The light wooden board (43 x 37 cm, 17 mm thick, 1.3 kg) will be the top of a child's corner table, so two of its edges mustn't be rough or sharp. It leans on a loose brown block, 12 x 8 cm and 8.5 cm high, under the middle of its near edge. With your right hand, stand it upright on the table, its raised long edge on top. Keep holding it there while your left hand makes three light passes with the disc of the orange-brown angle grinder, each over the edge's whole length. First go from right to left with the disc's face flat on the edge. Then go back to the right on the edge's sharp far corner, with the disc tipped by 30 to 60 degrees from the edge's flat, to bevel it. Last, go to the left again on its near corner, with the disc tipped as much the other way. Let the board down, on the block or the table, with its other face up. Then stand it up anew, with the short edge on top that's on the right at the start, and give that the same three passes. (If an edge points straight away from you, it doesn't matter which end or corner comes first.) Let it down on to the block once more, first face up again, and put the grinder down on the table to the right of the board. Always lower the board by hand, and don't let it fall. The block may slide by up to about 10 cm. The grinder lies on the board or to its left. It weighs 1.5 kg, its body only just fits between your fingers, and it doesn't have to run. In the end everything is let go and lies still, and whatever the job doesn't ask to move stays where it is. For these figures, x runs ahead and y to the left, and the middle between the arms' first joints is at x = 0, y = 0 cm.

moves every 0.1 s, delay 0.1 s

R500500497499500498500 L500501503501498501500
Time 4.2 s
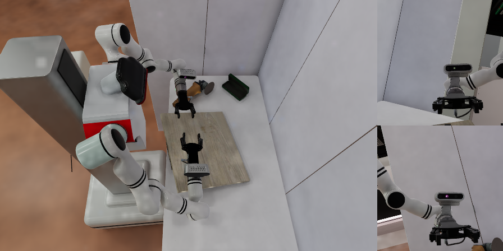C558 R506723378495495600597524506062e470695302 L500722400515499401403479486062e452692459

R501500493498501496500 L500502505501497502500
R501502485496502493500 L501505512502493505500
R502503478494503490500 L502508517503490507500
R503504472492505486500 L501510521505487508500
R503505469491505484500 L501510522505485510500
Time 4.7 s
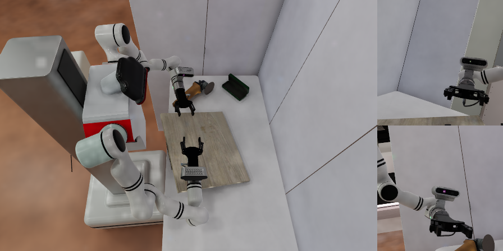C558 R507723369499503600600507501062e464695298 L501725406528507404409470471062e442694458

R502506469490505485500 L501510523505485510500e459503496
R502505470490505485500 L501510522506485510500e461500496
R501506472491505484500 L500509522506485510500
R500507473491505484500 L500509520505485510500
R500507474491505485500 L500509520506485510500
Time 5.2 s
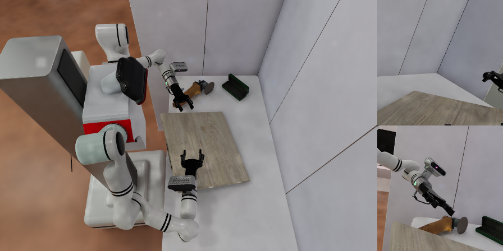C558 R507725356509518598598479495062e453695291 L502730417548522415426459447062e424696455

R500507474491505485500 L500509521506485510500
R500506474491505485500 L500509522506485510500e470492493
R500505473490505485500 L500509523506485510500e470490496
R500504470490505485500 L498510525506485510500
R500503468491505485500 L498512526506485510500
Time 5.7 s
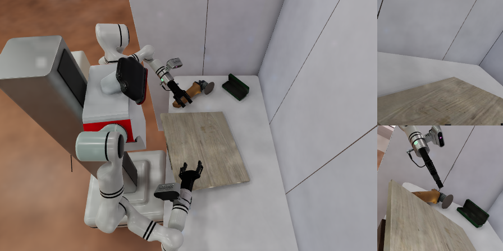C558 R507727343524529593586450493062e442694288 L502734428563540434452453426062e411693450

R500504467491505485500 L498512528506486510500
R501504466491504484500 L498512531506486510500e482490503
R500506467491504484500 L498513533506485510500e482488507
R499508468492505485500 L496515535506486511500
R498506481496504492500 L498509521504492506500
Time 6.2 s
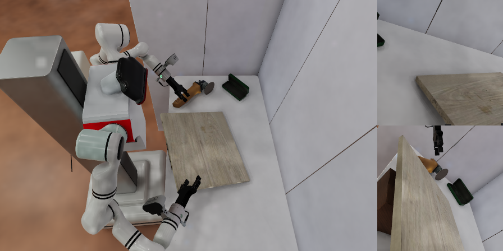C558 R508730325541534585566425498062e434692287 L502741444568559457484454412062e402689448

R497510482495503492500 L499508521504492506500
R497515476493504486500 L498512529504487509500e494494508
R493522473492505485500 L498512532507487510500e495494509
R492524477493505485500 L497511528507487510500
R495514487496503492500 L499505516504493505500
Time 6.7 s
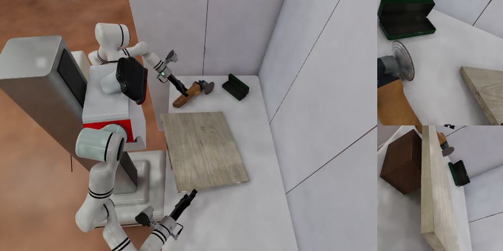C558 R505738313554533577546411505062e430691288 L501746458565572477511461409062e401688451

R496512491497502494500 L501503509503495504500
R496515489496502490500 L500503511503492506500e502499506
R495516490497503492500 L501502509503493505500e502499508
R497510492497502494500 L500502508504496504500
R499504496499501497500 L500503508504493506500
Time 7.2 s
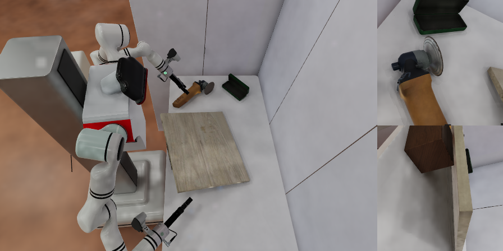C558 R502746308562530572533406510062e432691287 L500748464560579489527468409062e402688452

L500503508504490508500
R502498500 L502501506504493506500e510504506
L502501505504493505500e510503509
L500501508505492507500
L501501506504492507500
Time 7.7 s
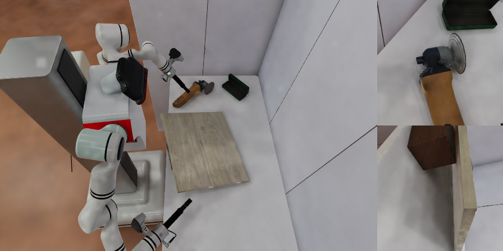C558 R502747307563529572531406511062e433691287 L500750468550587504546478414062e408691453

L502500505504491507500
L500501505504489508500e527505511
L502500502504492506500e520500516
L502499503503499502500
hold
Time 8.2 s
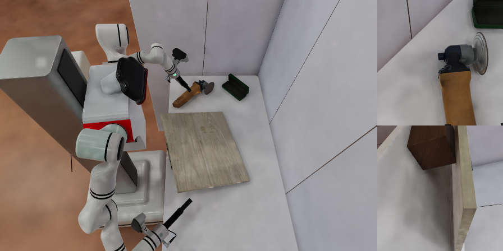C558 R502746307563529572531406511062e433691287 L500750470538591517561489421062e419694457

L498500501
L498501501
hold
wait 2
R502502506500498500500 L501505502500498500500
R503504512501497501500 L502509504500497500500
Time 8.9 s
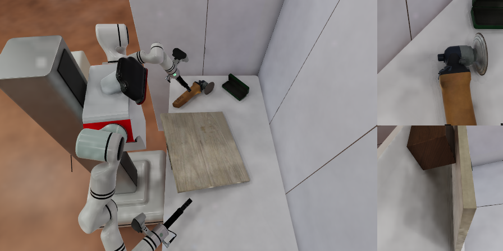C558 R503746308563529572531406511062e434692287 L500751471538591518561490422062e419694458

R505507521501495501500 L504516504500496500500e501497508
R507509527502494501500 L506521506500495500500e501496510
R510509529502494501500 L507522508501497500500
R510509527501495500500 L508520506501498500500
R506506518 L505512502e504497509
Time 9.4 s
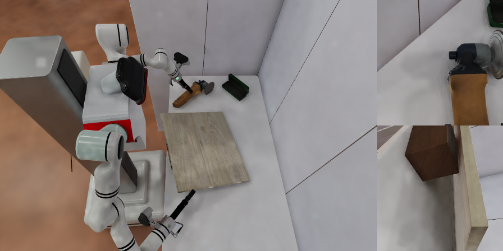C558 R506750319556528578531406511062e438694289 L502760475536591520567490426062e419693459

R505506514501498501500 L506511501500499499500e504495513
R505506513 L507513504
R506504513 L506513503500499500500
R502503508 L505506501
R501503505 L505505500e504496510
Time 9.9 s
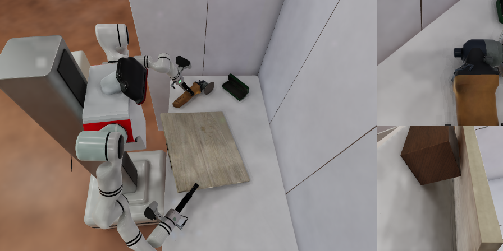C558 R510752325554527580531406511062e441695291 L504767476535591521568490428062e421692461

R501503504 L505506501e504495512
R501502504 L504506502
R501502504 L504505501
R501502503 L504505500
R500502502 L503503499
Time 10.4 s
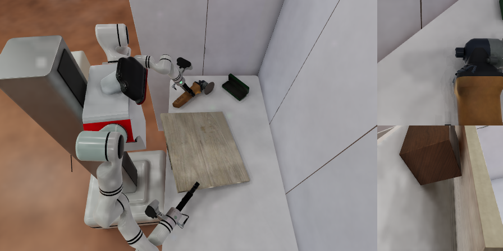C558 R510752327554527580531406511062e441696292 L505770477535591521569490428062e423691464

R499501502 L503503499e503497507
R499501501 L504504499e504496508
R499502501 L503502500
R499502501 L503500499
L502500499
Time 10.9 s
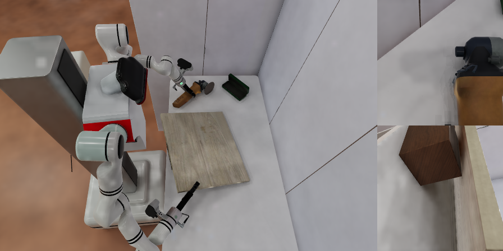C558 R511752327554527580532406510062e441696293 L506772477536591521569490428062e424691466

hold
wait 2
R499500500500499500460 L501500499500501500460
R499500500500499500460 L501500500500501500460
R500500499500500500460 L499500502501500500460
R500500500500500500471 L499500501501500500460
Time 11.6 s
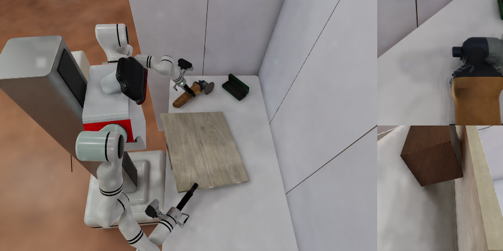C558 R510753327553528580532406511024e441696292 L507772477536591521568489428051e424691466

R501498500500500499483 L499500501500500500460
R501498500500500499483
R501498500501500500483
L499493502
R501498500 L498487502
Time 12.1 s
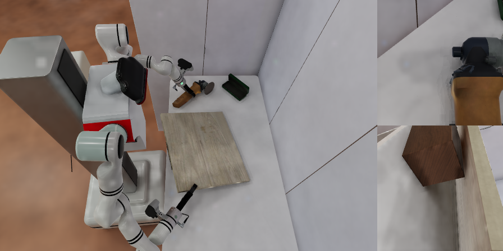C558 R510753327553528580532406511018e441696292 L506772477536591521568490428051e424690466

L501476502
L509470501501500497490
L511471502501501496490
L509477501500501497490e503493512
L509481501500500497490
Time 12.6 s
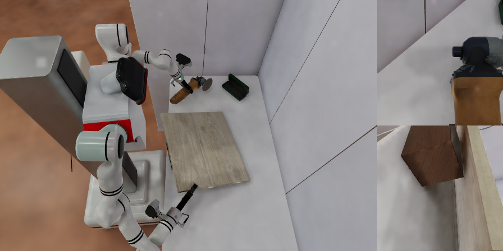C558 R510753327553527580532406511018e441696292 L503763478533592521569492428051e423688469

L509484500501501497490
L510485498500501497490
L511485499500501497490
L511486501500501496490
L511486500500501496490
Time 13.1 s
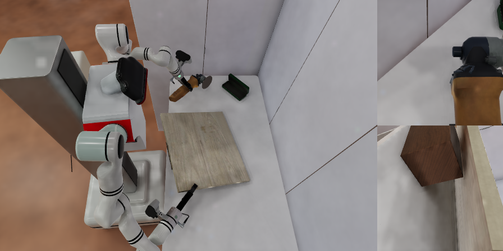C558 R510753327553527580532406511018e441696292 L502759478532592521569492428051e424687472

L509487500500500497490
L508487500500500497490e503494508
L511489500500501496490e503494508
L512491499501502496490
L511493498500501497490
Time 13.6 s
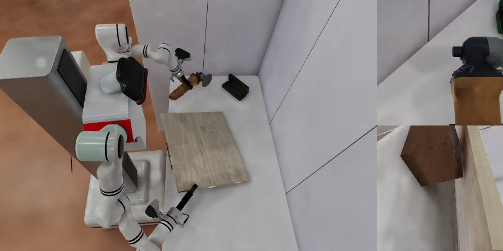C558 R510753327553527580532406511018e441696292 L502756479533592521569492428051e424685474

L510493498500501497490
L510493499500501497490
L510493500500500497490
L508494500
L505497499
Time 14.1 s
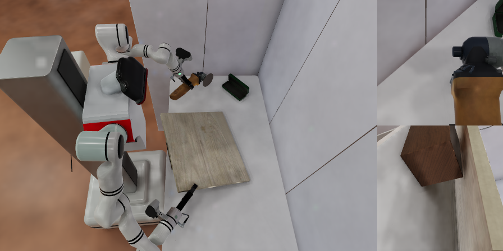C558 R510753327553527580532406511018e441696292 L504755478534592521569491428051e424685475

L502499500
L502499500
hold
hold
hold
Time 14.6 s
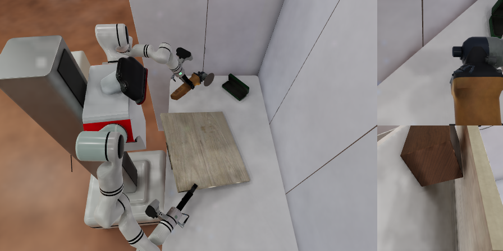C558 R510753327553527580532406511018e441696292 L505754478535591521568490428051e425685475

hold
R500497500499500500490 L502497500502502500490
R501494501499500501490 L505493500503504500490
R500488503498501504490 L514484499505508499490
R500482504496501506490 L519477498507511499490
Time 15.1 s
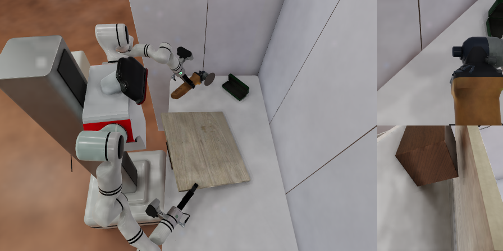C558 R511750327553528580533406511017e438696294 L506752478536591523566493425051e427684476

R499474508496502507490 L525471497509514498490
R498469510495504509490 L527468497510516498490
R499465513496505511490 L528466498510516498490
R500463514496506513490e477490496 L528465499510516497490
R504467512497506513490e487489485 L528463499510515496490
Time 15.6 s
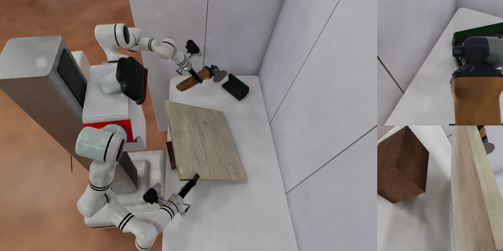C558 R512732333551543575551415514017e427695298 L519737477545585526543504410051e438679482

R506471509497506513490 L528462500510515496490
R512473507497506513490 L528461500510515496490
R515475507497504512490 L528460500511514495490
R517478505498503510490 L527463500510513495490e513487506
R517481504498503509490 L524466500509512495490e510489504
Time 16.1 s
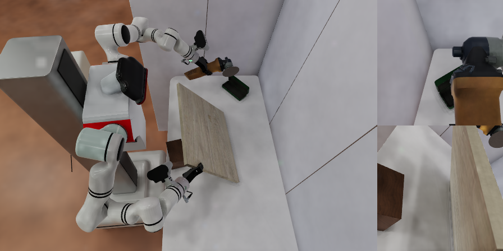C558 R515718338544558569575434509017e432691287 L533718476558577526517519403051e447670488

R515485503498503507490 L518473501506508496490
R517485503498502507490 L519472500507509495490
R520484503499503510490 L521469499508511495490
R519486502498502507490 L520471500507509495490
R520485504498502507490 L520470501507509495490
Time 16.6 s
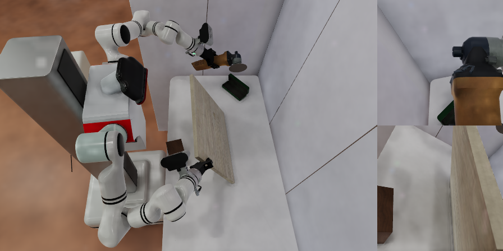C558 R521711340535567566587451505017e452686277 L542704474568570523500531405051e450664490

R523483505498503510490 L520469501509510495490
R520485504498501506490 L519471502507508494490e504492502
R517487504499502507490 L520470501507509494490e503493502
R516487505500506511490 L520470501509510495490
R513489505499504506490 L517475502506507496490
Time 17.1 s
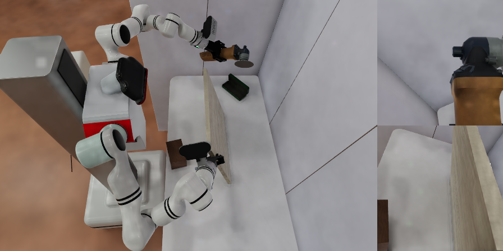C558 R529704342524574563595469500017e472676275 L550692474576562519485545412051e451658492

R514493502500504507490 L518472501507508495490
R518495500502506512490 L520469501510512495490
R520496499505505512490 L523465501511514494490
R520497499507505511490 L523465501511514493490
R518499499512504508490 L520471502510513494490e496489503
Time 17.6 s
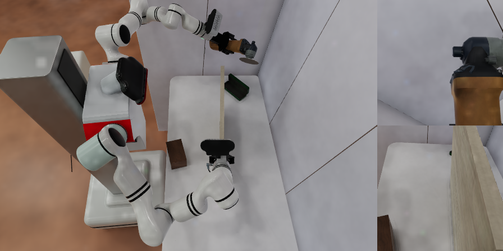C558 R536703342513576564599491490017e483670277 L559679473583555511470560426051e451650495

R517498500517502504490 L518473502510513495490
R512499501519502501490 L516476503510513495490
R508499502520502499490 L516477502509514494490
R506501500519502499490 L514479501508514494490
R504503499518501498490 L512480501508513494490
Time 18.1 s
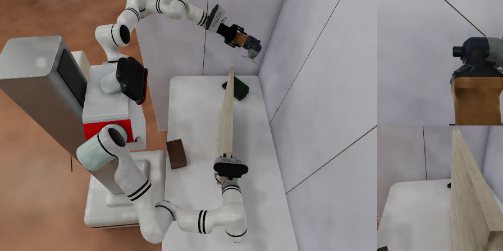C558 R541702342510553584599500488017e483672280 L567670472587549498457576451051e448644497

R503504499513501498490 L510483500507514493490
R503505499509502499490 L509484500507514492490
R503506498504502500490 L506485500505512490490e493511500
R503506498 L505485498504512489490e493519499
R503506498 L503484497503511487490
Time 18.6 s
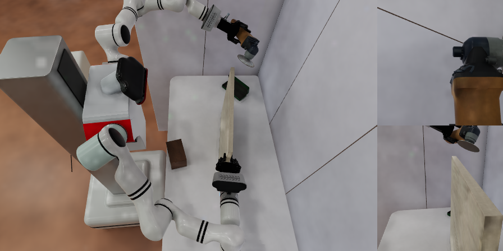C558 R541701342512535593599500488017e482675281 L569666471589541481456587479051e444645497

R503506498 L501483498502510485490
R503506498 L499483497502509484490
R503506498 L498485497501508484490
R503506498 L496487496501506485490
R503506498 L495488497499504487490
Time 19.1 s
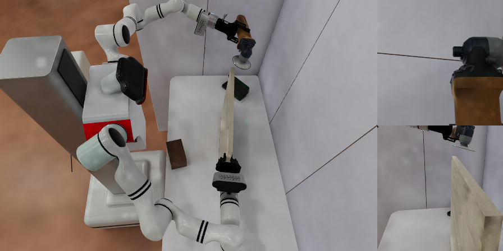C558 R541701342512535593599500488017e482675281 L568663468592522467476597500051e442660493

R502506498 L496487497499504489490
R502506498 L497487498498503490490
R502506498 L497488498498502490490
R502506498 L496488497498502491490
R502506498 L496489498498502493490
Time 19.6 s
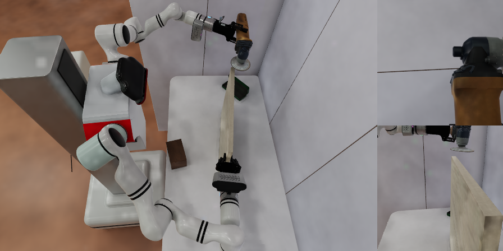C558 R541701342512534593599500487017e482675281 L566661465592509461494600507051e441671488

R502506498 L497489499498501494490
R502506498 L498490500497500496490
R502506498 L499490501496500498490
R502506498 L499489500496500498490
R502506498 L499489500496501498490
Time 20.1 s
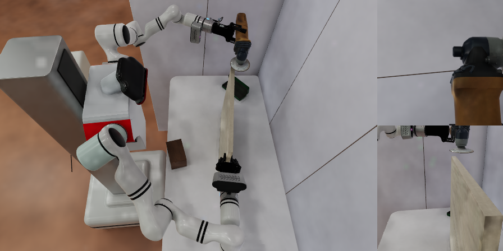C558 R541701342512534593599500487017e482675281 L565661465592505460498600509051e441674485

R502506498 L499489500497501498490
R502506498 L501493501
R502506498 L501496499
R502506498 L500497500
R502506498
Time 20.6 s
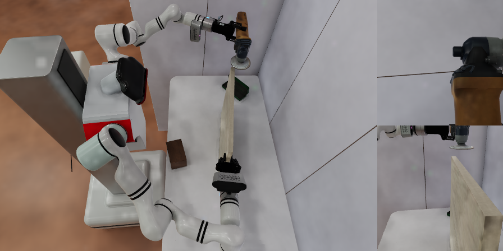C558 R541701342512534593599500487017e482675281 L565659465591503459500600506051e441674486

R502506498
R502506498
R502506498
R502506498
R502505498 L500500492500501500490
R502504498 L501500485500503500490
R502503498 L501500472500506500490
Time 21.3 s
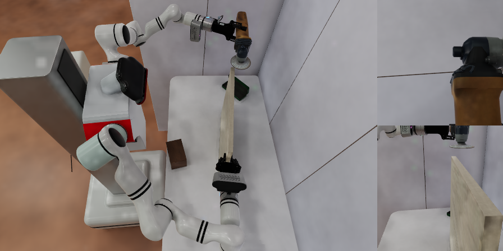C558 R541701342512535593599500487017e482675281 L565658464591502459500600506051e441674485

R502503498 L500501464500508501490
R502502498 L500501466500507501490
R501502498 L499501468500506501490
R501502498 L500502466500506500490
R501502498 L500501465501507500490
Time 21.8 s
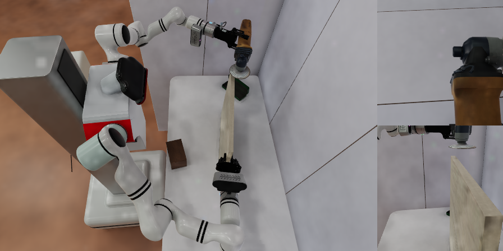C558 R541701342512535593599500487017e482675281 L565658448586503449499600505051e445674485

R501502499 L499501464500507501490
R501502499 L498500464500507500490
R501502499 L498500464500507500490
R501502499 L498500465500506500490
R501502499 L498501464501506500490
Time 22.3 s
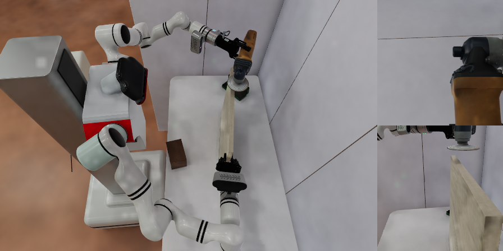C558 R541701342512535593599500487017e482675281 L564658430578504438499600504051e450675483

R501502499 L498501465500506500490
R501502499 L498500465500506500490e512505491
R501502499 L498499464500505500490
R500502499 L496500463500506500490
R500502499 L496500463500506500490
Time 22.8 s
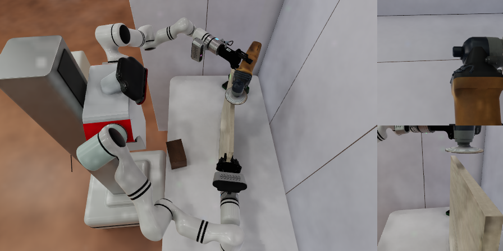C558 R541701342513535593599500487017e482675281 L562658412571504430498600504051e456676480

R500502499 L498500465500505500490
R500502499 L497499464501505499490
R500502499 L497501464500505499490
R500502499 L497501464500505499490
R500502499 L498503465500505500490
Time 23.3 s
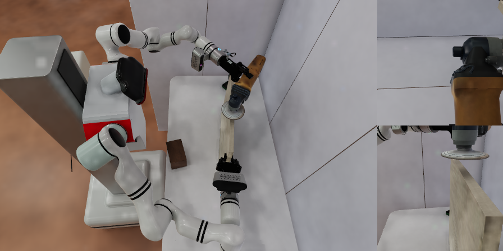C558 R541701342513535593599500487017e482675281 L560659393563505423498600505051e462677476

R500502499 L498504466500505499490e514506482
R500502499 L498504465500504499490e513508481
R500502499 L496506464500505500490
R500502499 L495505463500505500490
R500502499 L496504465500504500490
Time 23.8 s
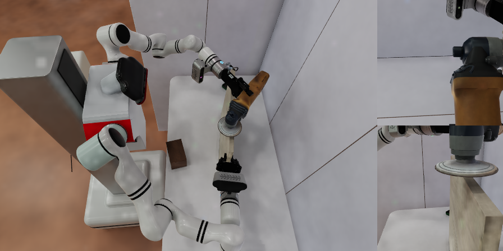C558 R541701342513535593599500487017e482675281 L558661375555505417498600505051e469678468

R500502499 L495503465500504499490
R500502499 L498502479
R500502499 L499502482500502500490
R500502499 L500502482500502500490
R500502499 L497502479
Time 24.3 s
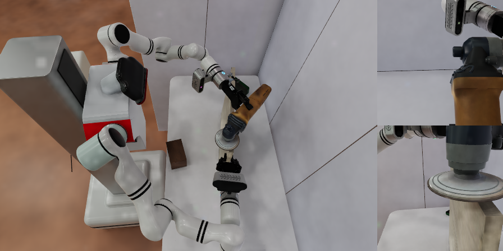C558 R541701342513535593599500487017e482675281 L556663362550506414498600505051e474679462

R500502499 L497502482500501499490
R500502499 L499501487500501498490
R500502499 L500500489
R500502499 L500499494
R500502499 L500499494
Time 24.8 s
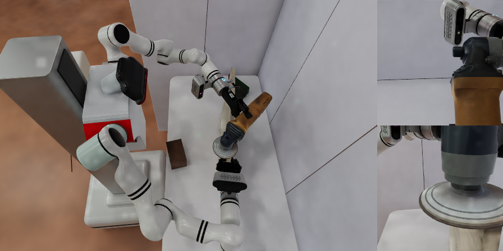C558 R541701342513535593599500487017e482675281 L554664355547506412498600505051e476679458

R500502499 L500500494500500499490
R500502499 L499499492
R500502499 L499500493
R500502499 L500500493
R500502499 L500500494500500499490
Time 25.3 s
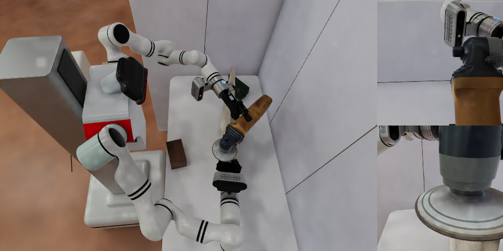C558 R541701342513535593599500487017e482675281 L554664352547506412498600506051e477679457

R500502499 L500499496
R500502499
R500502499
R500502499
R500502499
R500502499
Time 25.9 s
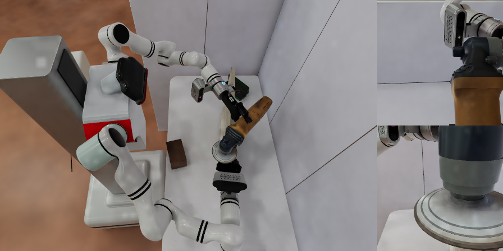C558 R541701342513535593599500487017e482675281 L554664351546506412498600505051e477679456

R500502499
R500502499
R500502499
R500502499
R500502499
R500502499
R500502499
R500502499 L505505500
R500502499 L509511499500501501490
R500502499 L508510500
R500502499 L501505499
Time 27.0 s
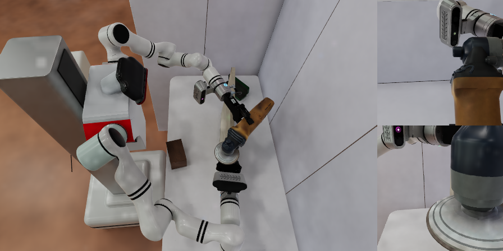C558 R541701342513535593599500487017e482675281 L556667351547506412499600506051e477680455

R500502499 L498501502
R500502499 L500502507
R500502499 L504502518500499501490
R500502499 L506501526500497501490
R500502499 L506500530500496500490
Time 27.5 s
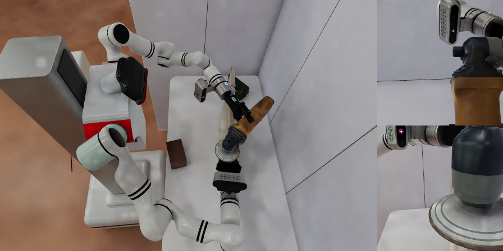C558 R541701342513535593599500487017e482675281 L558667356548505412498600505051e475680457

R500502499 L504500529500496500490
R500502499 L503501529500497500490
R500502499 L503502529500497501490
R500502499 L503503530500496501490
R500502499 L502502529501497500490
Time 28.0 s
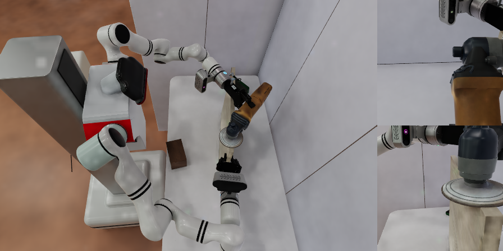C558 R541701342513535593599500486017e482675281 L560667370554505416499600505051e471681463

R500502499 L503502529501497500490
R500502499 L503502530500496501490
R500502499 L502503530500496501490
R500502499 L501502529500496500490
R500502499 L502502529500496500490
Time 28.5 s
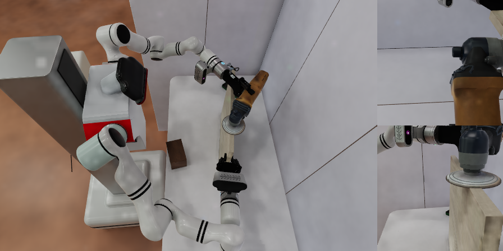C558 R542701342513535593599500486017e482675281 L562667385560504420499600505051e465681468

R500502499 L502502529500497501490
R500502499 L501502529500496501490
R500502499 L501503529500496501490
R499502499 L500502529500496500490
R499502499 L501502529500496501490
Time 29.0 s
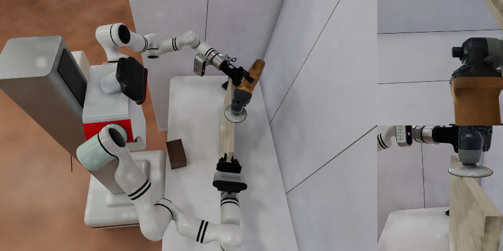C558 R542701342513535593599500486017e482675281 L564667399566504425499600505051e460681472

R500502499 L501502529500496501490
R500502499 L500502529500496501490
R499502499 L500503529500496501490
R499502499 L499502529500496501490e490503502
R499502499 L499503529500495501490e490503501
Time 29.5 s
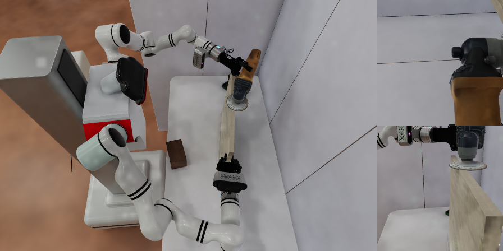C558 R542701342513535593599500486017e482675281 L565667414572504431500600505051e455681475

R499502499 L500503529499495501490
L498502527500496500490
L499502529500496501490
L499503529500495501490
L498503528500495501490
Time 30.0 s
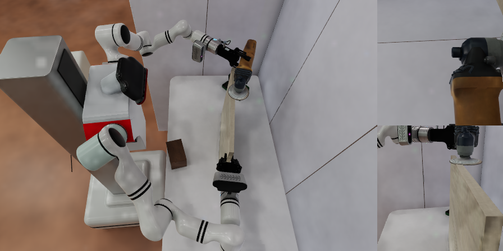C558 R542701342513535593599500486017e482675281 L565667429579504439499600505052e450682477

L498502528500495500490
L498502529500495500490
R499502499 L498503529499495501490
L497503528500496501490
L497502528500495501490
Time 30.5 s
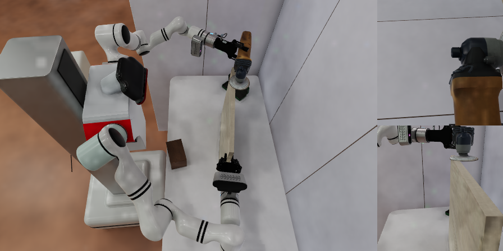C558 R542701342513535593599500486017e482675281 L565667444585503447499600505052e446682478

L497502529500495501490
L497502529500495500490
L496502529499494500490e494502499
L496502527499495501490
L496502525500495501490
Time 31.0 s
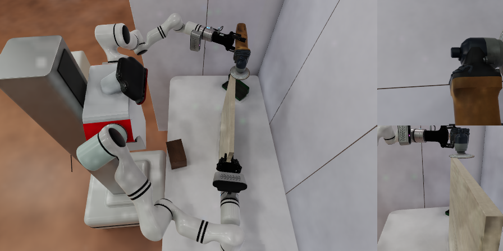C558 R542701342513535593599500486017e482675281 L565667459590503457499600505052e442681479

L497502524
L499502525
R499502499 L500501519
R499502499 L500500510
L501495501500501502490
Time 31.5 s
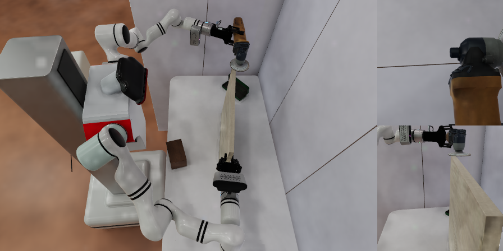C558 R542701342513535593599500486017e482675281 L565668471592503461499600505052e442679481

R499502499 L503489498500501504490
R499502499 L508487495502501508490
R499502499 L512489494503501511490
L513495495504500514490
L513501497504500517490
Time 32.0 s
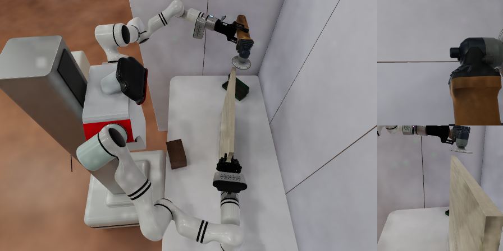C558 R542701342513535593599500486017e482675281 L570665470590521462480598505052e447667488

L512503499505500518490
L510504501505499518490
L510504501505499517490
L509503501504499516490
L506500502503499510490
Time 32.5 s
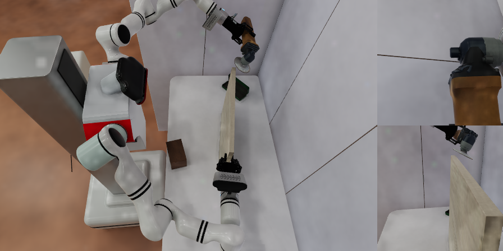C558 R542701342513535593599500486017e482675281 L575669469580549465452587510052e458649493

L503499502503500508490
R499502499 L502504503502499509490
L502503503502499509490
L502502503502499508490
L500502503501499507490
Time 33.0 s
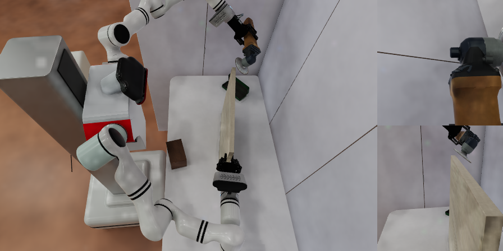C558 R542701342513535593599500486017e482675281 L576671468571562468438578513052e468639489

L499503503501499506490
L498501504501499504490
L499499504
L499498504
L498499504
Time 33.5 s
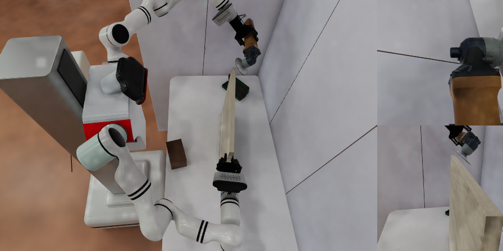C558 R542701342513535593599500486017e482675281 L577673468567567469433573514052e472636487

L498499504
L498499504
L499499503
hold
hold
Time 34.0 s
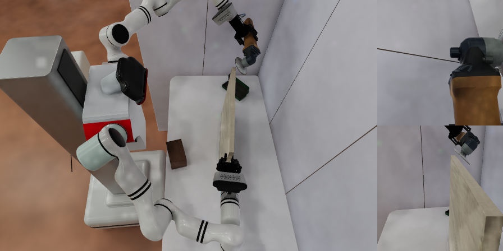C558 R542701342513535593599500486017e482675281 L576673469567568470433573514052e472636487

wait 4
L497500500502501501490
L495501501503502502490
L495502501502502501490
L496504502
L497503498
L499501494
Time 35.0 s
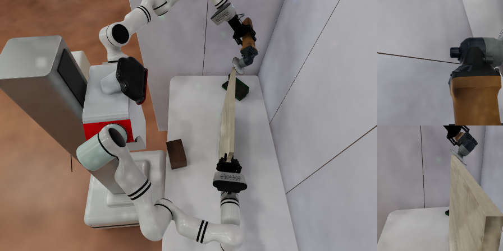C558 R542701342513535593599500486017e482675281 L574673469565570470432571517052e472635487

L498501484
L498502480
L499505477499503500490
L501506477497504500490
L501506474496504501490
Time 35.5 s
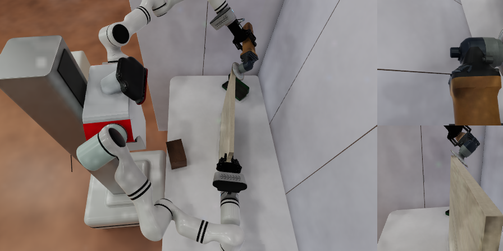C558 R542701342513535593599500486017e482675281 L574674460565569467432572517052e471637487

L500505470496505501490
L500504469496505501490
L500505471496504501490
L500505470496504501490
L500504470496505501490
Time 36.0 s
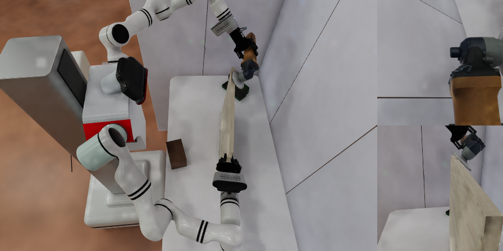C558 R541701342513535593599500487017e482675281 L574676446561568458432572517052e475640485

L500503470496505501490
L499503470496504501490
L499504471496504501490
L500503470496504500490
L499503469496504500490
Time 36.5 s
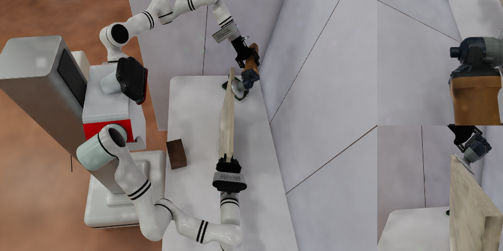C558 R541701342512535593599500487017e482675281 L573677432556566450432572517052e478642481

L499502469496504500490
L499502469496504501490
L498502469496504501490
L498502469496504501490
L498502469497504500490
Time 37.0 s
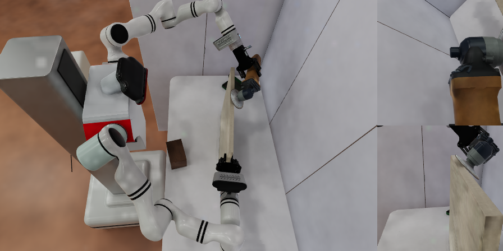C558 R541701342512535593599500487017e482675281 L573679418552563442433572517052e482645477

L498501468496504500490
L498501469496504500490
L498501469496503501490
L498501469497503501490
L497501469497504500490
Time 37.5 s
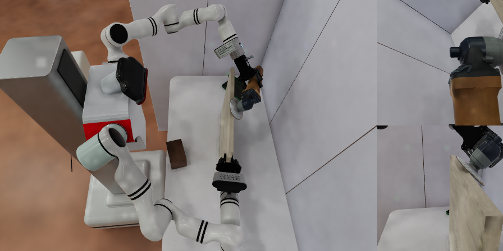C558 R541701342512535593599500487017e482675281 L572679403548560436433572517052e485648472

L497501470497504500490e507510486
L497501470497503501490
L496500469496503501490
L496500468496503500490
L496501469497503501490
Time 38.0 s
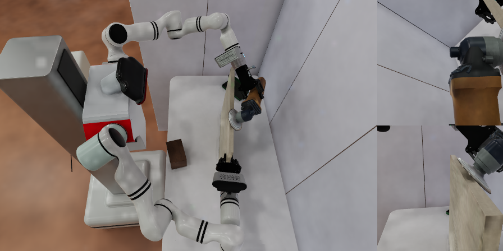C558 R541702341512535593599500487017e482675281 L570680388543557430433572517052e489650466

L496499469497504500490
L495499468497504500490
L495500469497503501490
L495500469497503501490
L495500469497503500490
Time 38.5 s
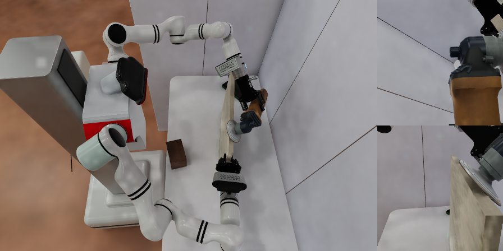C558 R541702341512536593599500487017e482675281 L568679374539554426433572518052e492652459

L494500469497503500490
L493500469497503501490
L493500469497503501490
L493500469497502500490
L493500471497502500490
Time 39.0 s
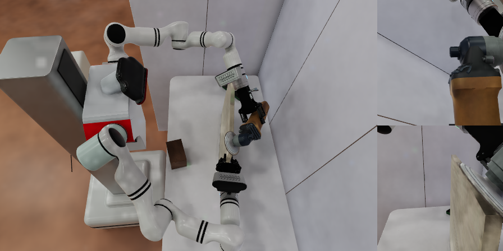C558 R541702341512536593599500487017e482675281 L566679360535551422433572517052e494653452

L494500478
L495500485
L502495492499501499490
L506489493498502497490
L506485493496503493490
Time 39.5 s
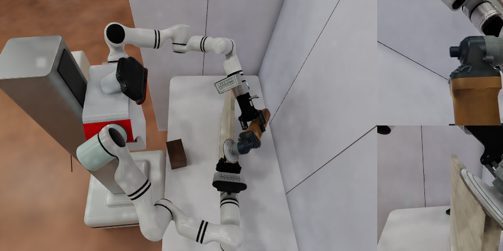C558 R541702341513536593599500487017e482675281 L566679353534550420435574518052e495654448

L503483493494504489490
L500486494492504488490
L498488495492505486490
L495489495493506486490
L494487495493505486490
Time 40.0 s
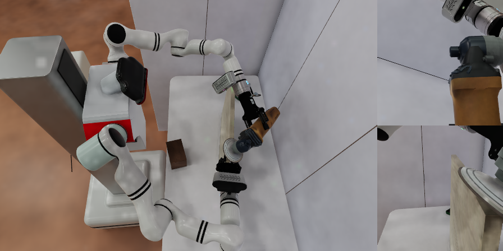C558 R541702341513536593599500487017e482675281 L567673350536535414456588517052e493659448

L494485495493505485490
L493486495493505485490
L490486495493505486490
L486486496494505486490
L482486497494504486490
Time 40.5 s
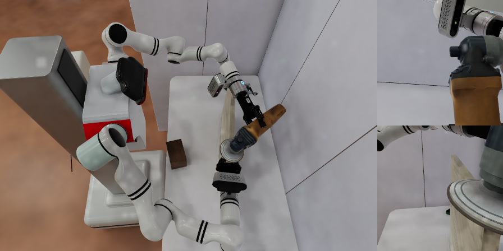C558 R541702341513536593599500487017e482675281 L564667349536517408486598513052e488668447

L480487497495504486490
L481487498496504485490
L481486499495503485490
L482487498495503485490
L483488498496503485490
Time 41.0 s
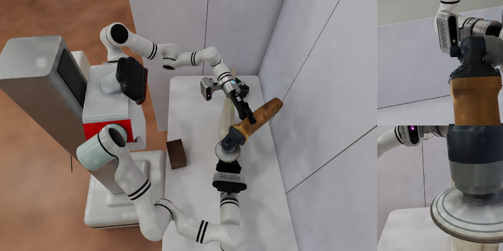C558 R541702341513536593599500487017e482675281 L557662349533502406517598509052e482677447

L484488499495502486490
L483488499495502485490
L482490499495502487490
L484490499495501490490
L486491499496501491490e493505505
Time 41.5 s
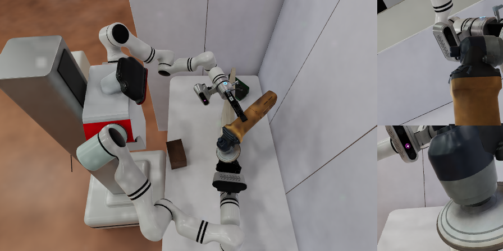C558 R541702341513536593599500487017e482675281 L551659350532490406544590505052e477683444

L489493498497502495490e497500508
L490495499497502496490
L489495499497501493490
L487496499496502492490
L488495499496502494490
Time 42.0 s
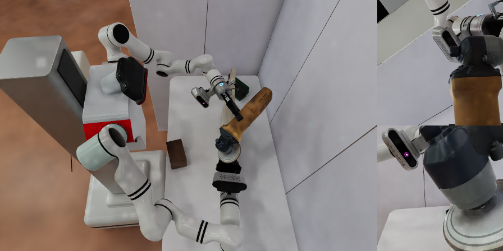C558 R541702341513536593599500487017e482675281 L549658350530484406557582504052e475685445

L490496499496502497490e497501505
L491497499497502496490e499500506
L493498499498502499490
L493497498
L492497498
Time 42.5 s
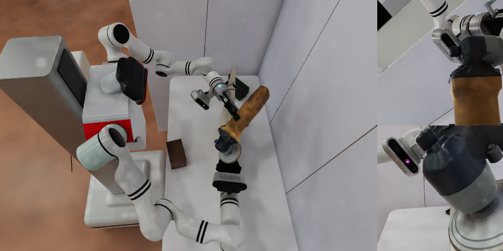C558 R541702341513536593599500486017e482675281 L548658350529480406562578502052e474685446

L492497497
L492497497
L493496497
L495497499
L498498500
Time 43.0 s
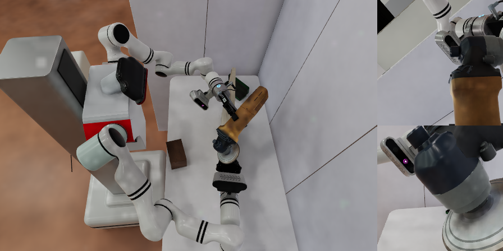C558 R541702341513536593599500486017e482675281 L546658350528479406562578501052e474685445

hold
hold
L500502497499501499490
L500506495498501498490
L502506496
L503503499
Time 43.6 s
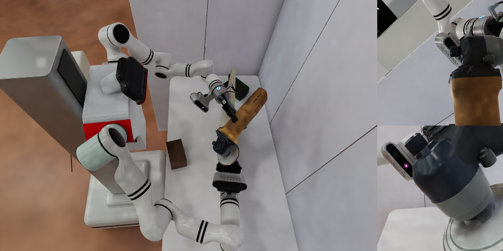C558 R541702341513536593599500486017e482675281 L546659349526477406563577499052e474686444

L503500504e503496509
L502500508e502496513
L503500519498497500490
L504501528497494500490
L503500532496493501490
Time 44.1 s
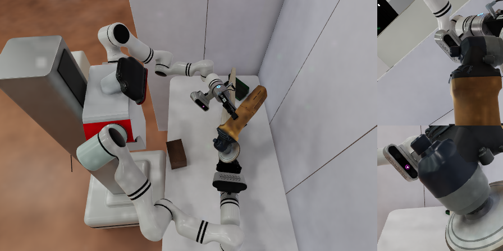C558 R541702341513536593599500486017e482675281 L547659353528475408563577498052e473686447

L503499533495493501490
L504500533495494500490e484506514
L503501532495494500490e486504514
L502503532496494501490
L501503531496494500490
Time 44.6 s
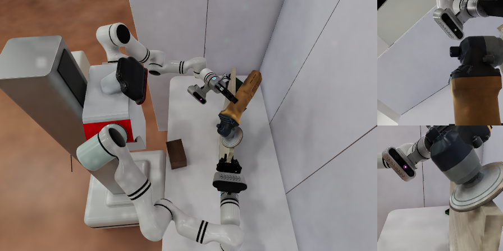C558 R542702341513536593599500486017e482675281 L548659370539467414563578499052e464690453

L501502531496495499490
L501502532495494500490
L500503531495494501490
L499503529496495500490e486503507
R498501501 L499502529496495500490e488501508
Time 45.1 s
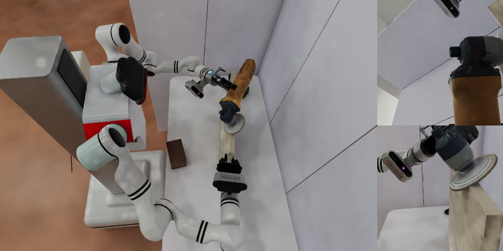C558 R542702341513536592599500486017e482675281 L550660386549460422563578499052e456693454

R498501501 L499504530496495501490
R498501501 L498505528496495500490
R498500501 L498504528496495499490
R498500501 L498504528496495500490
R498501501 L497504528496495500490
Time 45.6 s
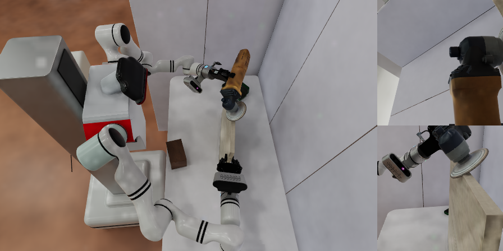C558 R542702341514536592599500486018e482675281 L550661402557454432563578500052e450694456

R497501501 L497504528496495500490
R497500501 L497505527496495500490e491500506
R498500501 L496505527496495500490e492499507
R498501501 L496505527496496500490
R498501501 L496505526496496500490
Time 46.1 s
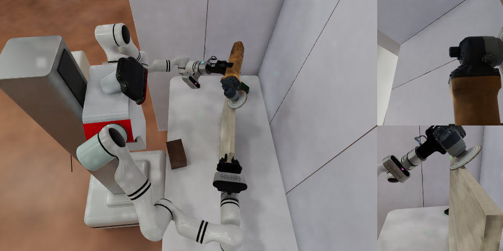C558 R542702341513536592599500486017e482675281 L550662418564449443562578500052e445695457

R498500501 L496504526496495500490
R498500501 L495504526496495499490
R498501501 L495504525497496499490
L495505524497496500490
L494505525497495499490
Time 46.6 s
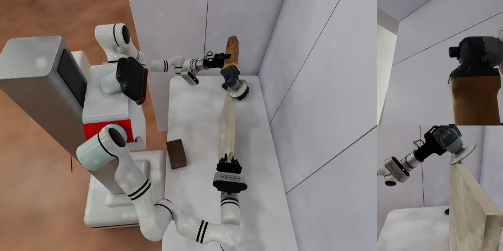C558 R542702341513536592599500486017e482675281 L550664433570445454562579500052e443695457

L494505525496495499490
L495505524496496500490e496498506
L494504523497496500490e496498507
L494504522498496499490
L494504522498496499490
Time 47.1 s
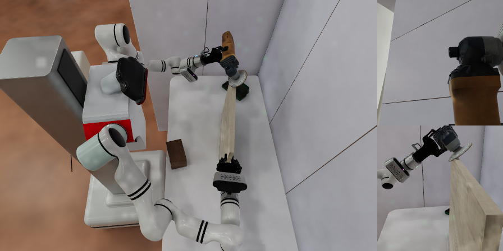C558 R542702341513536593599500486017e482675281 L549667448575442467561579500052e441695458

L494504522497496499490
L493504522497496499490
L494504522497496499490
L493503520498496499490
L494502520498496499490
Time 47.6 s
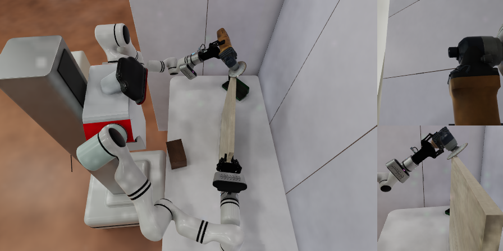C558 R542702341513536593599500486017e482675281 L548670462578441480561579500052e441695459

L496502519
L498500518501500499490
L499497511
L499497505
L496491497502502500490
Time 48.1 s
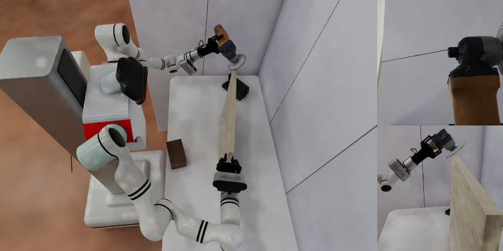C558 R542702341513536593599500486017e482675281 L547671474579440486560580500053e442693462

L493484494503503502490
L494482490505504506490e467496512
L500485489506505511490
L503481490506506514490
L505477490508506515490
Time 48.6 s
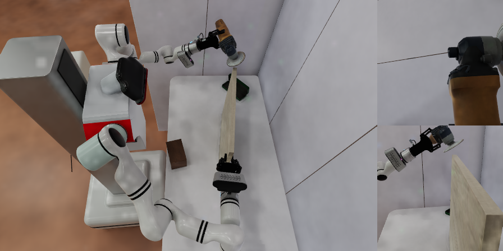C558 R542702341513536593599500486017e482675281 L548664473585452481549587499052e431690468

L507476487508506516490
L510478487508506517490
L514479488508506517490
L517479489508506516490
L518483490507505513490
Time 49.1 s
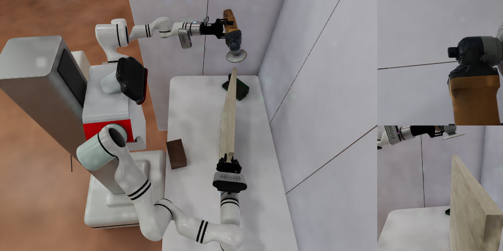C558 R542702341513536593599500486017e482675281 L554653469593482469519598502052e423669487

L516487491506504509490
L514492495505503506490
L512492498504502505490
L509494501503501503490
L509489500504501503490e510480504
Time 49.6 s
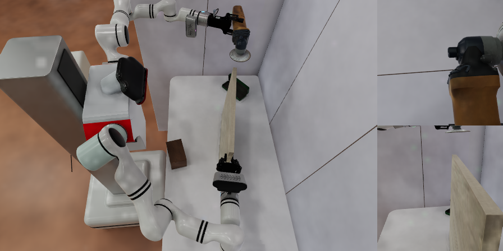C558 R542702341513536593599500486017e482675281 L561649465593498463504600505052e430648497

L511486500503501505490
L508487502505501501490
L504493504504500499490
L502498506
L502497506
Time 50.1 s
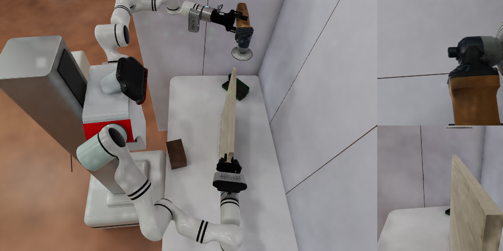C558 R542702341513536593599500486017e482675281 L563646464592504460499600506052e433641498

L502497505
L502496505
L502496504
L502497503
hold
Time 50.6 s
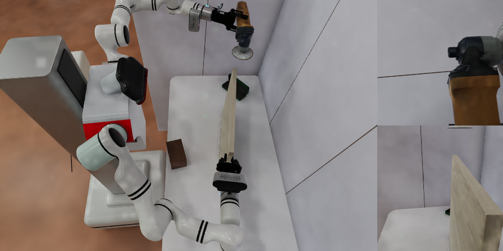C558 R542702341513536593599500486017e482675281 L564645465592504461499600508052e434641499

hold
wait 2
R500501500498500500490
R500501500496500500490
R500501499492500501490
R501501499488500501490
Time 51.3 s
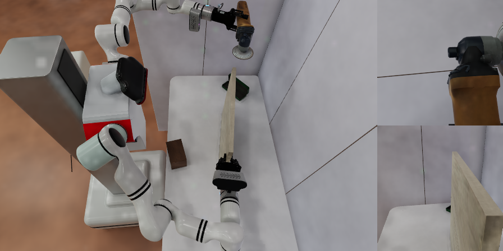C558 R541702342512540591599500486017e482674281 L564645465592504461500600508052e434641499

R501501499485500501490
R500500499483500501490
R502496501483501503490
R504493502485501506490
R509482510490503509490
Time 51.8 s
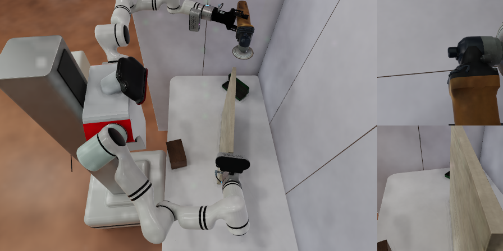C558 R541704341510565575599503484017e485669280 L564645465592504461500600508052e434641499

R513472518494506512490
R512463527496506510490
R509461530495507510490
R503462533495509509490
R497462535495510507490
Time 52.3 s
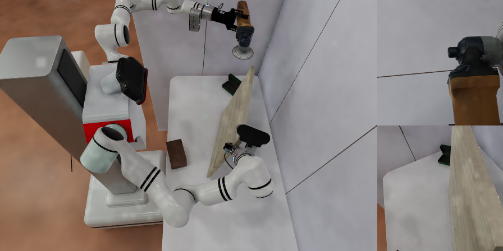C558 R545693349503578563592523468017e499654287 L564645465592504461500600508052e434641499

R490466535495510505490
R486469534496511505490
R482474531497512504490
R478477529498513504490
R486485519500507502490
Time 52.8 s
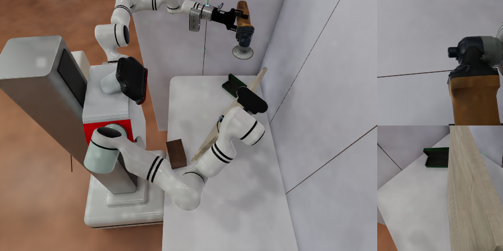C558 R539680364507585553576530442018e505646295 L564645465592504461500600508052e434641499

R484489515501507501490e500493498
R477490517501513503490e499493496
R475494514503513503490
R476497509504514504490
R478503501506514505490
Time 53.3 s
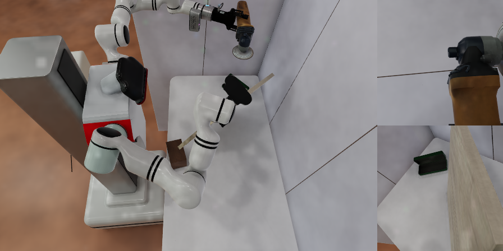C558 R529678371514585551558534426018e504646294 L564645465592504461500600508052e434641499

R479507495508513504490
R481512488510513505490
R483515485511512506490
R486518481512512507490
R486521479512511506490
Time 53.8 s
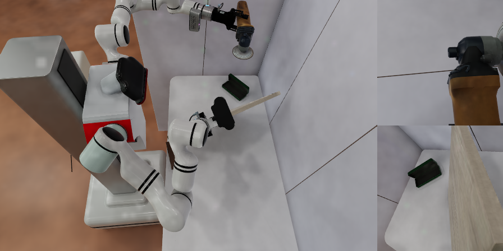C558 R520685365520578559535550421017e494659283 L564645465592504461500600508052e434641499

R491513487508507504490
R492513488508506504490
R490518484511507505490
R491516486509506505490
R490517487509506505490
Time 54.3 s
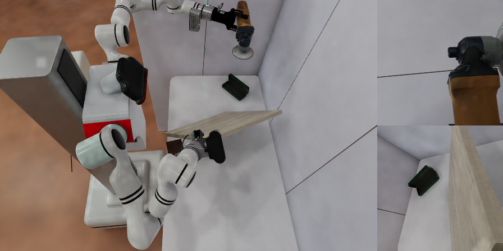C558 R516695356523570567519565426018e472677276 L564645465592504461500600508052e434641499

R489520485512506505490
R490517488511506505490
R488517490511506505490
R487520489512506504490
R489517491511506505490
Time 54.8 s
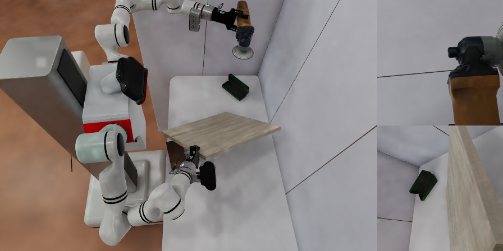C558 R512707348527560575507577436018e449688280 L564645465592504461500600508052e434641499

R488517492511506504490
R485520492512506504490
R487517494511506504490
R485517496511506503490
R483519497512507503490
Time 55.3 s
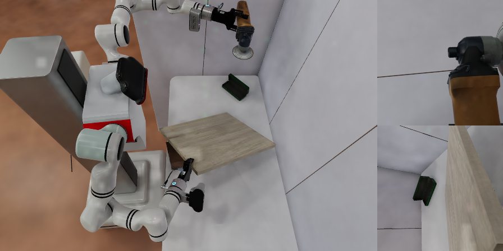C558 R505720342531550581494586450018e432693290 L564645465592504461500600508052e434641499

R485515498511506504490
R484515500511506503490
R481517501512507502490
R483514502511507502490
R483513504511507502490e484495508
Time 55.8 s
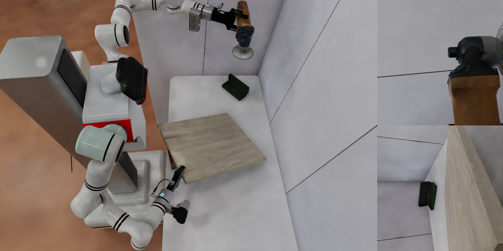C558 R496733340539538584483592466018e422694299 L564645465592504461500600508052e434641499

R483513506511508502490e485494506
R486508504509507501490
R490504503508505500490
R493502503507505500490
R495500504506504500490
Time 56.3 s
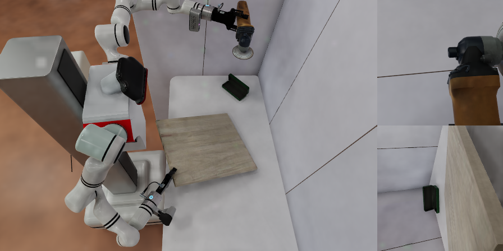C558 R487743342546529584475595481018e416692303 L564645465592504461500600508052e434641499

R497498503505504500490e495496496
R498497502504503499490e494495494
R499496499504503499490
R500496499504503499490
R500496500503503499490
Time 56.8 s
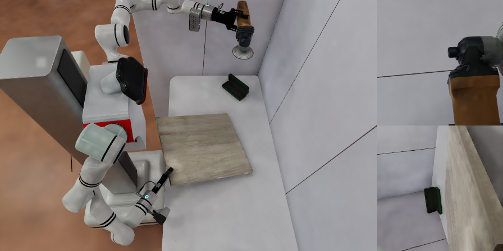C558 R483746344549525583471595488018e415691303 L564645465592504461500600508052e434641499

R502495500503502499490
R502495500503502499490e498497494
R501496500503502499490e497496494
R502495498502502499490
R503495498
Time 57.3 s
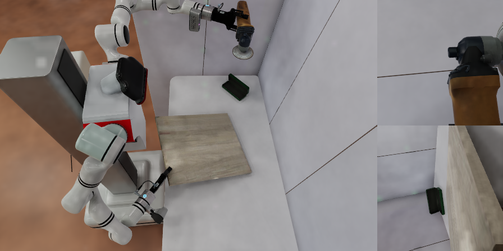C558 R482747345551523583471595491018e414691303 L564645465592504461500600508052e434641499

R503495498
R503495498
R503495498
R503495498
R503496498
R503496498
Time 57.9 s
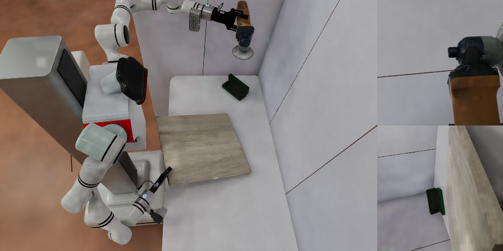C558 R482747345551523583471595491018e414691303 L564645465592504461500600508052e434641499

R502497498
R502498499
hold
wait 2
R501500500500500500534
R501500500500500500534
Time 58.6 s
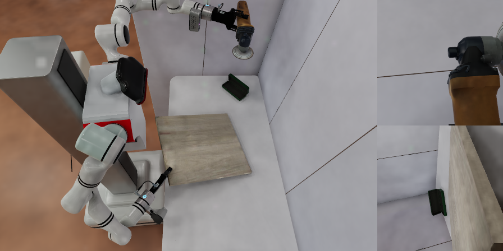C558 R482746344552522583471595492021e414691303 L564645465592504461500600508052e434641499

R500500501500500500526
R498503501500500501507
R498503501
R499502500
hold
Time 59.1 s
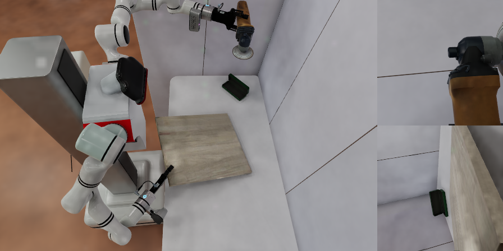C558 R482746344552522583471596493049e414691302 L564645465592504461500600508052e434641499

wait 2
R499500494
R498499489499501500500
R498496476499502499500
R497496467499503499500
R500497476
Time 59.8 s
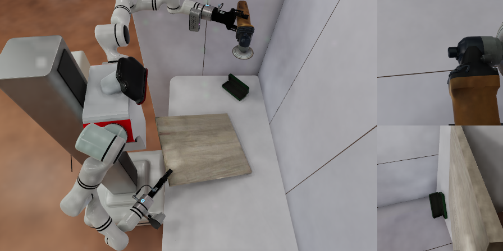C558 R481745338554522581471596493049e415690299 L564645465592504461500600508052e434641499

R504498478500502499500
R507499471500504499500
R508498475499503499500
R510499481499503499500
R512501483499503499500
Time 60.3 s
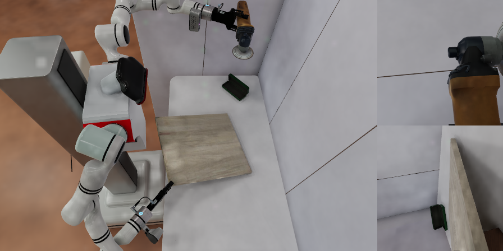C558 R484745325558523578472596493049e418689293 L564645465592504461500600508052e434641499

R512501485499503499500
R511501488499503499500
R508501490
R507500491500502499500
R507499493
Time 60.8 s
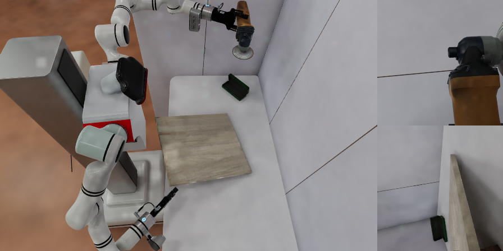C558 R488746319562524575472596493049e422689290 L564645465592504461500600508052e434641499

R506500495
R505500494499501499500
R505499494
R506500494
R504500496
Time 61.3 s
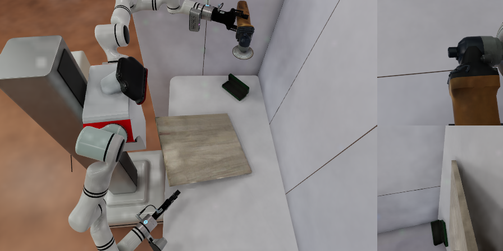C558 R491747316563523574473596493049e425690288 L564645465592504461500600508052e434641499

R502499498486496483500
R501499499472491467500
R500499501469489464500
R499499500468488464500
R499499500469488464500
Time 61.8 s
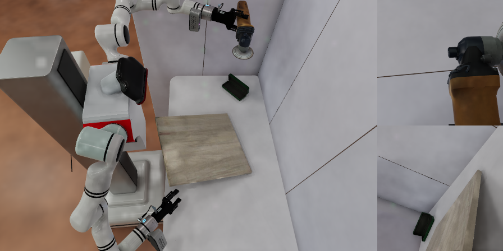C558 R492747315564524573522585453049e426690288 L564645465592504461500600508052e434641499

R499500500469489464500
R500500501469489464500
R500500500469489464500
R500499500469488464500
R500499501469488464500
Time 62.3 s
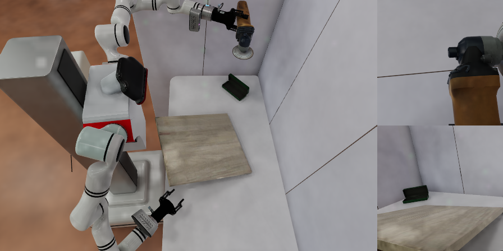C558 R492747315564524573573509433049e425691289 L564645465592504461500600508052e434641499

R500499501468489463500
R500500500468489464500
R499501499469489464500
R500500499469489464500
R500499501469488464500
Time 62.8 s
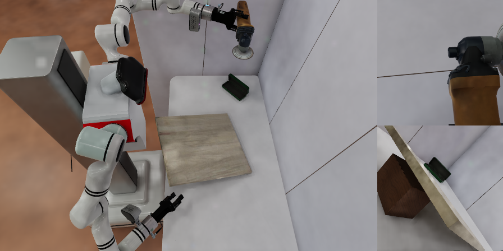C558 R492747315564523573559424472049e425691290 L564645465592504461500600508052e434641499

R500499500468489464500
R500500500483494481500
R500500500498499497500
hold
hold
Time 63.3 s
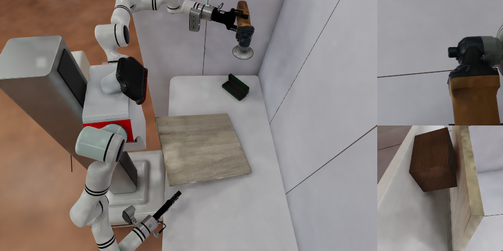C558 R492747316564523573527404507049e425692291 L564645465592504461500600508052e434641499

hold
hold
R503501505
R505502510501498500500
R508504519502495500500
R512505525502494500500
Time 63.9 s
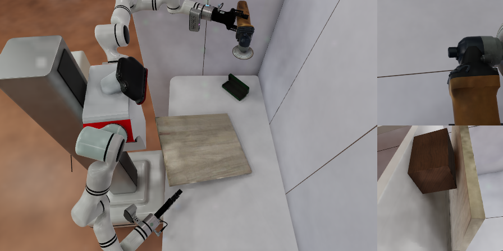C558 R493747318562523575526404507049e426692292 L564645465592504461500600508052e434641499

R508503516501496500500
R507503514501497500500
R509504516501497501500
R509504517
R505502509
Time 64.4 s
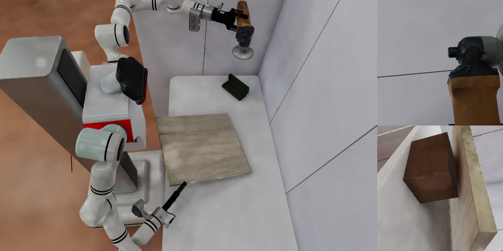C558 R498749327557521579526404507049e430694294 L564645465592504461500600508052e434641499

R503502508501499500500
R504502509
R505502509
R504502507
R504502507500499500500
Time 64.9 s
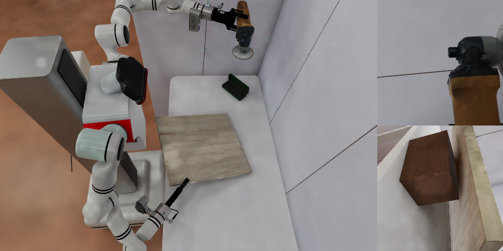C558 R500750331556521580526404507049e432696295 L564645465592504461500600508052e434641499

R502501506
R503501505
R503502505
R502501505
R501501503
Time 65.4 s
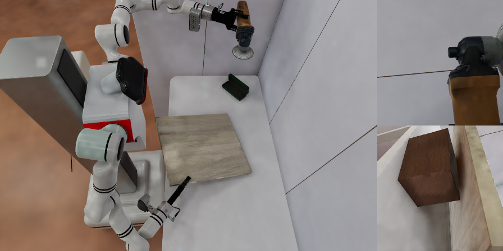C558 R502750333556521580526404507049e432696296 L564645465592504461500600508052e434641499

Re499498495
Re499498495
R500500497
hold
hold
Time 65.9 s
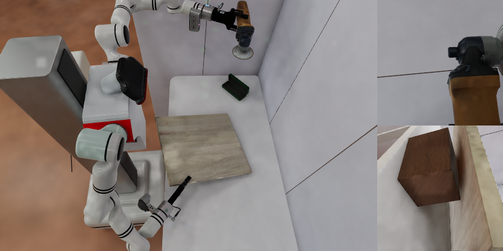C558 R502750334556521580526404507049e432696296 L564645465592504461500600508052e434641499

hold
hold
hold
hold
R500500500500500500460
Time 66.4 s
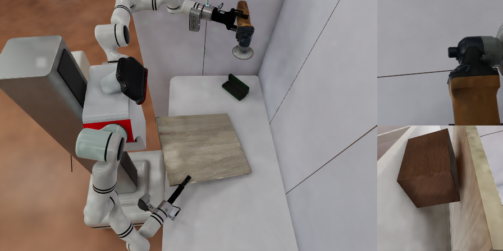C558 R502750334556521580526404507049e432696296 L564645465592504461500600508052e434641499

R500500500500500500460
R500500500500500500465
R500498500501500500483
R501498500501500500484
R501498500501500499484
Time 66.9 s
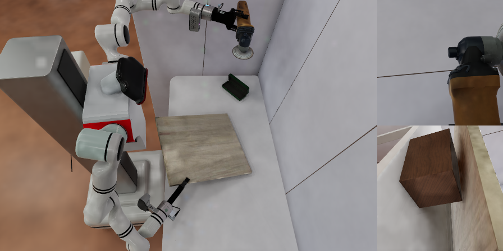C558 R502751334556521580527404507017e431696296 L564645465592504461500600508052e434641499

R501498501501500499484
R502494501500500501490
R503491501
R503486503498500502490
R505479504497500504490
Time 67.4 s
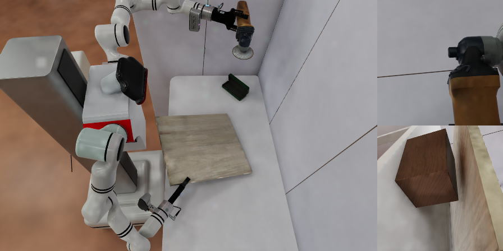C558 R503748334555523580528404508017e429695296 L564645465592504461500600508052e434641499

R505472507496500506490
R506466508495501508490
R508461511495502509490e477486493
R510459512495503511490e484485484
R513460512495503512490
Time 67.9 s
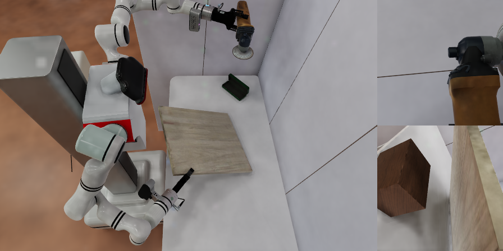C558 R507728339550540577547413515017e420690294 L564645465592504461500600508052e434641499

R516462511496504513490
R520465509497504513490
R523467508497503512490
R527468507497503511490
R529469507497502511490
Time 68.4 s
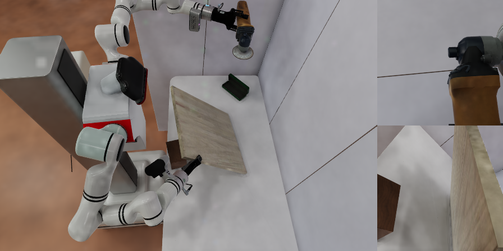C558 R514712345542555572570430513017e431685280 L564645465592504461500600508052e434641499

R532470508497502511490
R533470508497502511490
R534470510496503511490
R534469513496503512490
R532469516496504511490
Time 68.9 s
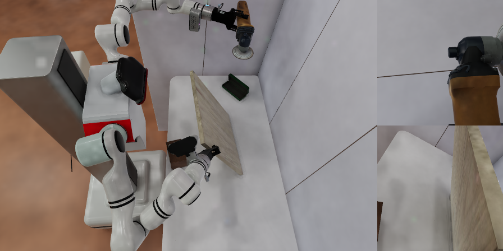C558 R528699349530569566587453510017e467671270 L564645465592504461500600508052e434641499

R529469518496505511490
R525475515498506510490
R522480512499508510490
R522486506502509511490
R524491502503508511490
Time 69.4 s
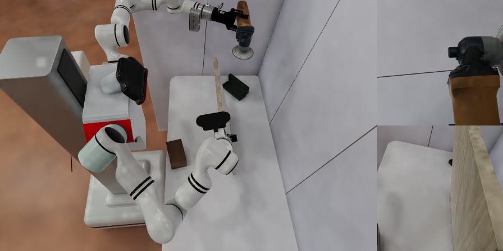C558 R538689355519578560597477500017e491654277 L564645465592504461500600508052e434641499

R524495499506507510490
R522497498508505507490
R518497499508504505490
R516495501510503503490
R514495502512502501490
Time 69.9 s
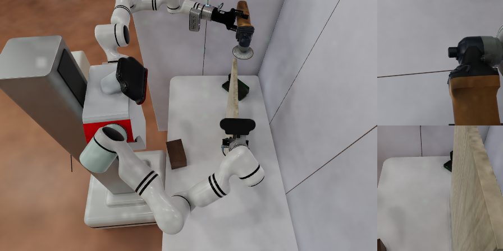C558 R546689353511575565599495490017e495652281 L564645465592504461500600508052e434641499

R513497501511503501490
R512497501510503501490
R511495502507502500490
R510496502512501499490
R510496501518501498490
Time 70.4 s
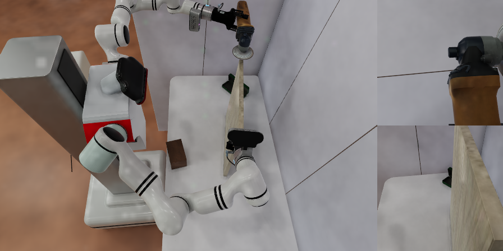C558 R549690352509565576599500488017e494656281 L564645465592504461500600508052e434641499

R508498500520503498490
R506500499519502498490
R505501499515502499490
R505502499510502499490
R505503498505502499490
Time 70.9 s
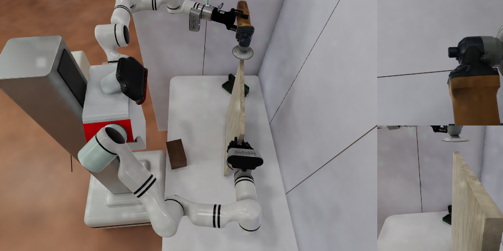C558 R550688352511538592599500488017e491665282 L564645465592504461500600508052e434641499

R505504498
R505504498
R505504498
R505504498
R505504498
R505504498
R504503498
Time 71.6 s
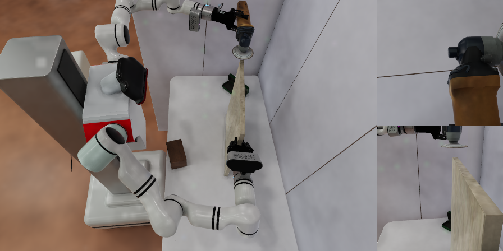C558 R551688352512535593599500488017e490666282 L564645465592504461500600508052e434641499

R502503499
R502503499
R502503499
R501503499
R501503499
R501503499
R501503499
R501503499
R501503499
R501503499
R501503499 L501500492500501500490
R501503499 L502500485500503500490
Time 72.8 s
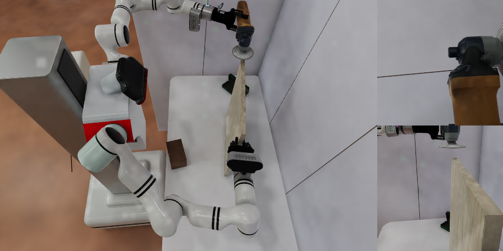C558 R551688352512535593599500487017e490667282 L564645465592504462500600508052e435641498

R501503499 L504500472500507500490
R501503499 L505500464500508500490
R501503499 L504499468500507500490
R501503499 L504499468500507501490
R500503499 L506500466501507501490
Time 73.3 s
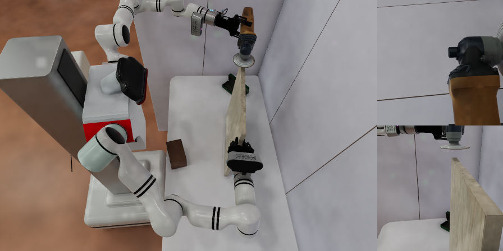C558 R551688352513535593599500487017e490667282 L566645451588504452500600508052e440641498

R500503499 L506499464501507500490
R501503499 L506498465501507500490
R501503499 L505499464501507500490
R500503499 L504499464500507500490e520504495
R500503499 L505500464500507500490
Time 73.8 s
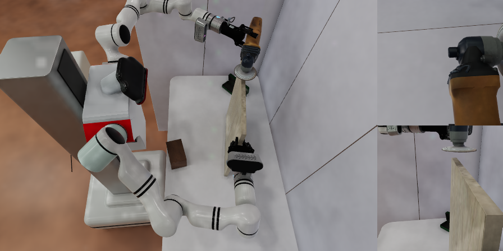C558 R551688352513535593599500487017e490667282 L568645433580505441500600509052e450639497

R500503499 L505500464501507500490
R500503499 L504500465501506500490
R500503499 L503498465501506500490
R500503499 L503499465500506500490
R500503499 L502498465500506500490
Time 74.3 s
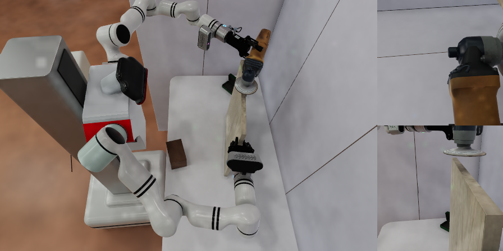C558 R551688352513535593599500487017e490667282 L570645414573506431500600509052e460640493

R500503499 L501501465500506500490
R500503499 L500501465500506499490
R500503499 L500502467500506500490
R500503499 L499503467501505500490
R500503499 L498504466501505500490
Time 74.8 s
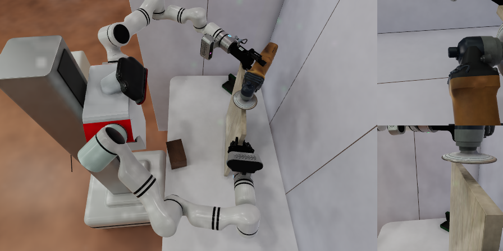C558 R551688352513535593599500487017e490667282 L569646396564507424501600509052e470641488

R500503499 L496504465500506500490
R500503499 L496504465500506500490e517510486
R500503499 L497506466500505500490
R500503499 L496504466500505498490
R500503499 L498501481
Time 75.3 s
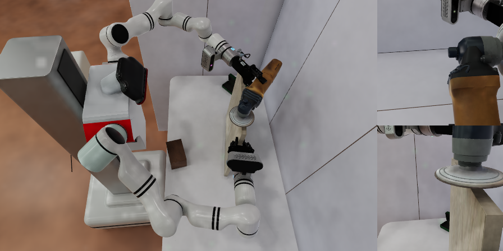C558 R551688352513535593599500487017e490667282 L567649378555507417501600509052e478644481

R500503499 L500502485500502500490
R500503499 L501503484501502500490
R500503499 L497502480501503500490
R500503499 L497501483500502499490
R500503499 L500501488500501499490
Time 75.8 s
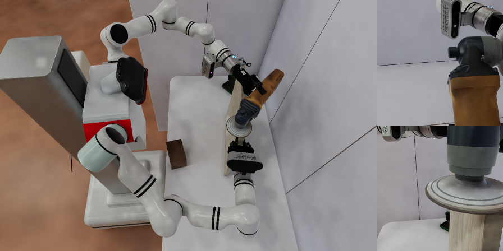C558 R551688352513535593599500487017e490667282 L565650369551507414501600509052e483645476

R500503499 L501502491
R500503499 L501500495
R500503499 L500500496500501500490
R500503499 L500500494
R500503499 L500499493
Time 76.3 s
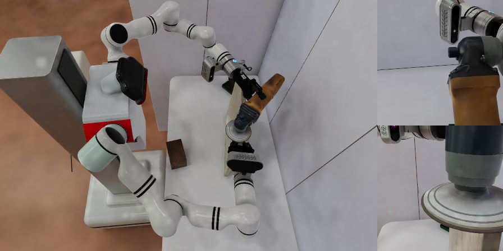C558 R551688352513535593599500487017e490667282 L564651365549507413501600509052e484645474

R500503499 L500499494
R500503499 L500500494
R500503499 L500499495
R500503499 L500499497
R500503499
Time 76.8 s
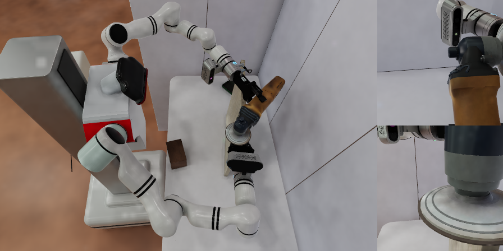C558 R551688352513535593599500487017e490667282 L564651362549507413501600509052e486645473

R500503499
R500503499
R500503499
R500503499
R500503499
R500503499
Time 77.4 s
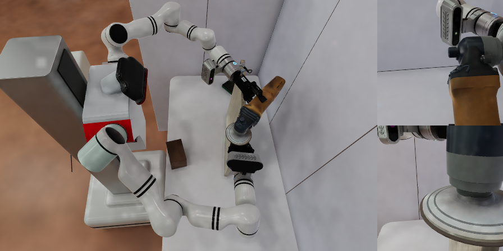C558 R551688352513535593599500487017e490667282 L564651362549507413501600509052e486645472

R500503499
R500503499
R500503499
R500503499
R500503499
R500503499 L503505500501501500490
R500503499 L506510500
R500503499 L505508501
R500503499 L502504501
R500503499 L501501505
R500503499 L502501510
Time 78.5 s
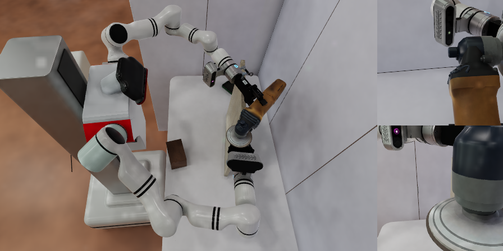C558 R551688352513535593599500487017e490667282 L565654361548508413502600510052e486647471

R500503499 L504500520500497500490
R500503499 L507500529500495500490
R500503499 L509500533500494500490
R500503499 L508500534500494499490
R500503499 L505500533500495499490
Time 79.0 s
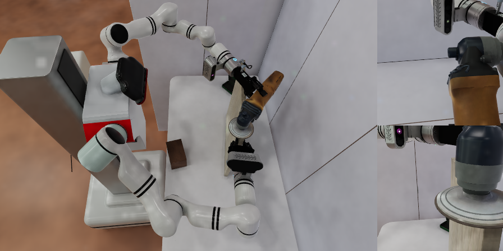C558 R551688352513535593599500486018e490667282 L567654372553507415501600509053e482648476

R500503499 L506501533501495500490
R499503499 L505502533501495500490
R499503499 L504501532500495500490
R499503499 L504502532500494500490
R499503499 L504501532501494499490
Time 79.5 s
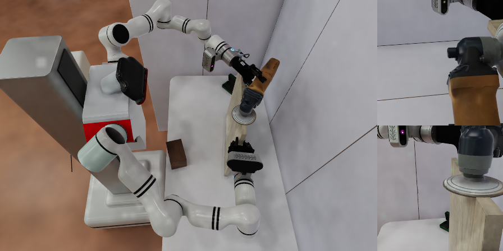C558 R551688352513535593599499486018e490667282 L569654388560507420501600510053e475648483

R499503499 L504501533501494499490
R500503499 L504501534500494500490
R499503499 L503502533500495500490
R499503499 L502501532500495500490
R499503499 L502501532500494500490
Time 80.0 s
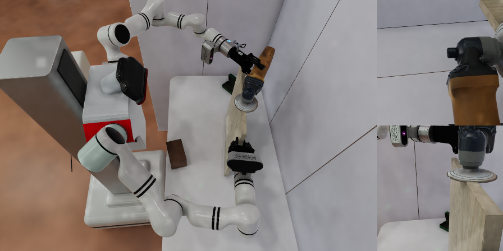C558 R551688352513535593599499486018e490667282 L571654403567507426501599510053e467648488

R499503499 L502501533501494500490
R499503499 L502501532500494500490
R499503499 L501501532500494500490e484508506
R499503499 L500501531500494500490e484507505
R499503499 L500501530501495499490
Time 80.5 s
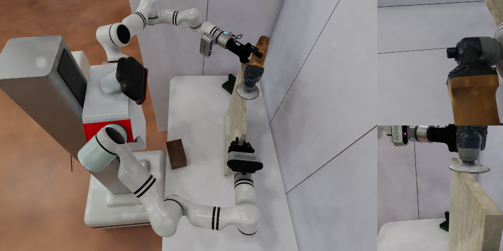C558 R551688352513535593599499486018e490667282 L572654419575507434500599510053e460649492

R499503499 L499501530500494500490
R499503499 L500501533500493500490
R499503499 L501501533500493500490
R499503499 L500501532500494500490
R499503499 L500501532501494500490
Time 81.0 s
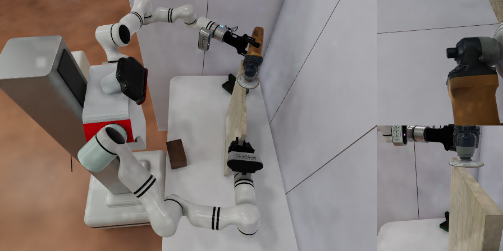C558 R551688352513535593599499486018e490667282 L572654433581506442500599510053e453650494

R499503499 L499501533500493500490
R499503499 L499501532500493499490
R499503499 L499501532500493499490
R499503499 L498501532500493500490
R499503499 L498501533500493500490
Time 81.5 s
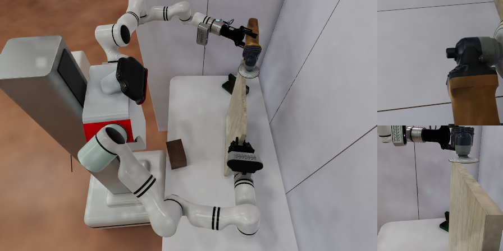C558 R552688352513535593599499486018e490667282 L572654448587505451499599510053e446651496

R499503499 L498501532501493500490
R499503499 L498501532501493500490
R499503499 L499501530501495500490e493506499
R499503499 L501502530500497500490e498508498
R499503499 L501502522
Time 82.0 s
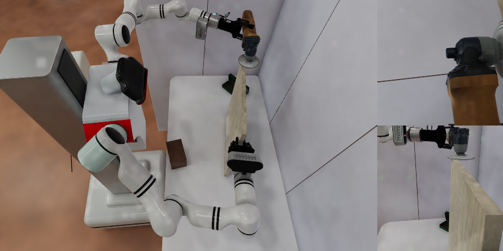C558 R552688352513535593599499486018e490667282 L571654465592505460499599511053e442651496

R499503499 L500502513
R499503499 L502495506501500502490
R499503499 L504489503501499504490
R499503499 L509487500502499508490
R499503499 L513489497502499512490
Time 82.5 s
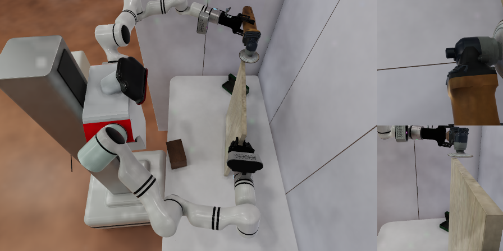C558 R552688352513535593599499486018e490667282 L573652468592511461493599511053e444646497

R499503499 L514494498503498515490
R499503499 L513498502504497516490
R499503499 L512500503505497516490
R499503499 L511499503505497516490
R499503499 L511498503506498516490
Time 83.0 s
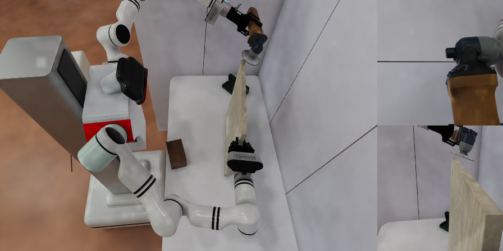C558 R552688352513535593599499486018e490667282 L578655466584541465462591514053e455622494

R499503499 L511497503505498514490
R499503499 L509495503503498508490
R499503499 L506498501502499506490
R499503499 L504502504502498508490
R499503499 L505502505502497508490
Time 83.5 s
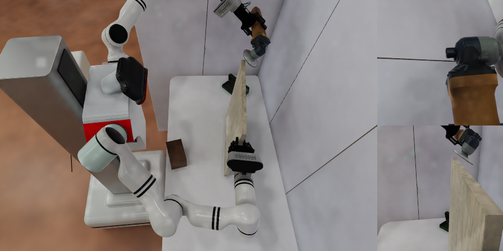C558 R552688352513535593599499486018e490667282 L581656465574561470442579519053e468614485

R499503499 L505499503502498506490
R499503499 L503500503501499505490
R499503499 L502503504501498505490
R499503499 L501501505501498503490
R499503499 L501498504
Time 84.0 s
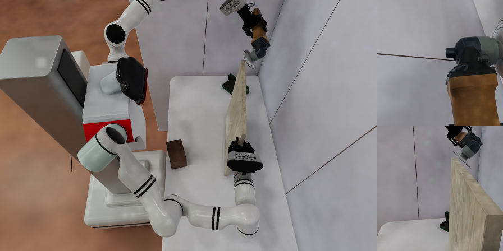C558 R552688352513535593599499486018e490667282 L582659465566570473433571520053e477613477

R499503499 L502496506
R499503499 L502497506
R499503499 L502497505
R499503499 L501497505
R499503499 L501496505
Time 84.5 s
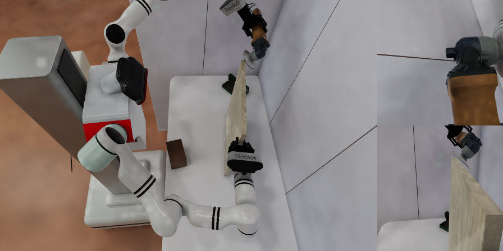C558 R552688352513535593599499486018e490667282 L582659466566570473432571520053e478613476

R499503499 L501497504
R499503499 L501499502
R499503499
R499503499
R499503499
R499503499
R499503499 L499500502501501501490
R499503499 L497500503502502502490
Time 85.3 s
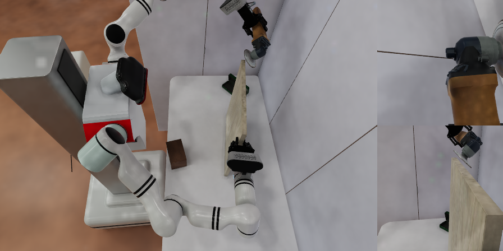C558 R552688352513535593599499486018e490667282 L582658467566570473433571520053e478613476

R499503499 L495504500
R499503499 L495507497
R499503499 L496505495
R499503499 L498502494
R499503499 L498501485
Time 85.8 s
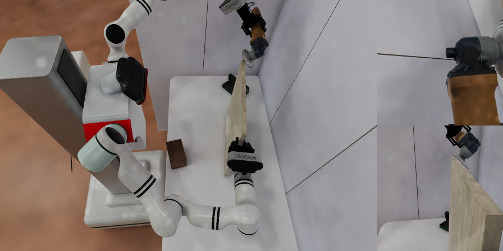C558 R552688352513535593599499486018e490667282 L581659466565571473432570522053e478613476

R499503499 L496503479499501500490
R499503499 L498505475498503501490
R499503499 L500506476496505501490
R499503499 L501506472495506501490
R499503499 L500506469495505502490
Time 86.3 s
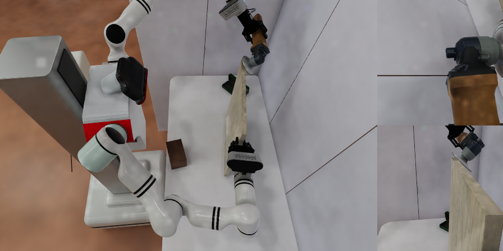C558 R551688352513535593599499486018e490667282 L581660453563570466433571521053e477613477

R499503499 L499508470496505502490
R499503499 L500505470495506501490
R499503499 L500504468495506501490
R500503499 L499505468495505502490
R500503499 L499504466495506502490
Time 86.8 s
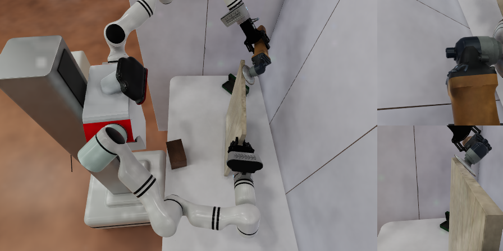C558 R551688352513535593599499487018e490667282 L581662441559568457433571522053e480616475

R500503499 L498503466495506501490
R500503499 L497503466495506501490
R500503499 L498503467495506501490
R500503499 L497504467495505502490
R500503499 L496503466495505502490
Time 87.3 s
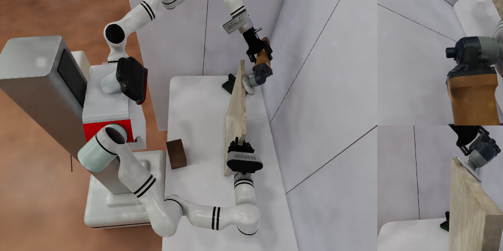C558 R551688352513535593599499487018e490667282 L581664426554566447434572522053e485619471

R500503499 L497501465495506501490
R500503499 L496501465495506501490
R500503499 L495502465496505501490
R500503499 L495501465496505501490
R500503499 L495500464496505501490
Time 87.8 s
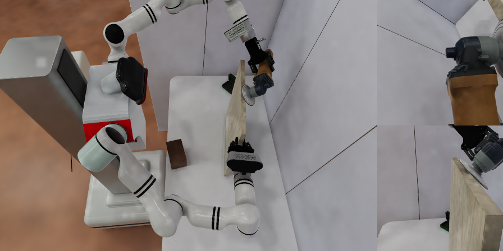C558 R551688352513535593599499487018e490667282 L581665410549562439435572522053e488622467

R501503499 L495500465495505502490
R501503499 L494500465495505501490e509511489
R500503499 L494500465495505501490e507510490
R500503499 L493502467496505501490
R500503499 L494502468497504502490
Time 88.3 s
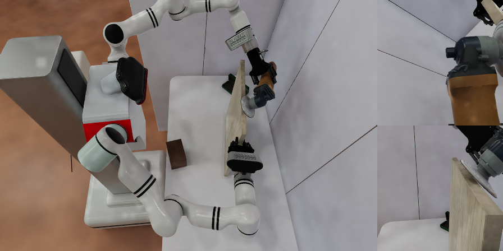C558 R551688352513535593599499487018e490667282 L579665396544559432435573521053e492625462

R500503499 L493499465496505501490
R500503499 L492499464496505501490
R500503499 L493499466496504501490
R500503499 L492498466496505501490
R500503499 L491498466496505502490
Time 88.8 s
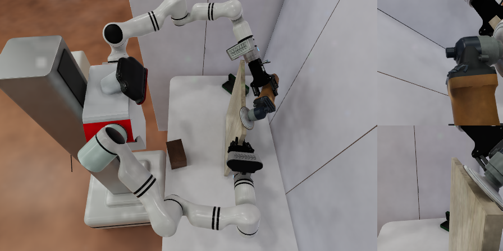C558 R551688352513535593599499487018e490667282 L578666381540556427436573521053e494626456

R500503499 L489498465496504502490
R500503499 L488499465496504501490
R501503499 L490499467497504501490
R501503499 L492499475498503501490
R500503499 L492499482498502501490
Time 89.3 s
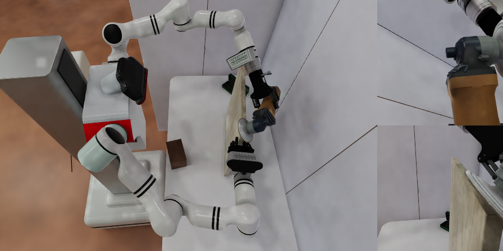C558 R551688352513535593599499487018e490667282 L575666367535553423436574521053e496628450

R500503499 L499495490498502499490
R500503499 L503491494498503497490
R500503499 L504486493496503494490
R500503499 L499484490494505491490
R500503499 L495487491493507488490
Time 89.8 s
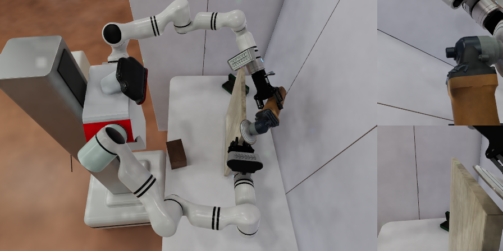C558 R551688352513535593599499487018e490667282 L577661363537546419445581521053e497630449

R500503499 L495490495493506486490
R500503499 L494490495493506486490
R500503499 L492488494493506486490e496526511
R500503499 L491488494493506486490e496526509
R500503499 L489490494495506486490
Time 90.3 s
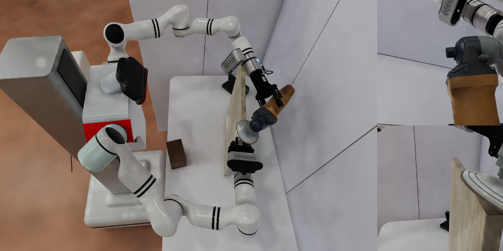C558 R551688352513535593599499487018e490667282 L576656362539529413471594518053e495639455

R500503499 L487489495495505486490
R500503499 L483485494494505485490
R500503499 L479487496495504486490
R500503499 L478488498496503485490
R500503499 L478488498496503484490
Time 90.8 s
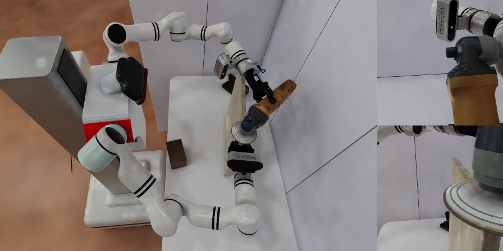C558 R551688352513535593599499487018e490667282 L570651361539513409500599514053e491650461

R500503499 L479489499496502485490
R500503499 L480490500496500485490
R500503499 L481489500496500484490
R500503499 L483490500496499484490
R500503499 L483490501495499484490
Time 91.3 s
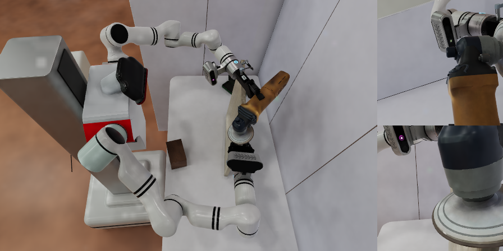C558 R551688352513535593599499487018e490667282 L563647363541497409530595511053e484662465

R500503499 L481491500495499485490e482535490
R500503499 L482493500495499488490
R500503499 L482494498496500490490
R500503499 L485495498496501491490
R500503499 L485495498496501491490
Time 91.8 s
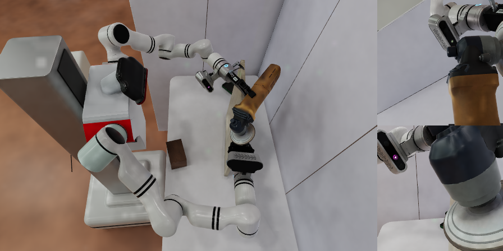C558 R551688352513535593599499487018e490667282 L558646364543482412552585508053e477676462

R500503499 L486496499496501493490
R500503499 L486496499496501493490
R500503499 L487496498496501493490
R500503499 L489498498497501495490
R499503499 L491498497498501497490
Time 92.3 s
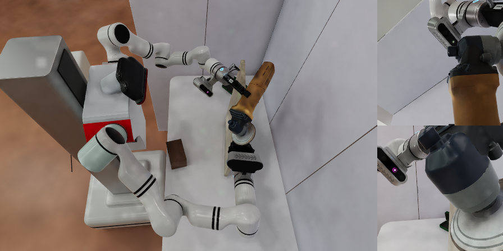C558 R551688352513535593599499486018e490667282 L556646365543473414562578506053e473683457

R499503499 L492498497
R499503499 L492498496
R499503499 L492498496
R499503499 L492497496
R498503499 L492497496
R498503499 L492497496
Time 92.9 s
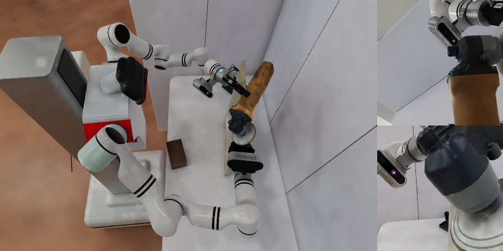C558 R552688352513535593599499486018e490667283 L555646365543472414563577506053e472684455

R499503499 L494497498
R499503499 L496497499
R499503499 L498498499
R499503499
R499503499
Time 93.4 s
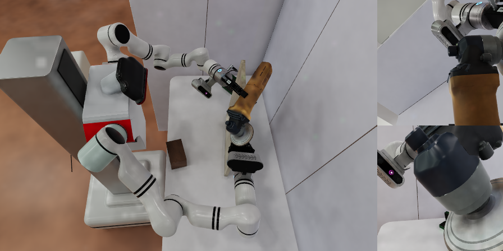C558 R552688352513535593599499486018e490667283 L553645364541471414564577505052e471684455

R498503499
R498503499 L501502499498502501490
R499503499 L503505499497503501490
R499503499 L504506499
R499503499 L503503499
R499503499 L502501503
R498503499 L502500508
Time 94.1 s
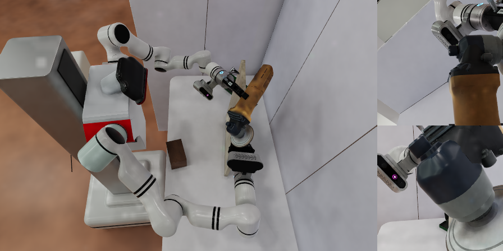C558 R552688352513535593599499486018e490667283 L554647364539469413563577501052e472685453

R498503499 L502499519498497500490
R499503499 L504499528496494501490
R499503499 L504500532495494501490e484506511
R498503499 L503500533496494500490e485505511
R498503499 L502501532496494500490
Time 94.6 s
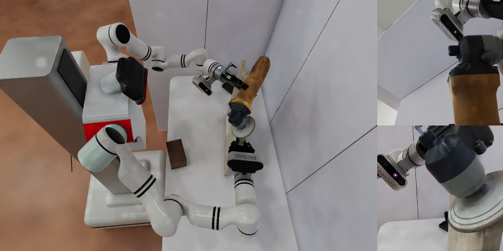C558 R552688352513535593599499486018e490667283 L556647375545465418563578501052e467687456

R498503499 L502501532496494500490
R498503499 L503502532495494501490
R497502499 L502502531496494500490
R497502499 L501503531496495500490
R498503499 L500503531496495500490
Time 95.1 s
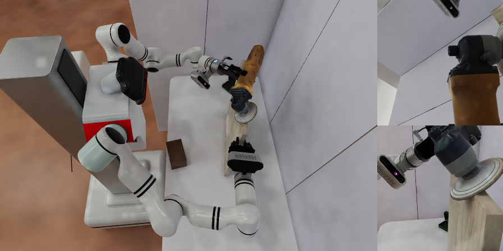C558 R552688352513535593599499486018e490667283 L557647393554458427563578502052e459690458

R498502499 L501504531496494500490
R498502499 L500504530496494500490
R498502499 L500504530496495500490
R498502499 L500504530496495500490e489501505
R498502499 L499505529496495501490
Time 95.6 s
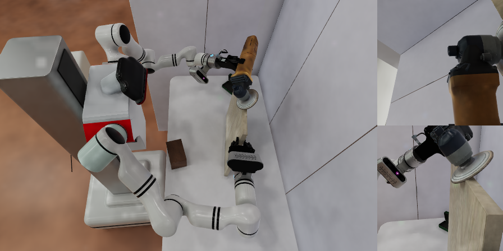C558 R552688352513535593599499486018e490667283 L558648408561453436562578502052e454692458

R498502499 L499505528496495501490
R498502499 L498504528496495500490
R498502499 L498505529496495500490
R498502499 L497505528496495500490
R498502499 L497505527496495500490
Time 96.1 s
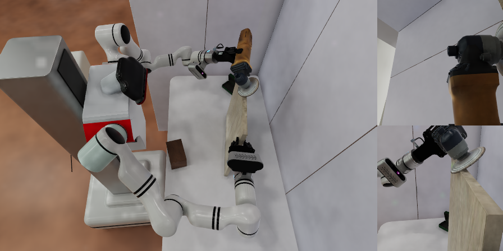C558 R552688352513535593599499486018e490666283 L558650423567449447561579502053e449693459

R498502499 L497505527496495500490
R498502499 L497505527496496500490
R498502499 L496506526497496500490e494499505
R498502499 L496505526497495500490
R498502499 L496505525497496500490
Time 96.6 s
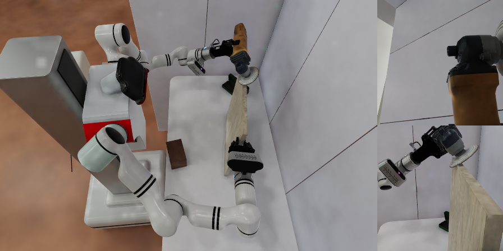C558 R552688352513535593599499486018e490666283 L558652438573446458561580502053e446694459

R498502499 L496505525497496499490
R498502499 L495505526497495499490
R498502499 L495506525496495500490
R498502499 L494506524497496500490
R498502499 L494505523497496499490
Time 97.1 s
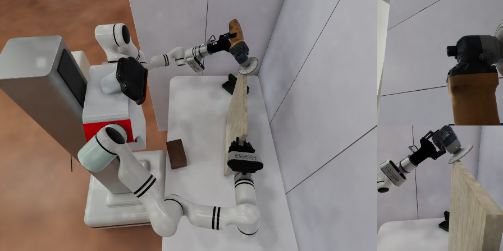C558 R552688352513535593599499486018e490666283 L557654453577443470560580502053e444695459

R498502499 L494505524497496499490
R498502499 L494505524497496500490e496498505
R498502499 L496503522e499496511
R498502499 L498501521500499499490
R498502499 L499498512
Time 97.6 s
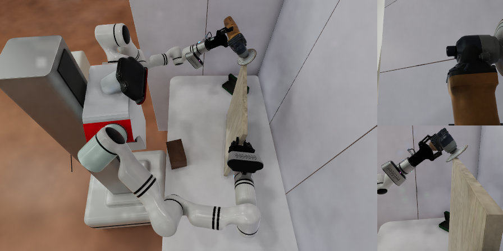C558 R552688352513535593599499486018e490666283 L556657469579442481559581502053e443694461

R497502499 L499498505
R497502499 L496491498503503501490
R498502499 L493485496503503503490
R499502499 L494482492504503506490
R499502499 L500485489505504510490
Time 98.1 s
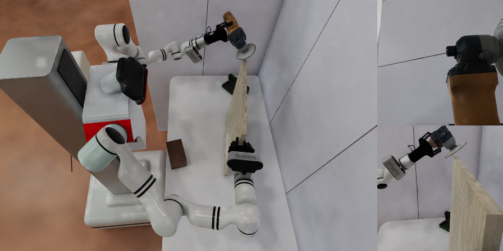C558 R552688352513535593599499486018e490667283 L555654472582446480556583501053e441691466

R499502499 L505486489507504514490
R499502499 L509486490507505516490
R499502499 L511487489507505516490
R499502499 L512489489508505516490
R499502499 L514491490508505516490
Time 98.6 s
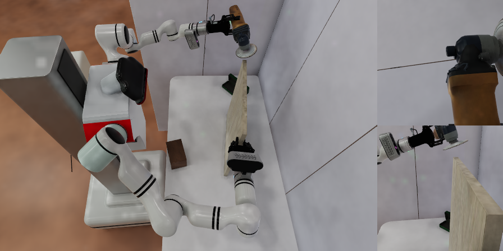C558 R552688352513535593599499486018e490667283 L560647468592474469528596503053e433676483

R499502499 L516491492507504516490
R499502499 L510492495505502509490
R499502499 L509492496505502506490
R499502499 L512497498503502507490
R499502499 L512493501504501505490
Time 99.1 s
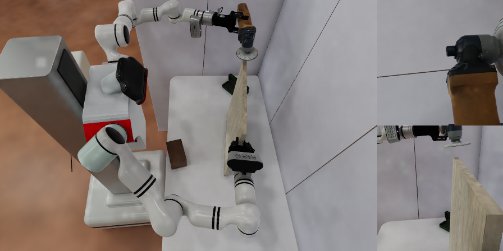C558 R552688352513535593599499486018e490667283 L566645464593494463509599506053e435654496

R499502499 L510493502503500505490
R499502499 L509494503503500504490
R499502499 L507494504
R499502499 L508493505502499502490
R499502499 L510491503502500504490
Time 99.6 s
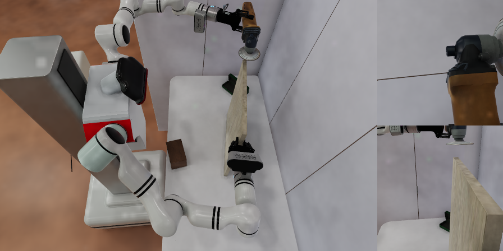C558 R552688352513535593599499486018e490667283 L569644462592503461501600508053e439644498

R499502499 L508489505503500502490
R499502499 L504492505
R499502499 L502497507
R499502499 L502496507
R499502499 L503496507
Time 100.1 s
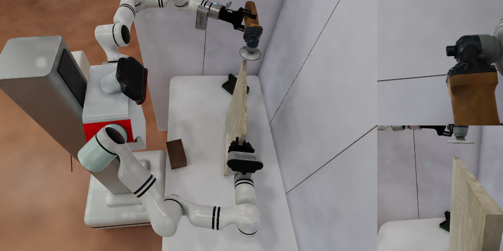C558 R552688352513535593599499486018e490667283 L571642461591507459497600509053e442638498

R499502499 L503496508
R499502499 L502496506
R499502499 L501496502
R499502499 L501498501
R499502499
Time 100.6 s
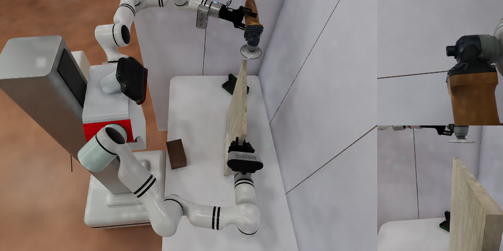C558 R552688352513535593599499486018e490666282 L571642463592506460497599510053e442638498

R499502499
R499502499
R499502499
R499501499498500501490
R499500499496500500490
R498501499491500500490
R498501499488500501490
R498500499484500501490
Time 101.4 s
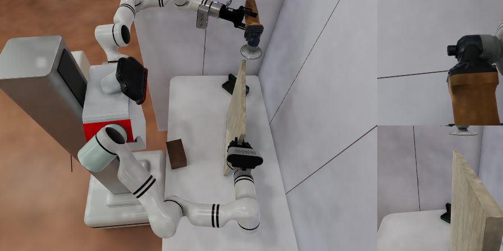C558 R550689352512543589599500486017e490664281 L572642463592506460498599510053e442638498

R498500500482500501490
R498498500483500501490
R497497501483500502490
R499489509485503506490
R502481517488506508490
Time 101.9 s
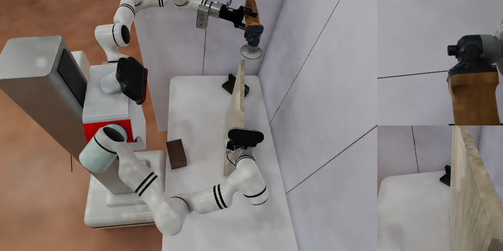C558 R549690351510570570599502484017e495654282 L572642463592506460498599510052e442638498

R503470529492508508490
R503465537495509509490
R501465540495509508490
R498465543495510507490
R493469542495510505490
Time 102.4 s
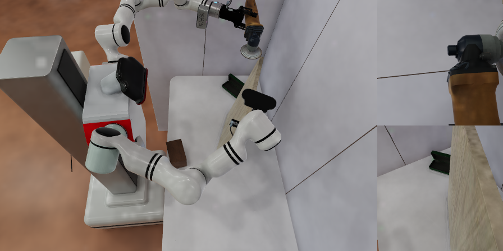C558 R551679364508583554591516462017e505638296 L572642463592506460498599510052e442638498

R491473540496511504490
R492481529498506502490
R489483528498507502490
R485483531497514505490
R488487523499506502490
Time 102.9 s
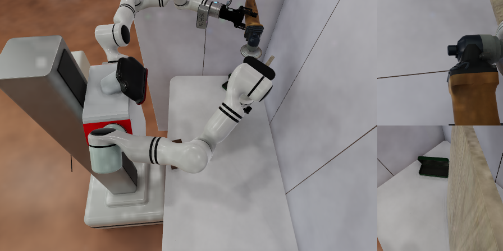C558 R548671378511589544578520441018e508627310 L572642463592506460498599510052e442638498

R485490520500506501490
R480491522499514503490
R474493521500514501490
R473497515502515501490
R475502505505515502490
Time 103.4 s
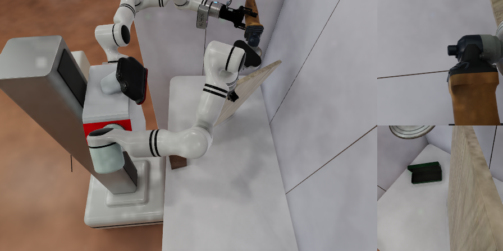C558 R539668387518590539560521423017e508624315 L572642463592506460498599510052e442638498

R476505498507514501490
R478510488508514502490
R479512482510513502490
R483515476511512503490
R487517474511510503490
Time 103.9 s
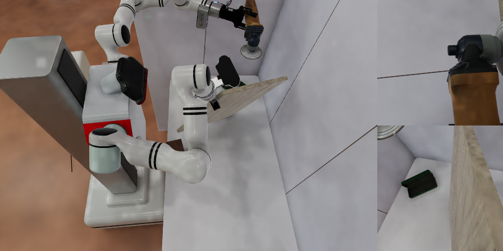C558 R528673383527585545536534413017e507633302 L572642463592506460498599510052e442638498

R491513480508507503490
R493514480508506503490
R492517475510507503490
R493517475510507504490
R495519475510506504490
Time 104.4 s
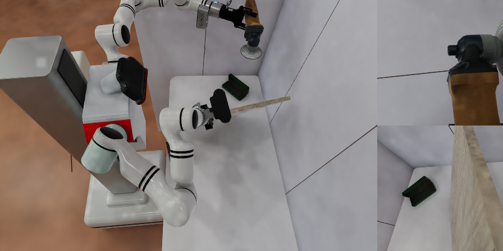C558 R524682369531577556521551417017e494651282 L572642463592506460498599510052e442638498

R494521475511505504490
R494521476511506505490
R494522477511506505490e447544487
R494523477511505505490e443542494
R494522478512505505490
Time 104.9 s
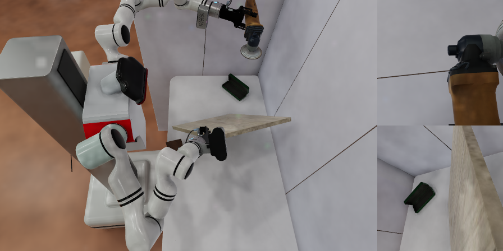C558 R523693357532569565513565425017e472670271 L572642463592506460498599510052e442638498

R493523480512505505490
R493523482513505506490
R494522483513504505490
R493522485512504505490
R492522487513504505490
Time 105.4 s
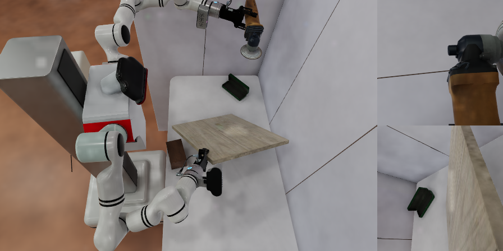C558 R521708345534559574502578437018e448683274 L572642463592506460498599510052e442638498

R492521487513504504490
R491521489513504504490
R491521491513504504490
R491520492513504504490
R490520494513504503490
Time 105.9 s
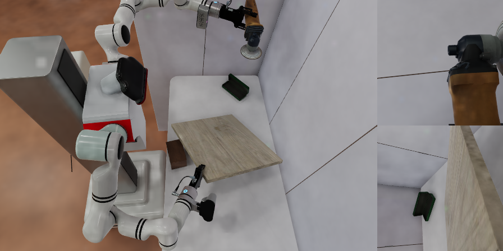C558 R517723336536547581490588453018e437689282 L572642463592506460498599510052e442638498

R489521495513504502490
R489520496513505503490
R489519498513505503490
R490518499513505502490
R493512500511504501490
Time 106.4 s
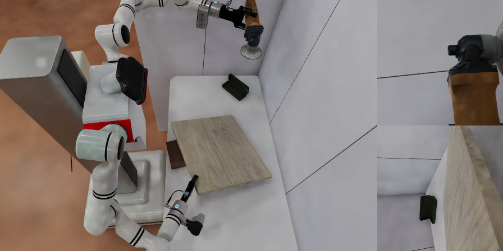C558 R509742332541533585479594474018e436692287 L572642463592506460498599510052e442638498

R495507502509504500490
R496504502508503500490
R498502502508503500490
R501498502506502499490
R502496502506502499490
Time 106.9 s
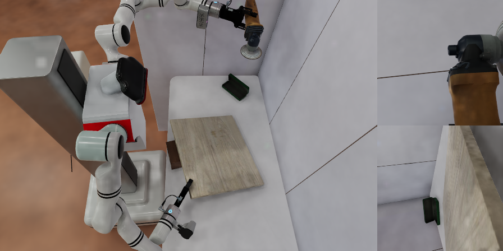C558 R505749332544527586474595484019e440694288 L572642463592506460498599510052e442638498

R502495501505502498490
R503494501504502498490
R503494501504502498490
R504494501504502498490
R504494501504502499490
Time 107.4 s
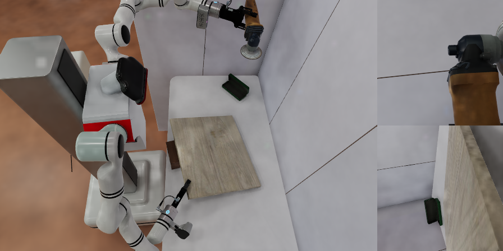C558 R503752332546523586472595489018e444694288 L572642463592506460498599510052e442638498

R503496500504502499490
R504496500503501499490
R504496500
R504496500
R504496500
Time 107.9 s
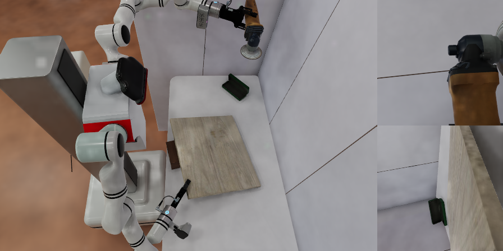C558 R503752332547521586472596492018e447694288 L572642463592506460498599510052e442638498

R504496500
R504496499
R504497499
R503497500
R503497500
R502497500
R502498500
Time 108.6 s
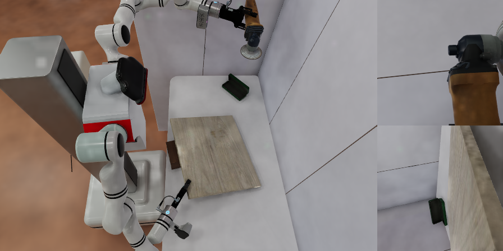C558 R503752332547520586472596492018e448694288 L572642463592506460498599510052e442638498

hold
hold
hold
hold
R501499499500500500540 L499501499498498501490
R500499499500500500540 L499503497497497502490
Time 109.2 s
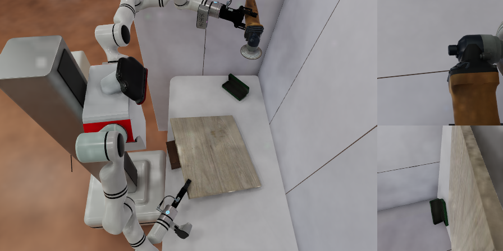C558 R503751332547520586473596493021e448694288 L572641463592506461498599510052e442637498

R500500500500500500537 L498509494495495505490
R497504500499500501517 L497514492493492507490
R495502495499500501505 L496516490493489508490
R492500490 L496518490492488509490
R489496479497498499500 L497516489492489509490
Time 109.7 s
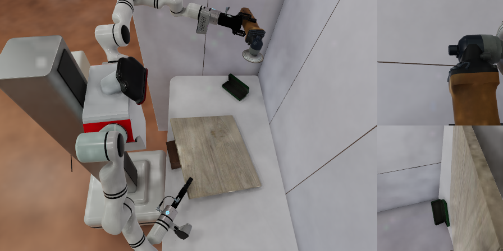C558 R503751331548519586473596494062e447693287 L571647459596512473486599494052e441629498

R488492471494496498500 L497513489493489508490
R491493476495497499500e492492487 L498507492496493505490
R491493478491495499500 L498509491496493505490
R491491475485492497500 L497514489493489507490
R493492474482493496500 L496518483492489508490
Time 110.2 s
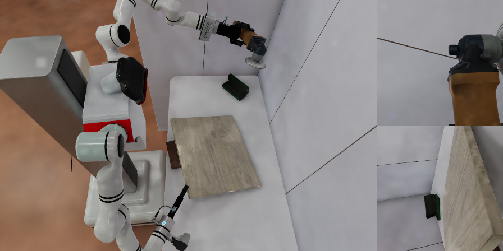C558 R499746320541528587477595480062e444689281 L569655455596524490474593475052e449619495

R495494479482493497500 L497515480492490508490
R500494485482493497500 L496516480492490508490e535502487
R503495489482493498500 L496517480492490507490
R505496493482493498500 L497518478492490506490
R507497496482493498500 L497518477491490506490
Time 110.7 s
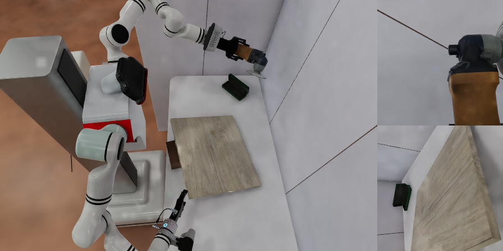C558 R499742312532553579488585448062e433683276 L565669447590542505465580451052e466620488

R509497498483493498500 L497519476491490506490
R511498499483492498500 L498518477492489506490
R507499499489495499500 L501508485496494502490
R509499500490496498500 L501508484496495501490
R511500500486494499500 L500514484493491503490
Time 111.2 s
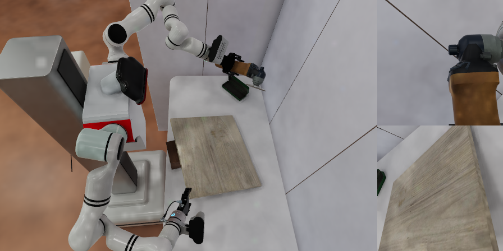C558 R504740312525571566497569427062e433680273 L560681437581557514465566433052e482627476

R510498501489495498500 L501512485495494503490
R511499500489495498500 L501511483495494502490
R512500501486494499500 L501514483493491502490
R513498501489494497500 L500513483495494502490
R513499500490494497500 L499513482494494503490
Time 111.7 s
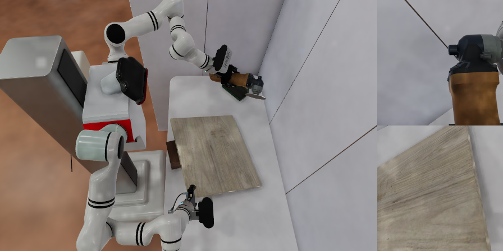C558 R509739313521583551506551414062e440678270 L557692428571568518470553421052e491633466

R515499501487494498500 L500515482493491503490
R514497502489494498500 L500515484495493502490
R514498502489494497500 L500516483495494502490
R515498503487494497500 L500518482493491503490
R514496505489494497500 L499516484494493503490
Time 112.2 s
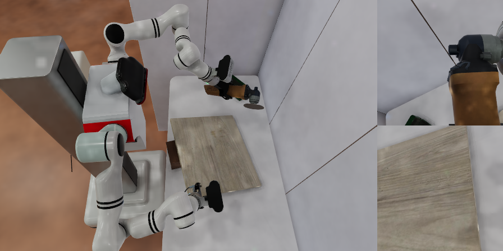C558 R516739314520591535516532407062e451676269 L553703419561577519478540411052e495639456

R515495505489494497500 L499516482494493503490
R517495507487494497500 L500519482493491503490
R516495507489494496500 L499517483495493502490
R516494508489494496500 L499517483494493503490
R517494510487495497500 L499520481493491504490
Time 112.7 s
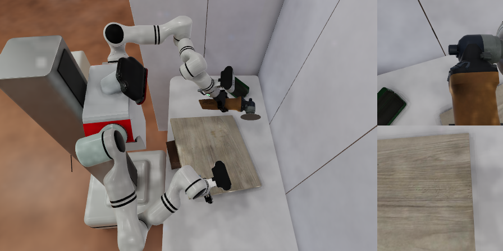C558 R524737316522596517526511404062e467674271 L548714410548586517489526404052e497645447

R516493512490495497500 L499518483494493503490
R512494509492496497500 L499519482494494503490
R509496506493497498500 L500521481493491503490
R508497506495497498500 L499519484495493502490
R504499503 L498519483495493503490
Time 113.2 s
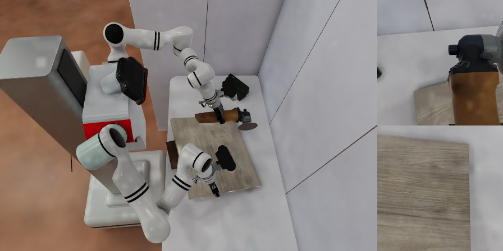C558 R530735320525597503533495406062e480673278 L543725400536593512502512401052e497651439

L499522481493491504490
L499520483494493503490
L498521483494494503490
L498524483493492504490
L498521484494493503490
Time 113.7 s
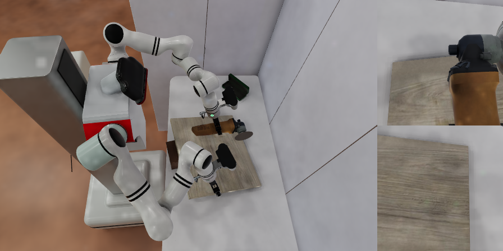C558 R531735321525597502533493406062e482672279 L539736390524597505517501401052e495656433

L498522487495494503490
L499523489496494502490
L499521490496495501490
L501514494498498500490
L503512498
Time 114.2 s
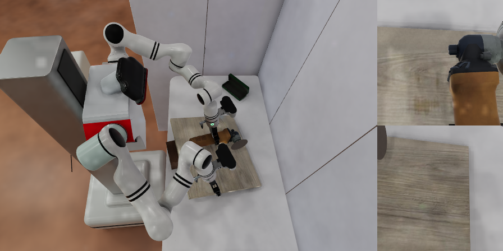C558 R531735321525597502534493406062e482672279 L535746383515599498528494404052e493662429

L503512499500500498490
L503512499
L504511502500500498490
L505509503
L505507502e502497500
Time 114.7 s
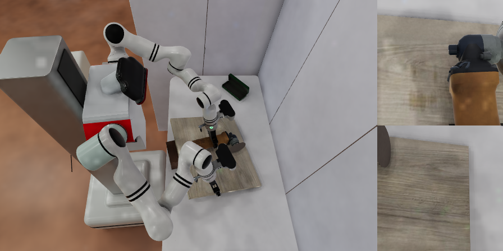C558 R530735321525597502534493406062e482673279 L533751381514599496530492405052e492664428

L504507502e502496500
L506506502
L507506502
L506504502
L505503502
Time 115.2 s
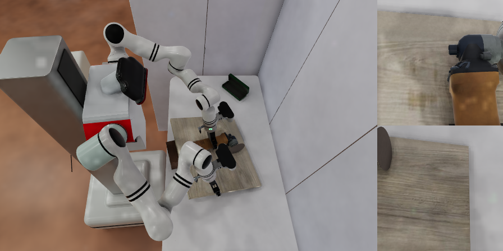C558 R530735321525597502534493406062e482673279 L533754381514599496530492405052e492664428

L505502502
L505502502
L505502503
L505502503
L504501502
L504500501
L502500500
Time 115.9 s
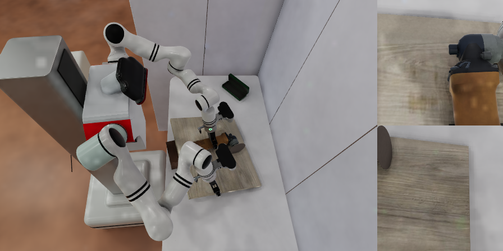C558 R530735321525597502534493406062e482673279 L534755381516599497529492405052e492664428

hold
hold
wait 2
L501500500500500500514
L500500500500500500511
L500500500500500501509
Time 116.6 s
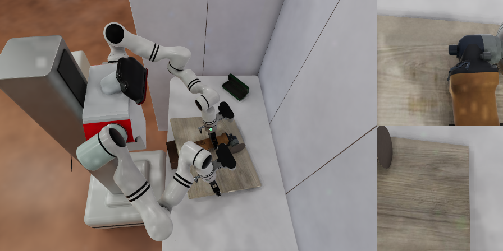C558 R530735321525597502534493406062e482673279 L535754381517599497529492405056e492664428

L497502502
L497502502
L497502501
L498501501
R500500505 L498496501
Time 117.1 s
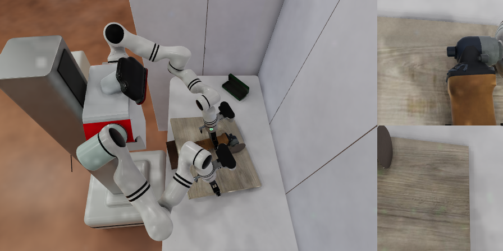C558 R530735321525597502534493406062e482673279 L535754381516599497529492405061e492663428

R500500511 L498490501
R500500524 L497478502
R500501533 L496469504
R500500526 L498477504
R500500525 L497483513
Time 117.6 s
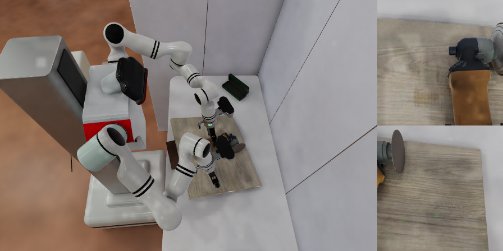C558 R530735331525597502533493406062e487674286 L532746382515599497529492405061e494661432

R500501530 L494483522
R500501537 L495483529
R500501536 L495487531
R500500536 L494491533
R499500536 L494492534
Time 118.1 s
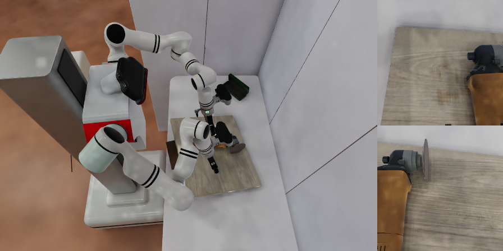C558 R530736347525597502533493406062e493676300 L529738394516599497529492404061e494658444

R499500536 L494492534
R499501537 L494492535
R500501536 L494492534
R499500537e509492530 L494492533
R499500537e508489531 L494492534
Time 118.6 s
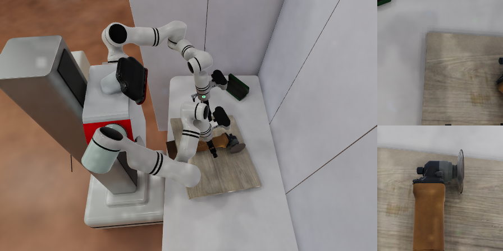C558 R530737365525597501533493406062e498676316 L526733411516599497529492405061e489657460

R499500537 L494492534
R499500528 L494493532
R499499519 L494494528
R500500513 L495494524
R500500511 L497495519
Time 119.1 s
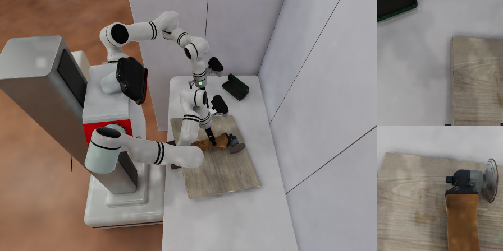C558 R530737378525597502533493406062e500672327 L523730426516599497529492405061e482655473

R500499509e505490505 L498496515
R501499505e506490501 L498497511
R502498501 L498498509
R501499499 L498498508
L499498507
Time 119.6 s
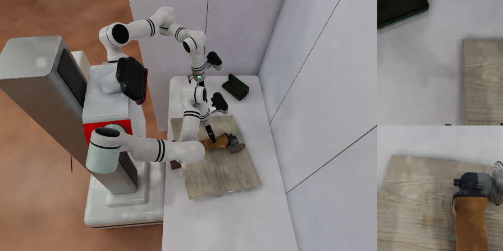C558 R530737381525597502533493406062e501670329 L522728433515599497529493405061e479653478

L500498506
Re504493498 L499498506
Re505492498 L499498506
R502499500 L499499504
hold
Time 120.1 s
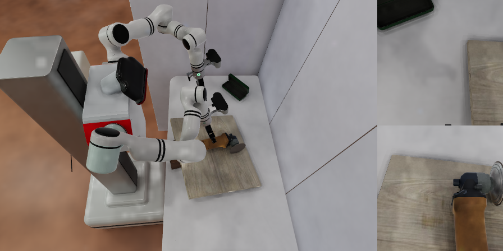C558 R530737381525597502534493406062e502668329 L521727436515599497529493405061e477652480

hold
hold
hold
hold
hold
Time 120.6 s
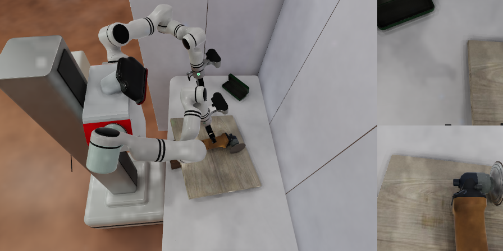C558 R530737381525597502534493406062e502668328 L521727436516599497529493405061e476652480

hold
R501505499
R502511499499501500500
R504519498
R505523500500501499500
R505523499
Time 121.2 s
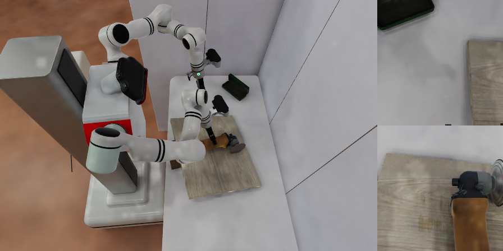C558 R532742381526597501532492406062e501669329 L521727436516599497529492405061e476652481

R504520500
R503516500e500500500
R501509501e502496500
R502506501
R503507501
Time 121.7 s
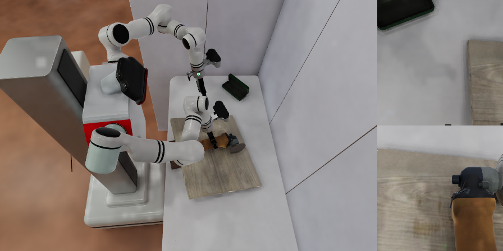C558 R534751381526596501531492405062e500671328 L521727436516599497529492405061e476652481

R501508500
R501507500
R501507500
R500505500e503495501
R500505501e503494501
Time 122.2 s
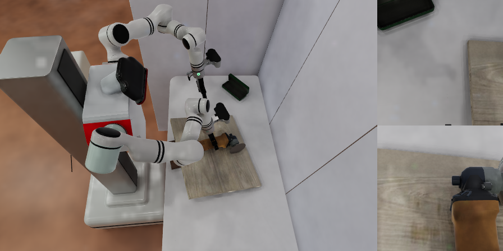C558 R534754380526596501531492405062e500672328 L521727436516599497529492405061e476652481

R503504501
R501503500
hold
hold
hold
R499501501500500500460
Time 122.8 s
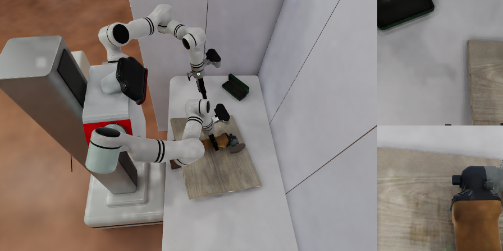C558 R535755380526596501531492405062e501670329 L521727436516599497529492405061e476652481

R500500501500500500460
R501500497499501500460
R501500498499501500460
R501500498499501500460
R502495498
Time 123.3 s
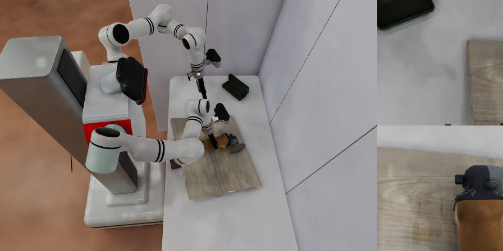C558 R535756381526596501531492405051e501670329 L521727436516599497529492405061e476652481

R503491499
R507482493
R511473490
R514478478502500498490
R512487469
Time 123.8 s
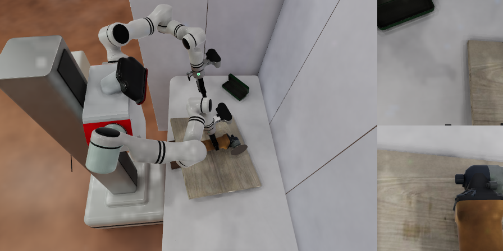C558 R536749376525597500531492405051e502668324 L521727436516599497529492405061e476652481

R508492473
R508493475
R508492474502499498490
R508493474
R509493473
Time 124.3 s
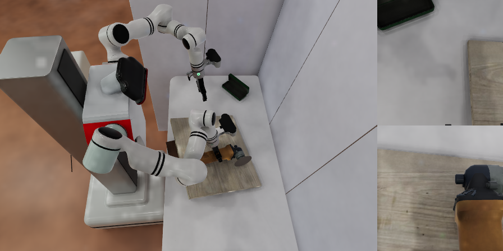C558 R538747359525597499531491405051e502667309 L521727436516599497529492405061e476652481

R507493474
R508494476
R509494474
R508493474502500498490
R508494475
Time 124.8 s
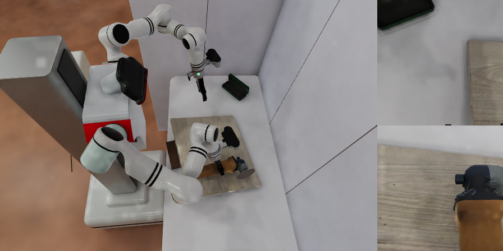C558 R538746343525597499531491405051e498666295 L521727436516599497529492405061e476652481

R508496474e486501477
R508495474503500498490e483501475
R508496475502501497490
R508498473501501497490
R508498474502499496490
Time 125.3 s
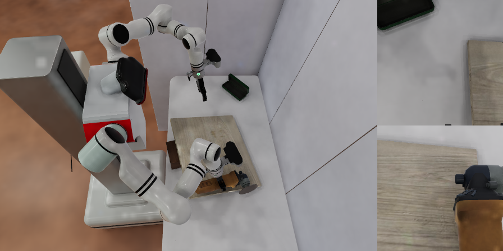C558 R539747327525597498530491405051e491665282 L521727436516599497529492405061e476652481

R509498476502500496490
R507501475502501496490
R507504475503501494490
R507504476502500494490
R507507476502500493490
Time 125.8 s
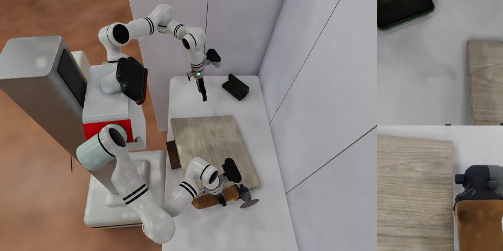C558 R538750311528596500529491405051e480665272 L521727436516599497529492405061e476652481

R508510478503501490490
R506508480502501491490e468510489
R504509483502500492490e469511493
R506508489504500491490
R506507490503500491490
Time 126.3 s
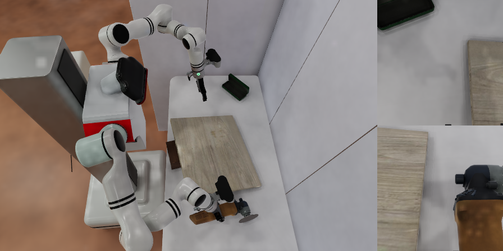C558 R536758299538593501527490404051e465668266 L521727436516599497529492405061e476652481

R507504491502500492490
R509501496502500493490
R509499499502500494490
R509498500502499494490
R510497501502499494490
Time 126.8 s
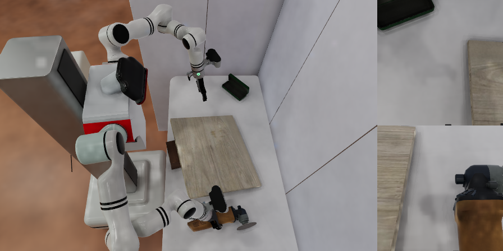C558 R535763293544590502524490403051e456670265 L521727436516599497529492405061e476652481

R510497501501499495490
R510496502501499495490
R510496502502499494490
R510496502502499495490
R511494503501499496490
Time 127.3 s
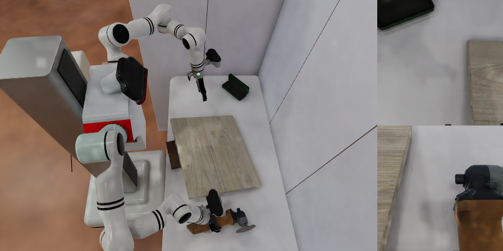C558 R534765291546589502523490403051e453671265 L521727436516599497529492405061e476652481

R512492506501498496490
R512491507502498496490
R512491507502499496490
R512491505501499496490
R512491505501499496490
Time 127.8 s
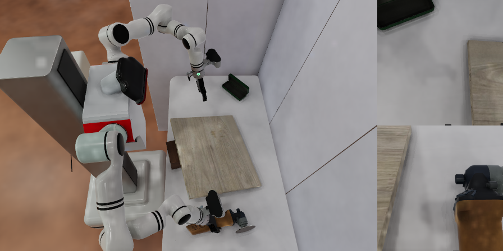C558 R534766290547588502524490403051e452671265 L521727436516599497529492405061e476652481

R510493506501499497490
R506496504
R503498502
R502498501
R502499501
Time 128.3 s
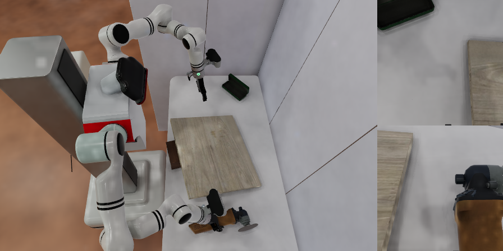C558 R536764292549587503524490404051e452671265 L521727436516599497529492405061e476652481

hold
hold
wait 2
R500503500
R499506500
R499509501
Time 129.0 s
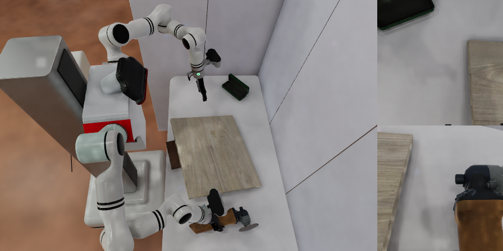C558 R537764292550587503524490403051e453672265 L521727436516599497529492405061e476652481

R498510501
R498509501500499501490
R499507502
R499505502
R498505502
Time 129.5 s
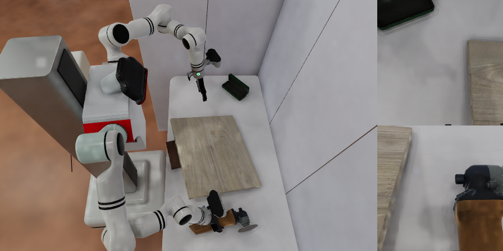C558 R537768292549587503524490404051e453674267 L521727436516599497529492405061e476652481

R498506501
R498506501
R498504502
R499502501
hold
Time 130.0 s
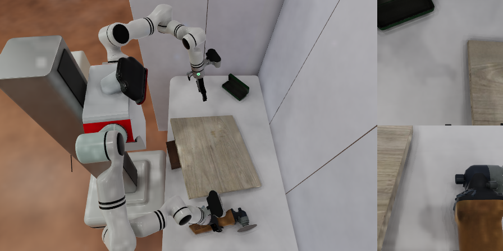C558 R537770292549587503524490404051e453675267 L521727436516599497529492405061e476652481

hold
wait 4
R500500500501499501514
R500500500501499500512
R500500499500500500510
R489508496499501504500
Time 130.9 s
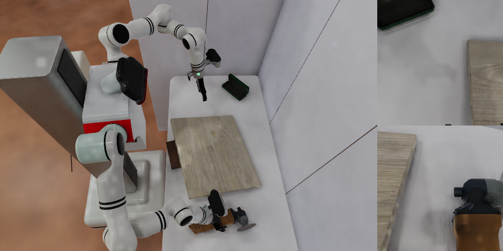C558 R539768293551586505526490404061e454674267 L521727436516599497529492405061e476652481

R493505498
R497503500
R498502500
R496496500
R494492500
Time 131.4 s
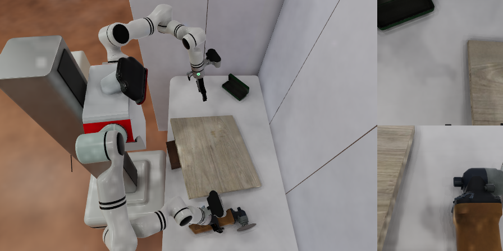C558 R537769293549587505526491404062e453672266 L521727436516599497529492405061e476652481

R489482496
R484473495
R484464493
R483460493
R488467493e487481491
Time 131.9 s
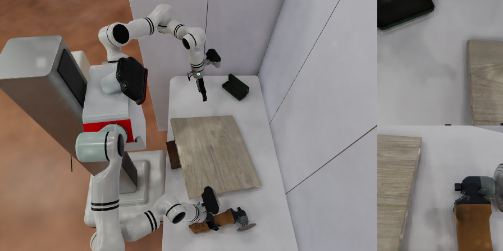C558 R531756293549587506526492404062e448666262 L521727436516599497529492405061e476652481

R491476493e490488495
R494489496
R498498498
R498501499
hold
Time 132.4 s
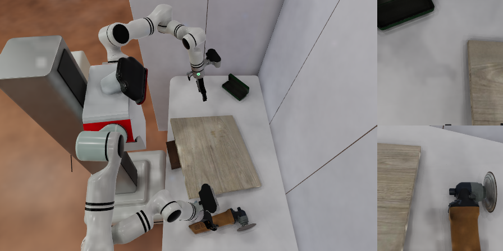C558 R529747292549587505526491404062e445661260 L521727436516599497529492405061e476652481

hold
hold
hold
hold
hold
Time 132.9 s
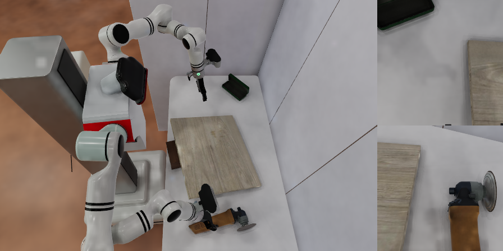C558 R528747292549587505526491404062e445661260 L521727436516599497529492405061e476652481

hold
hold
hold
hold
hold
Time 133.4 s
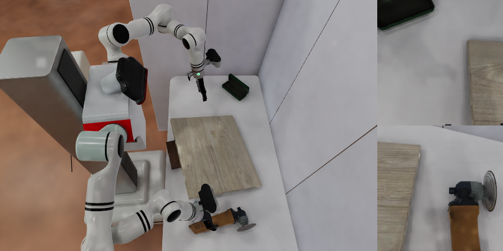C558 R528747292549587504526491404062e445661260 L521727436516599497529492405061e476652481

hold
hold
hold
hold
hold
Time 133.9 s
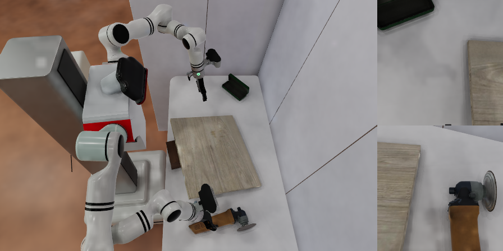C558 R528747292549587504526491404062e445661260 L521727436516599497529492405061e476652481

done
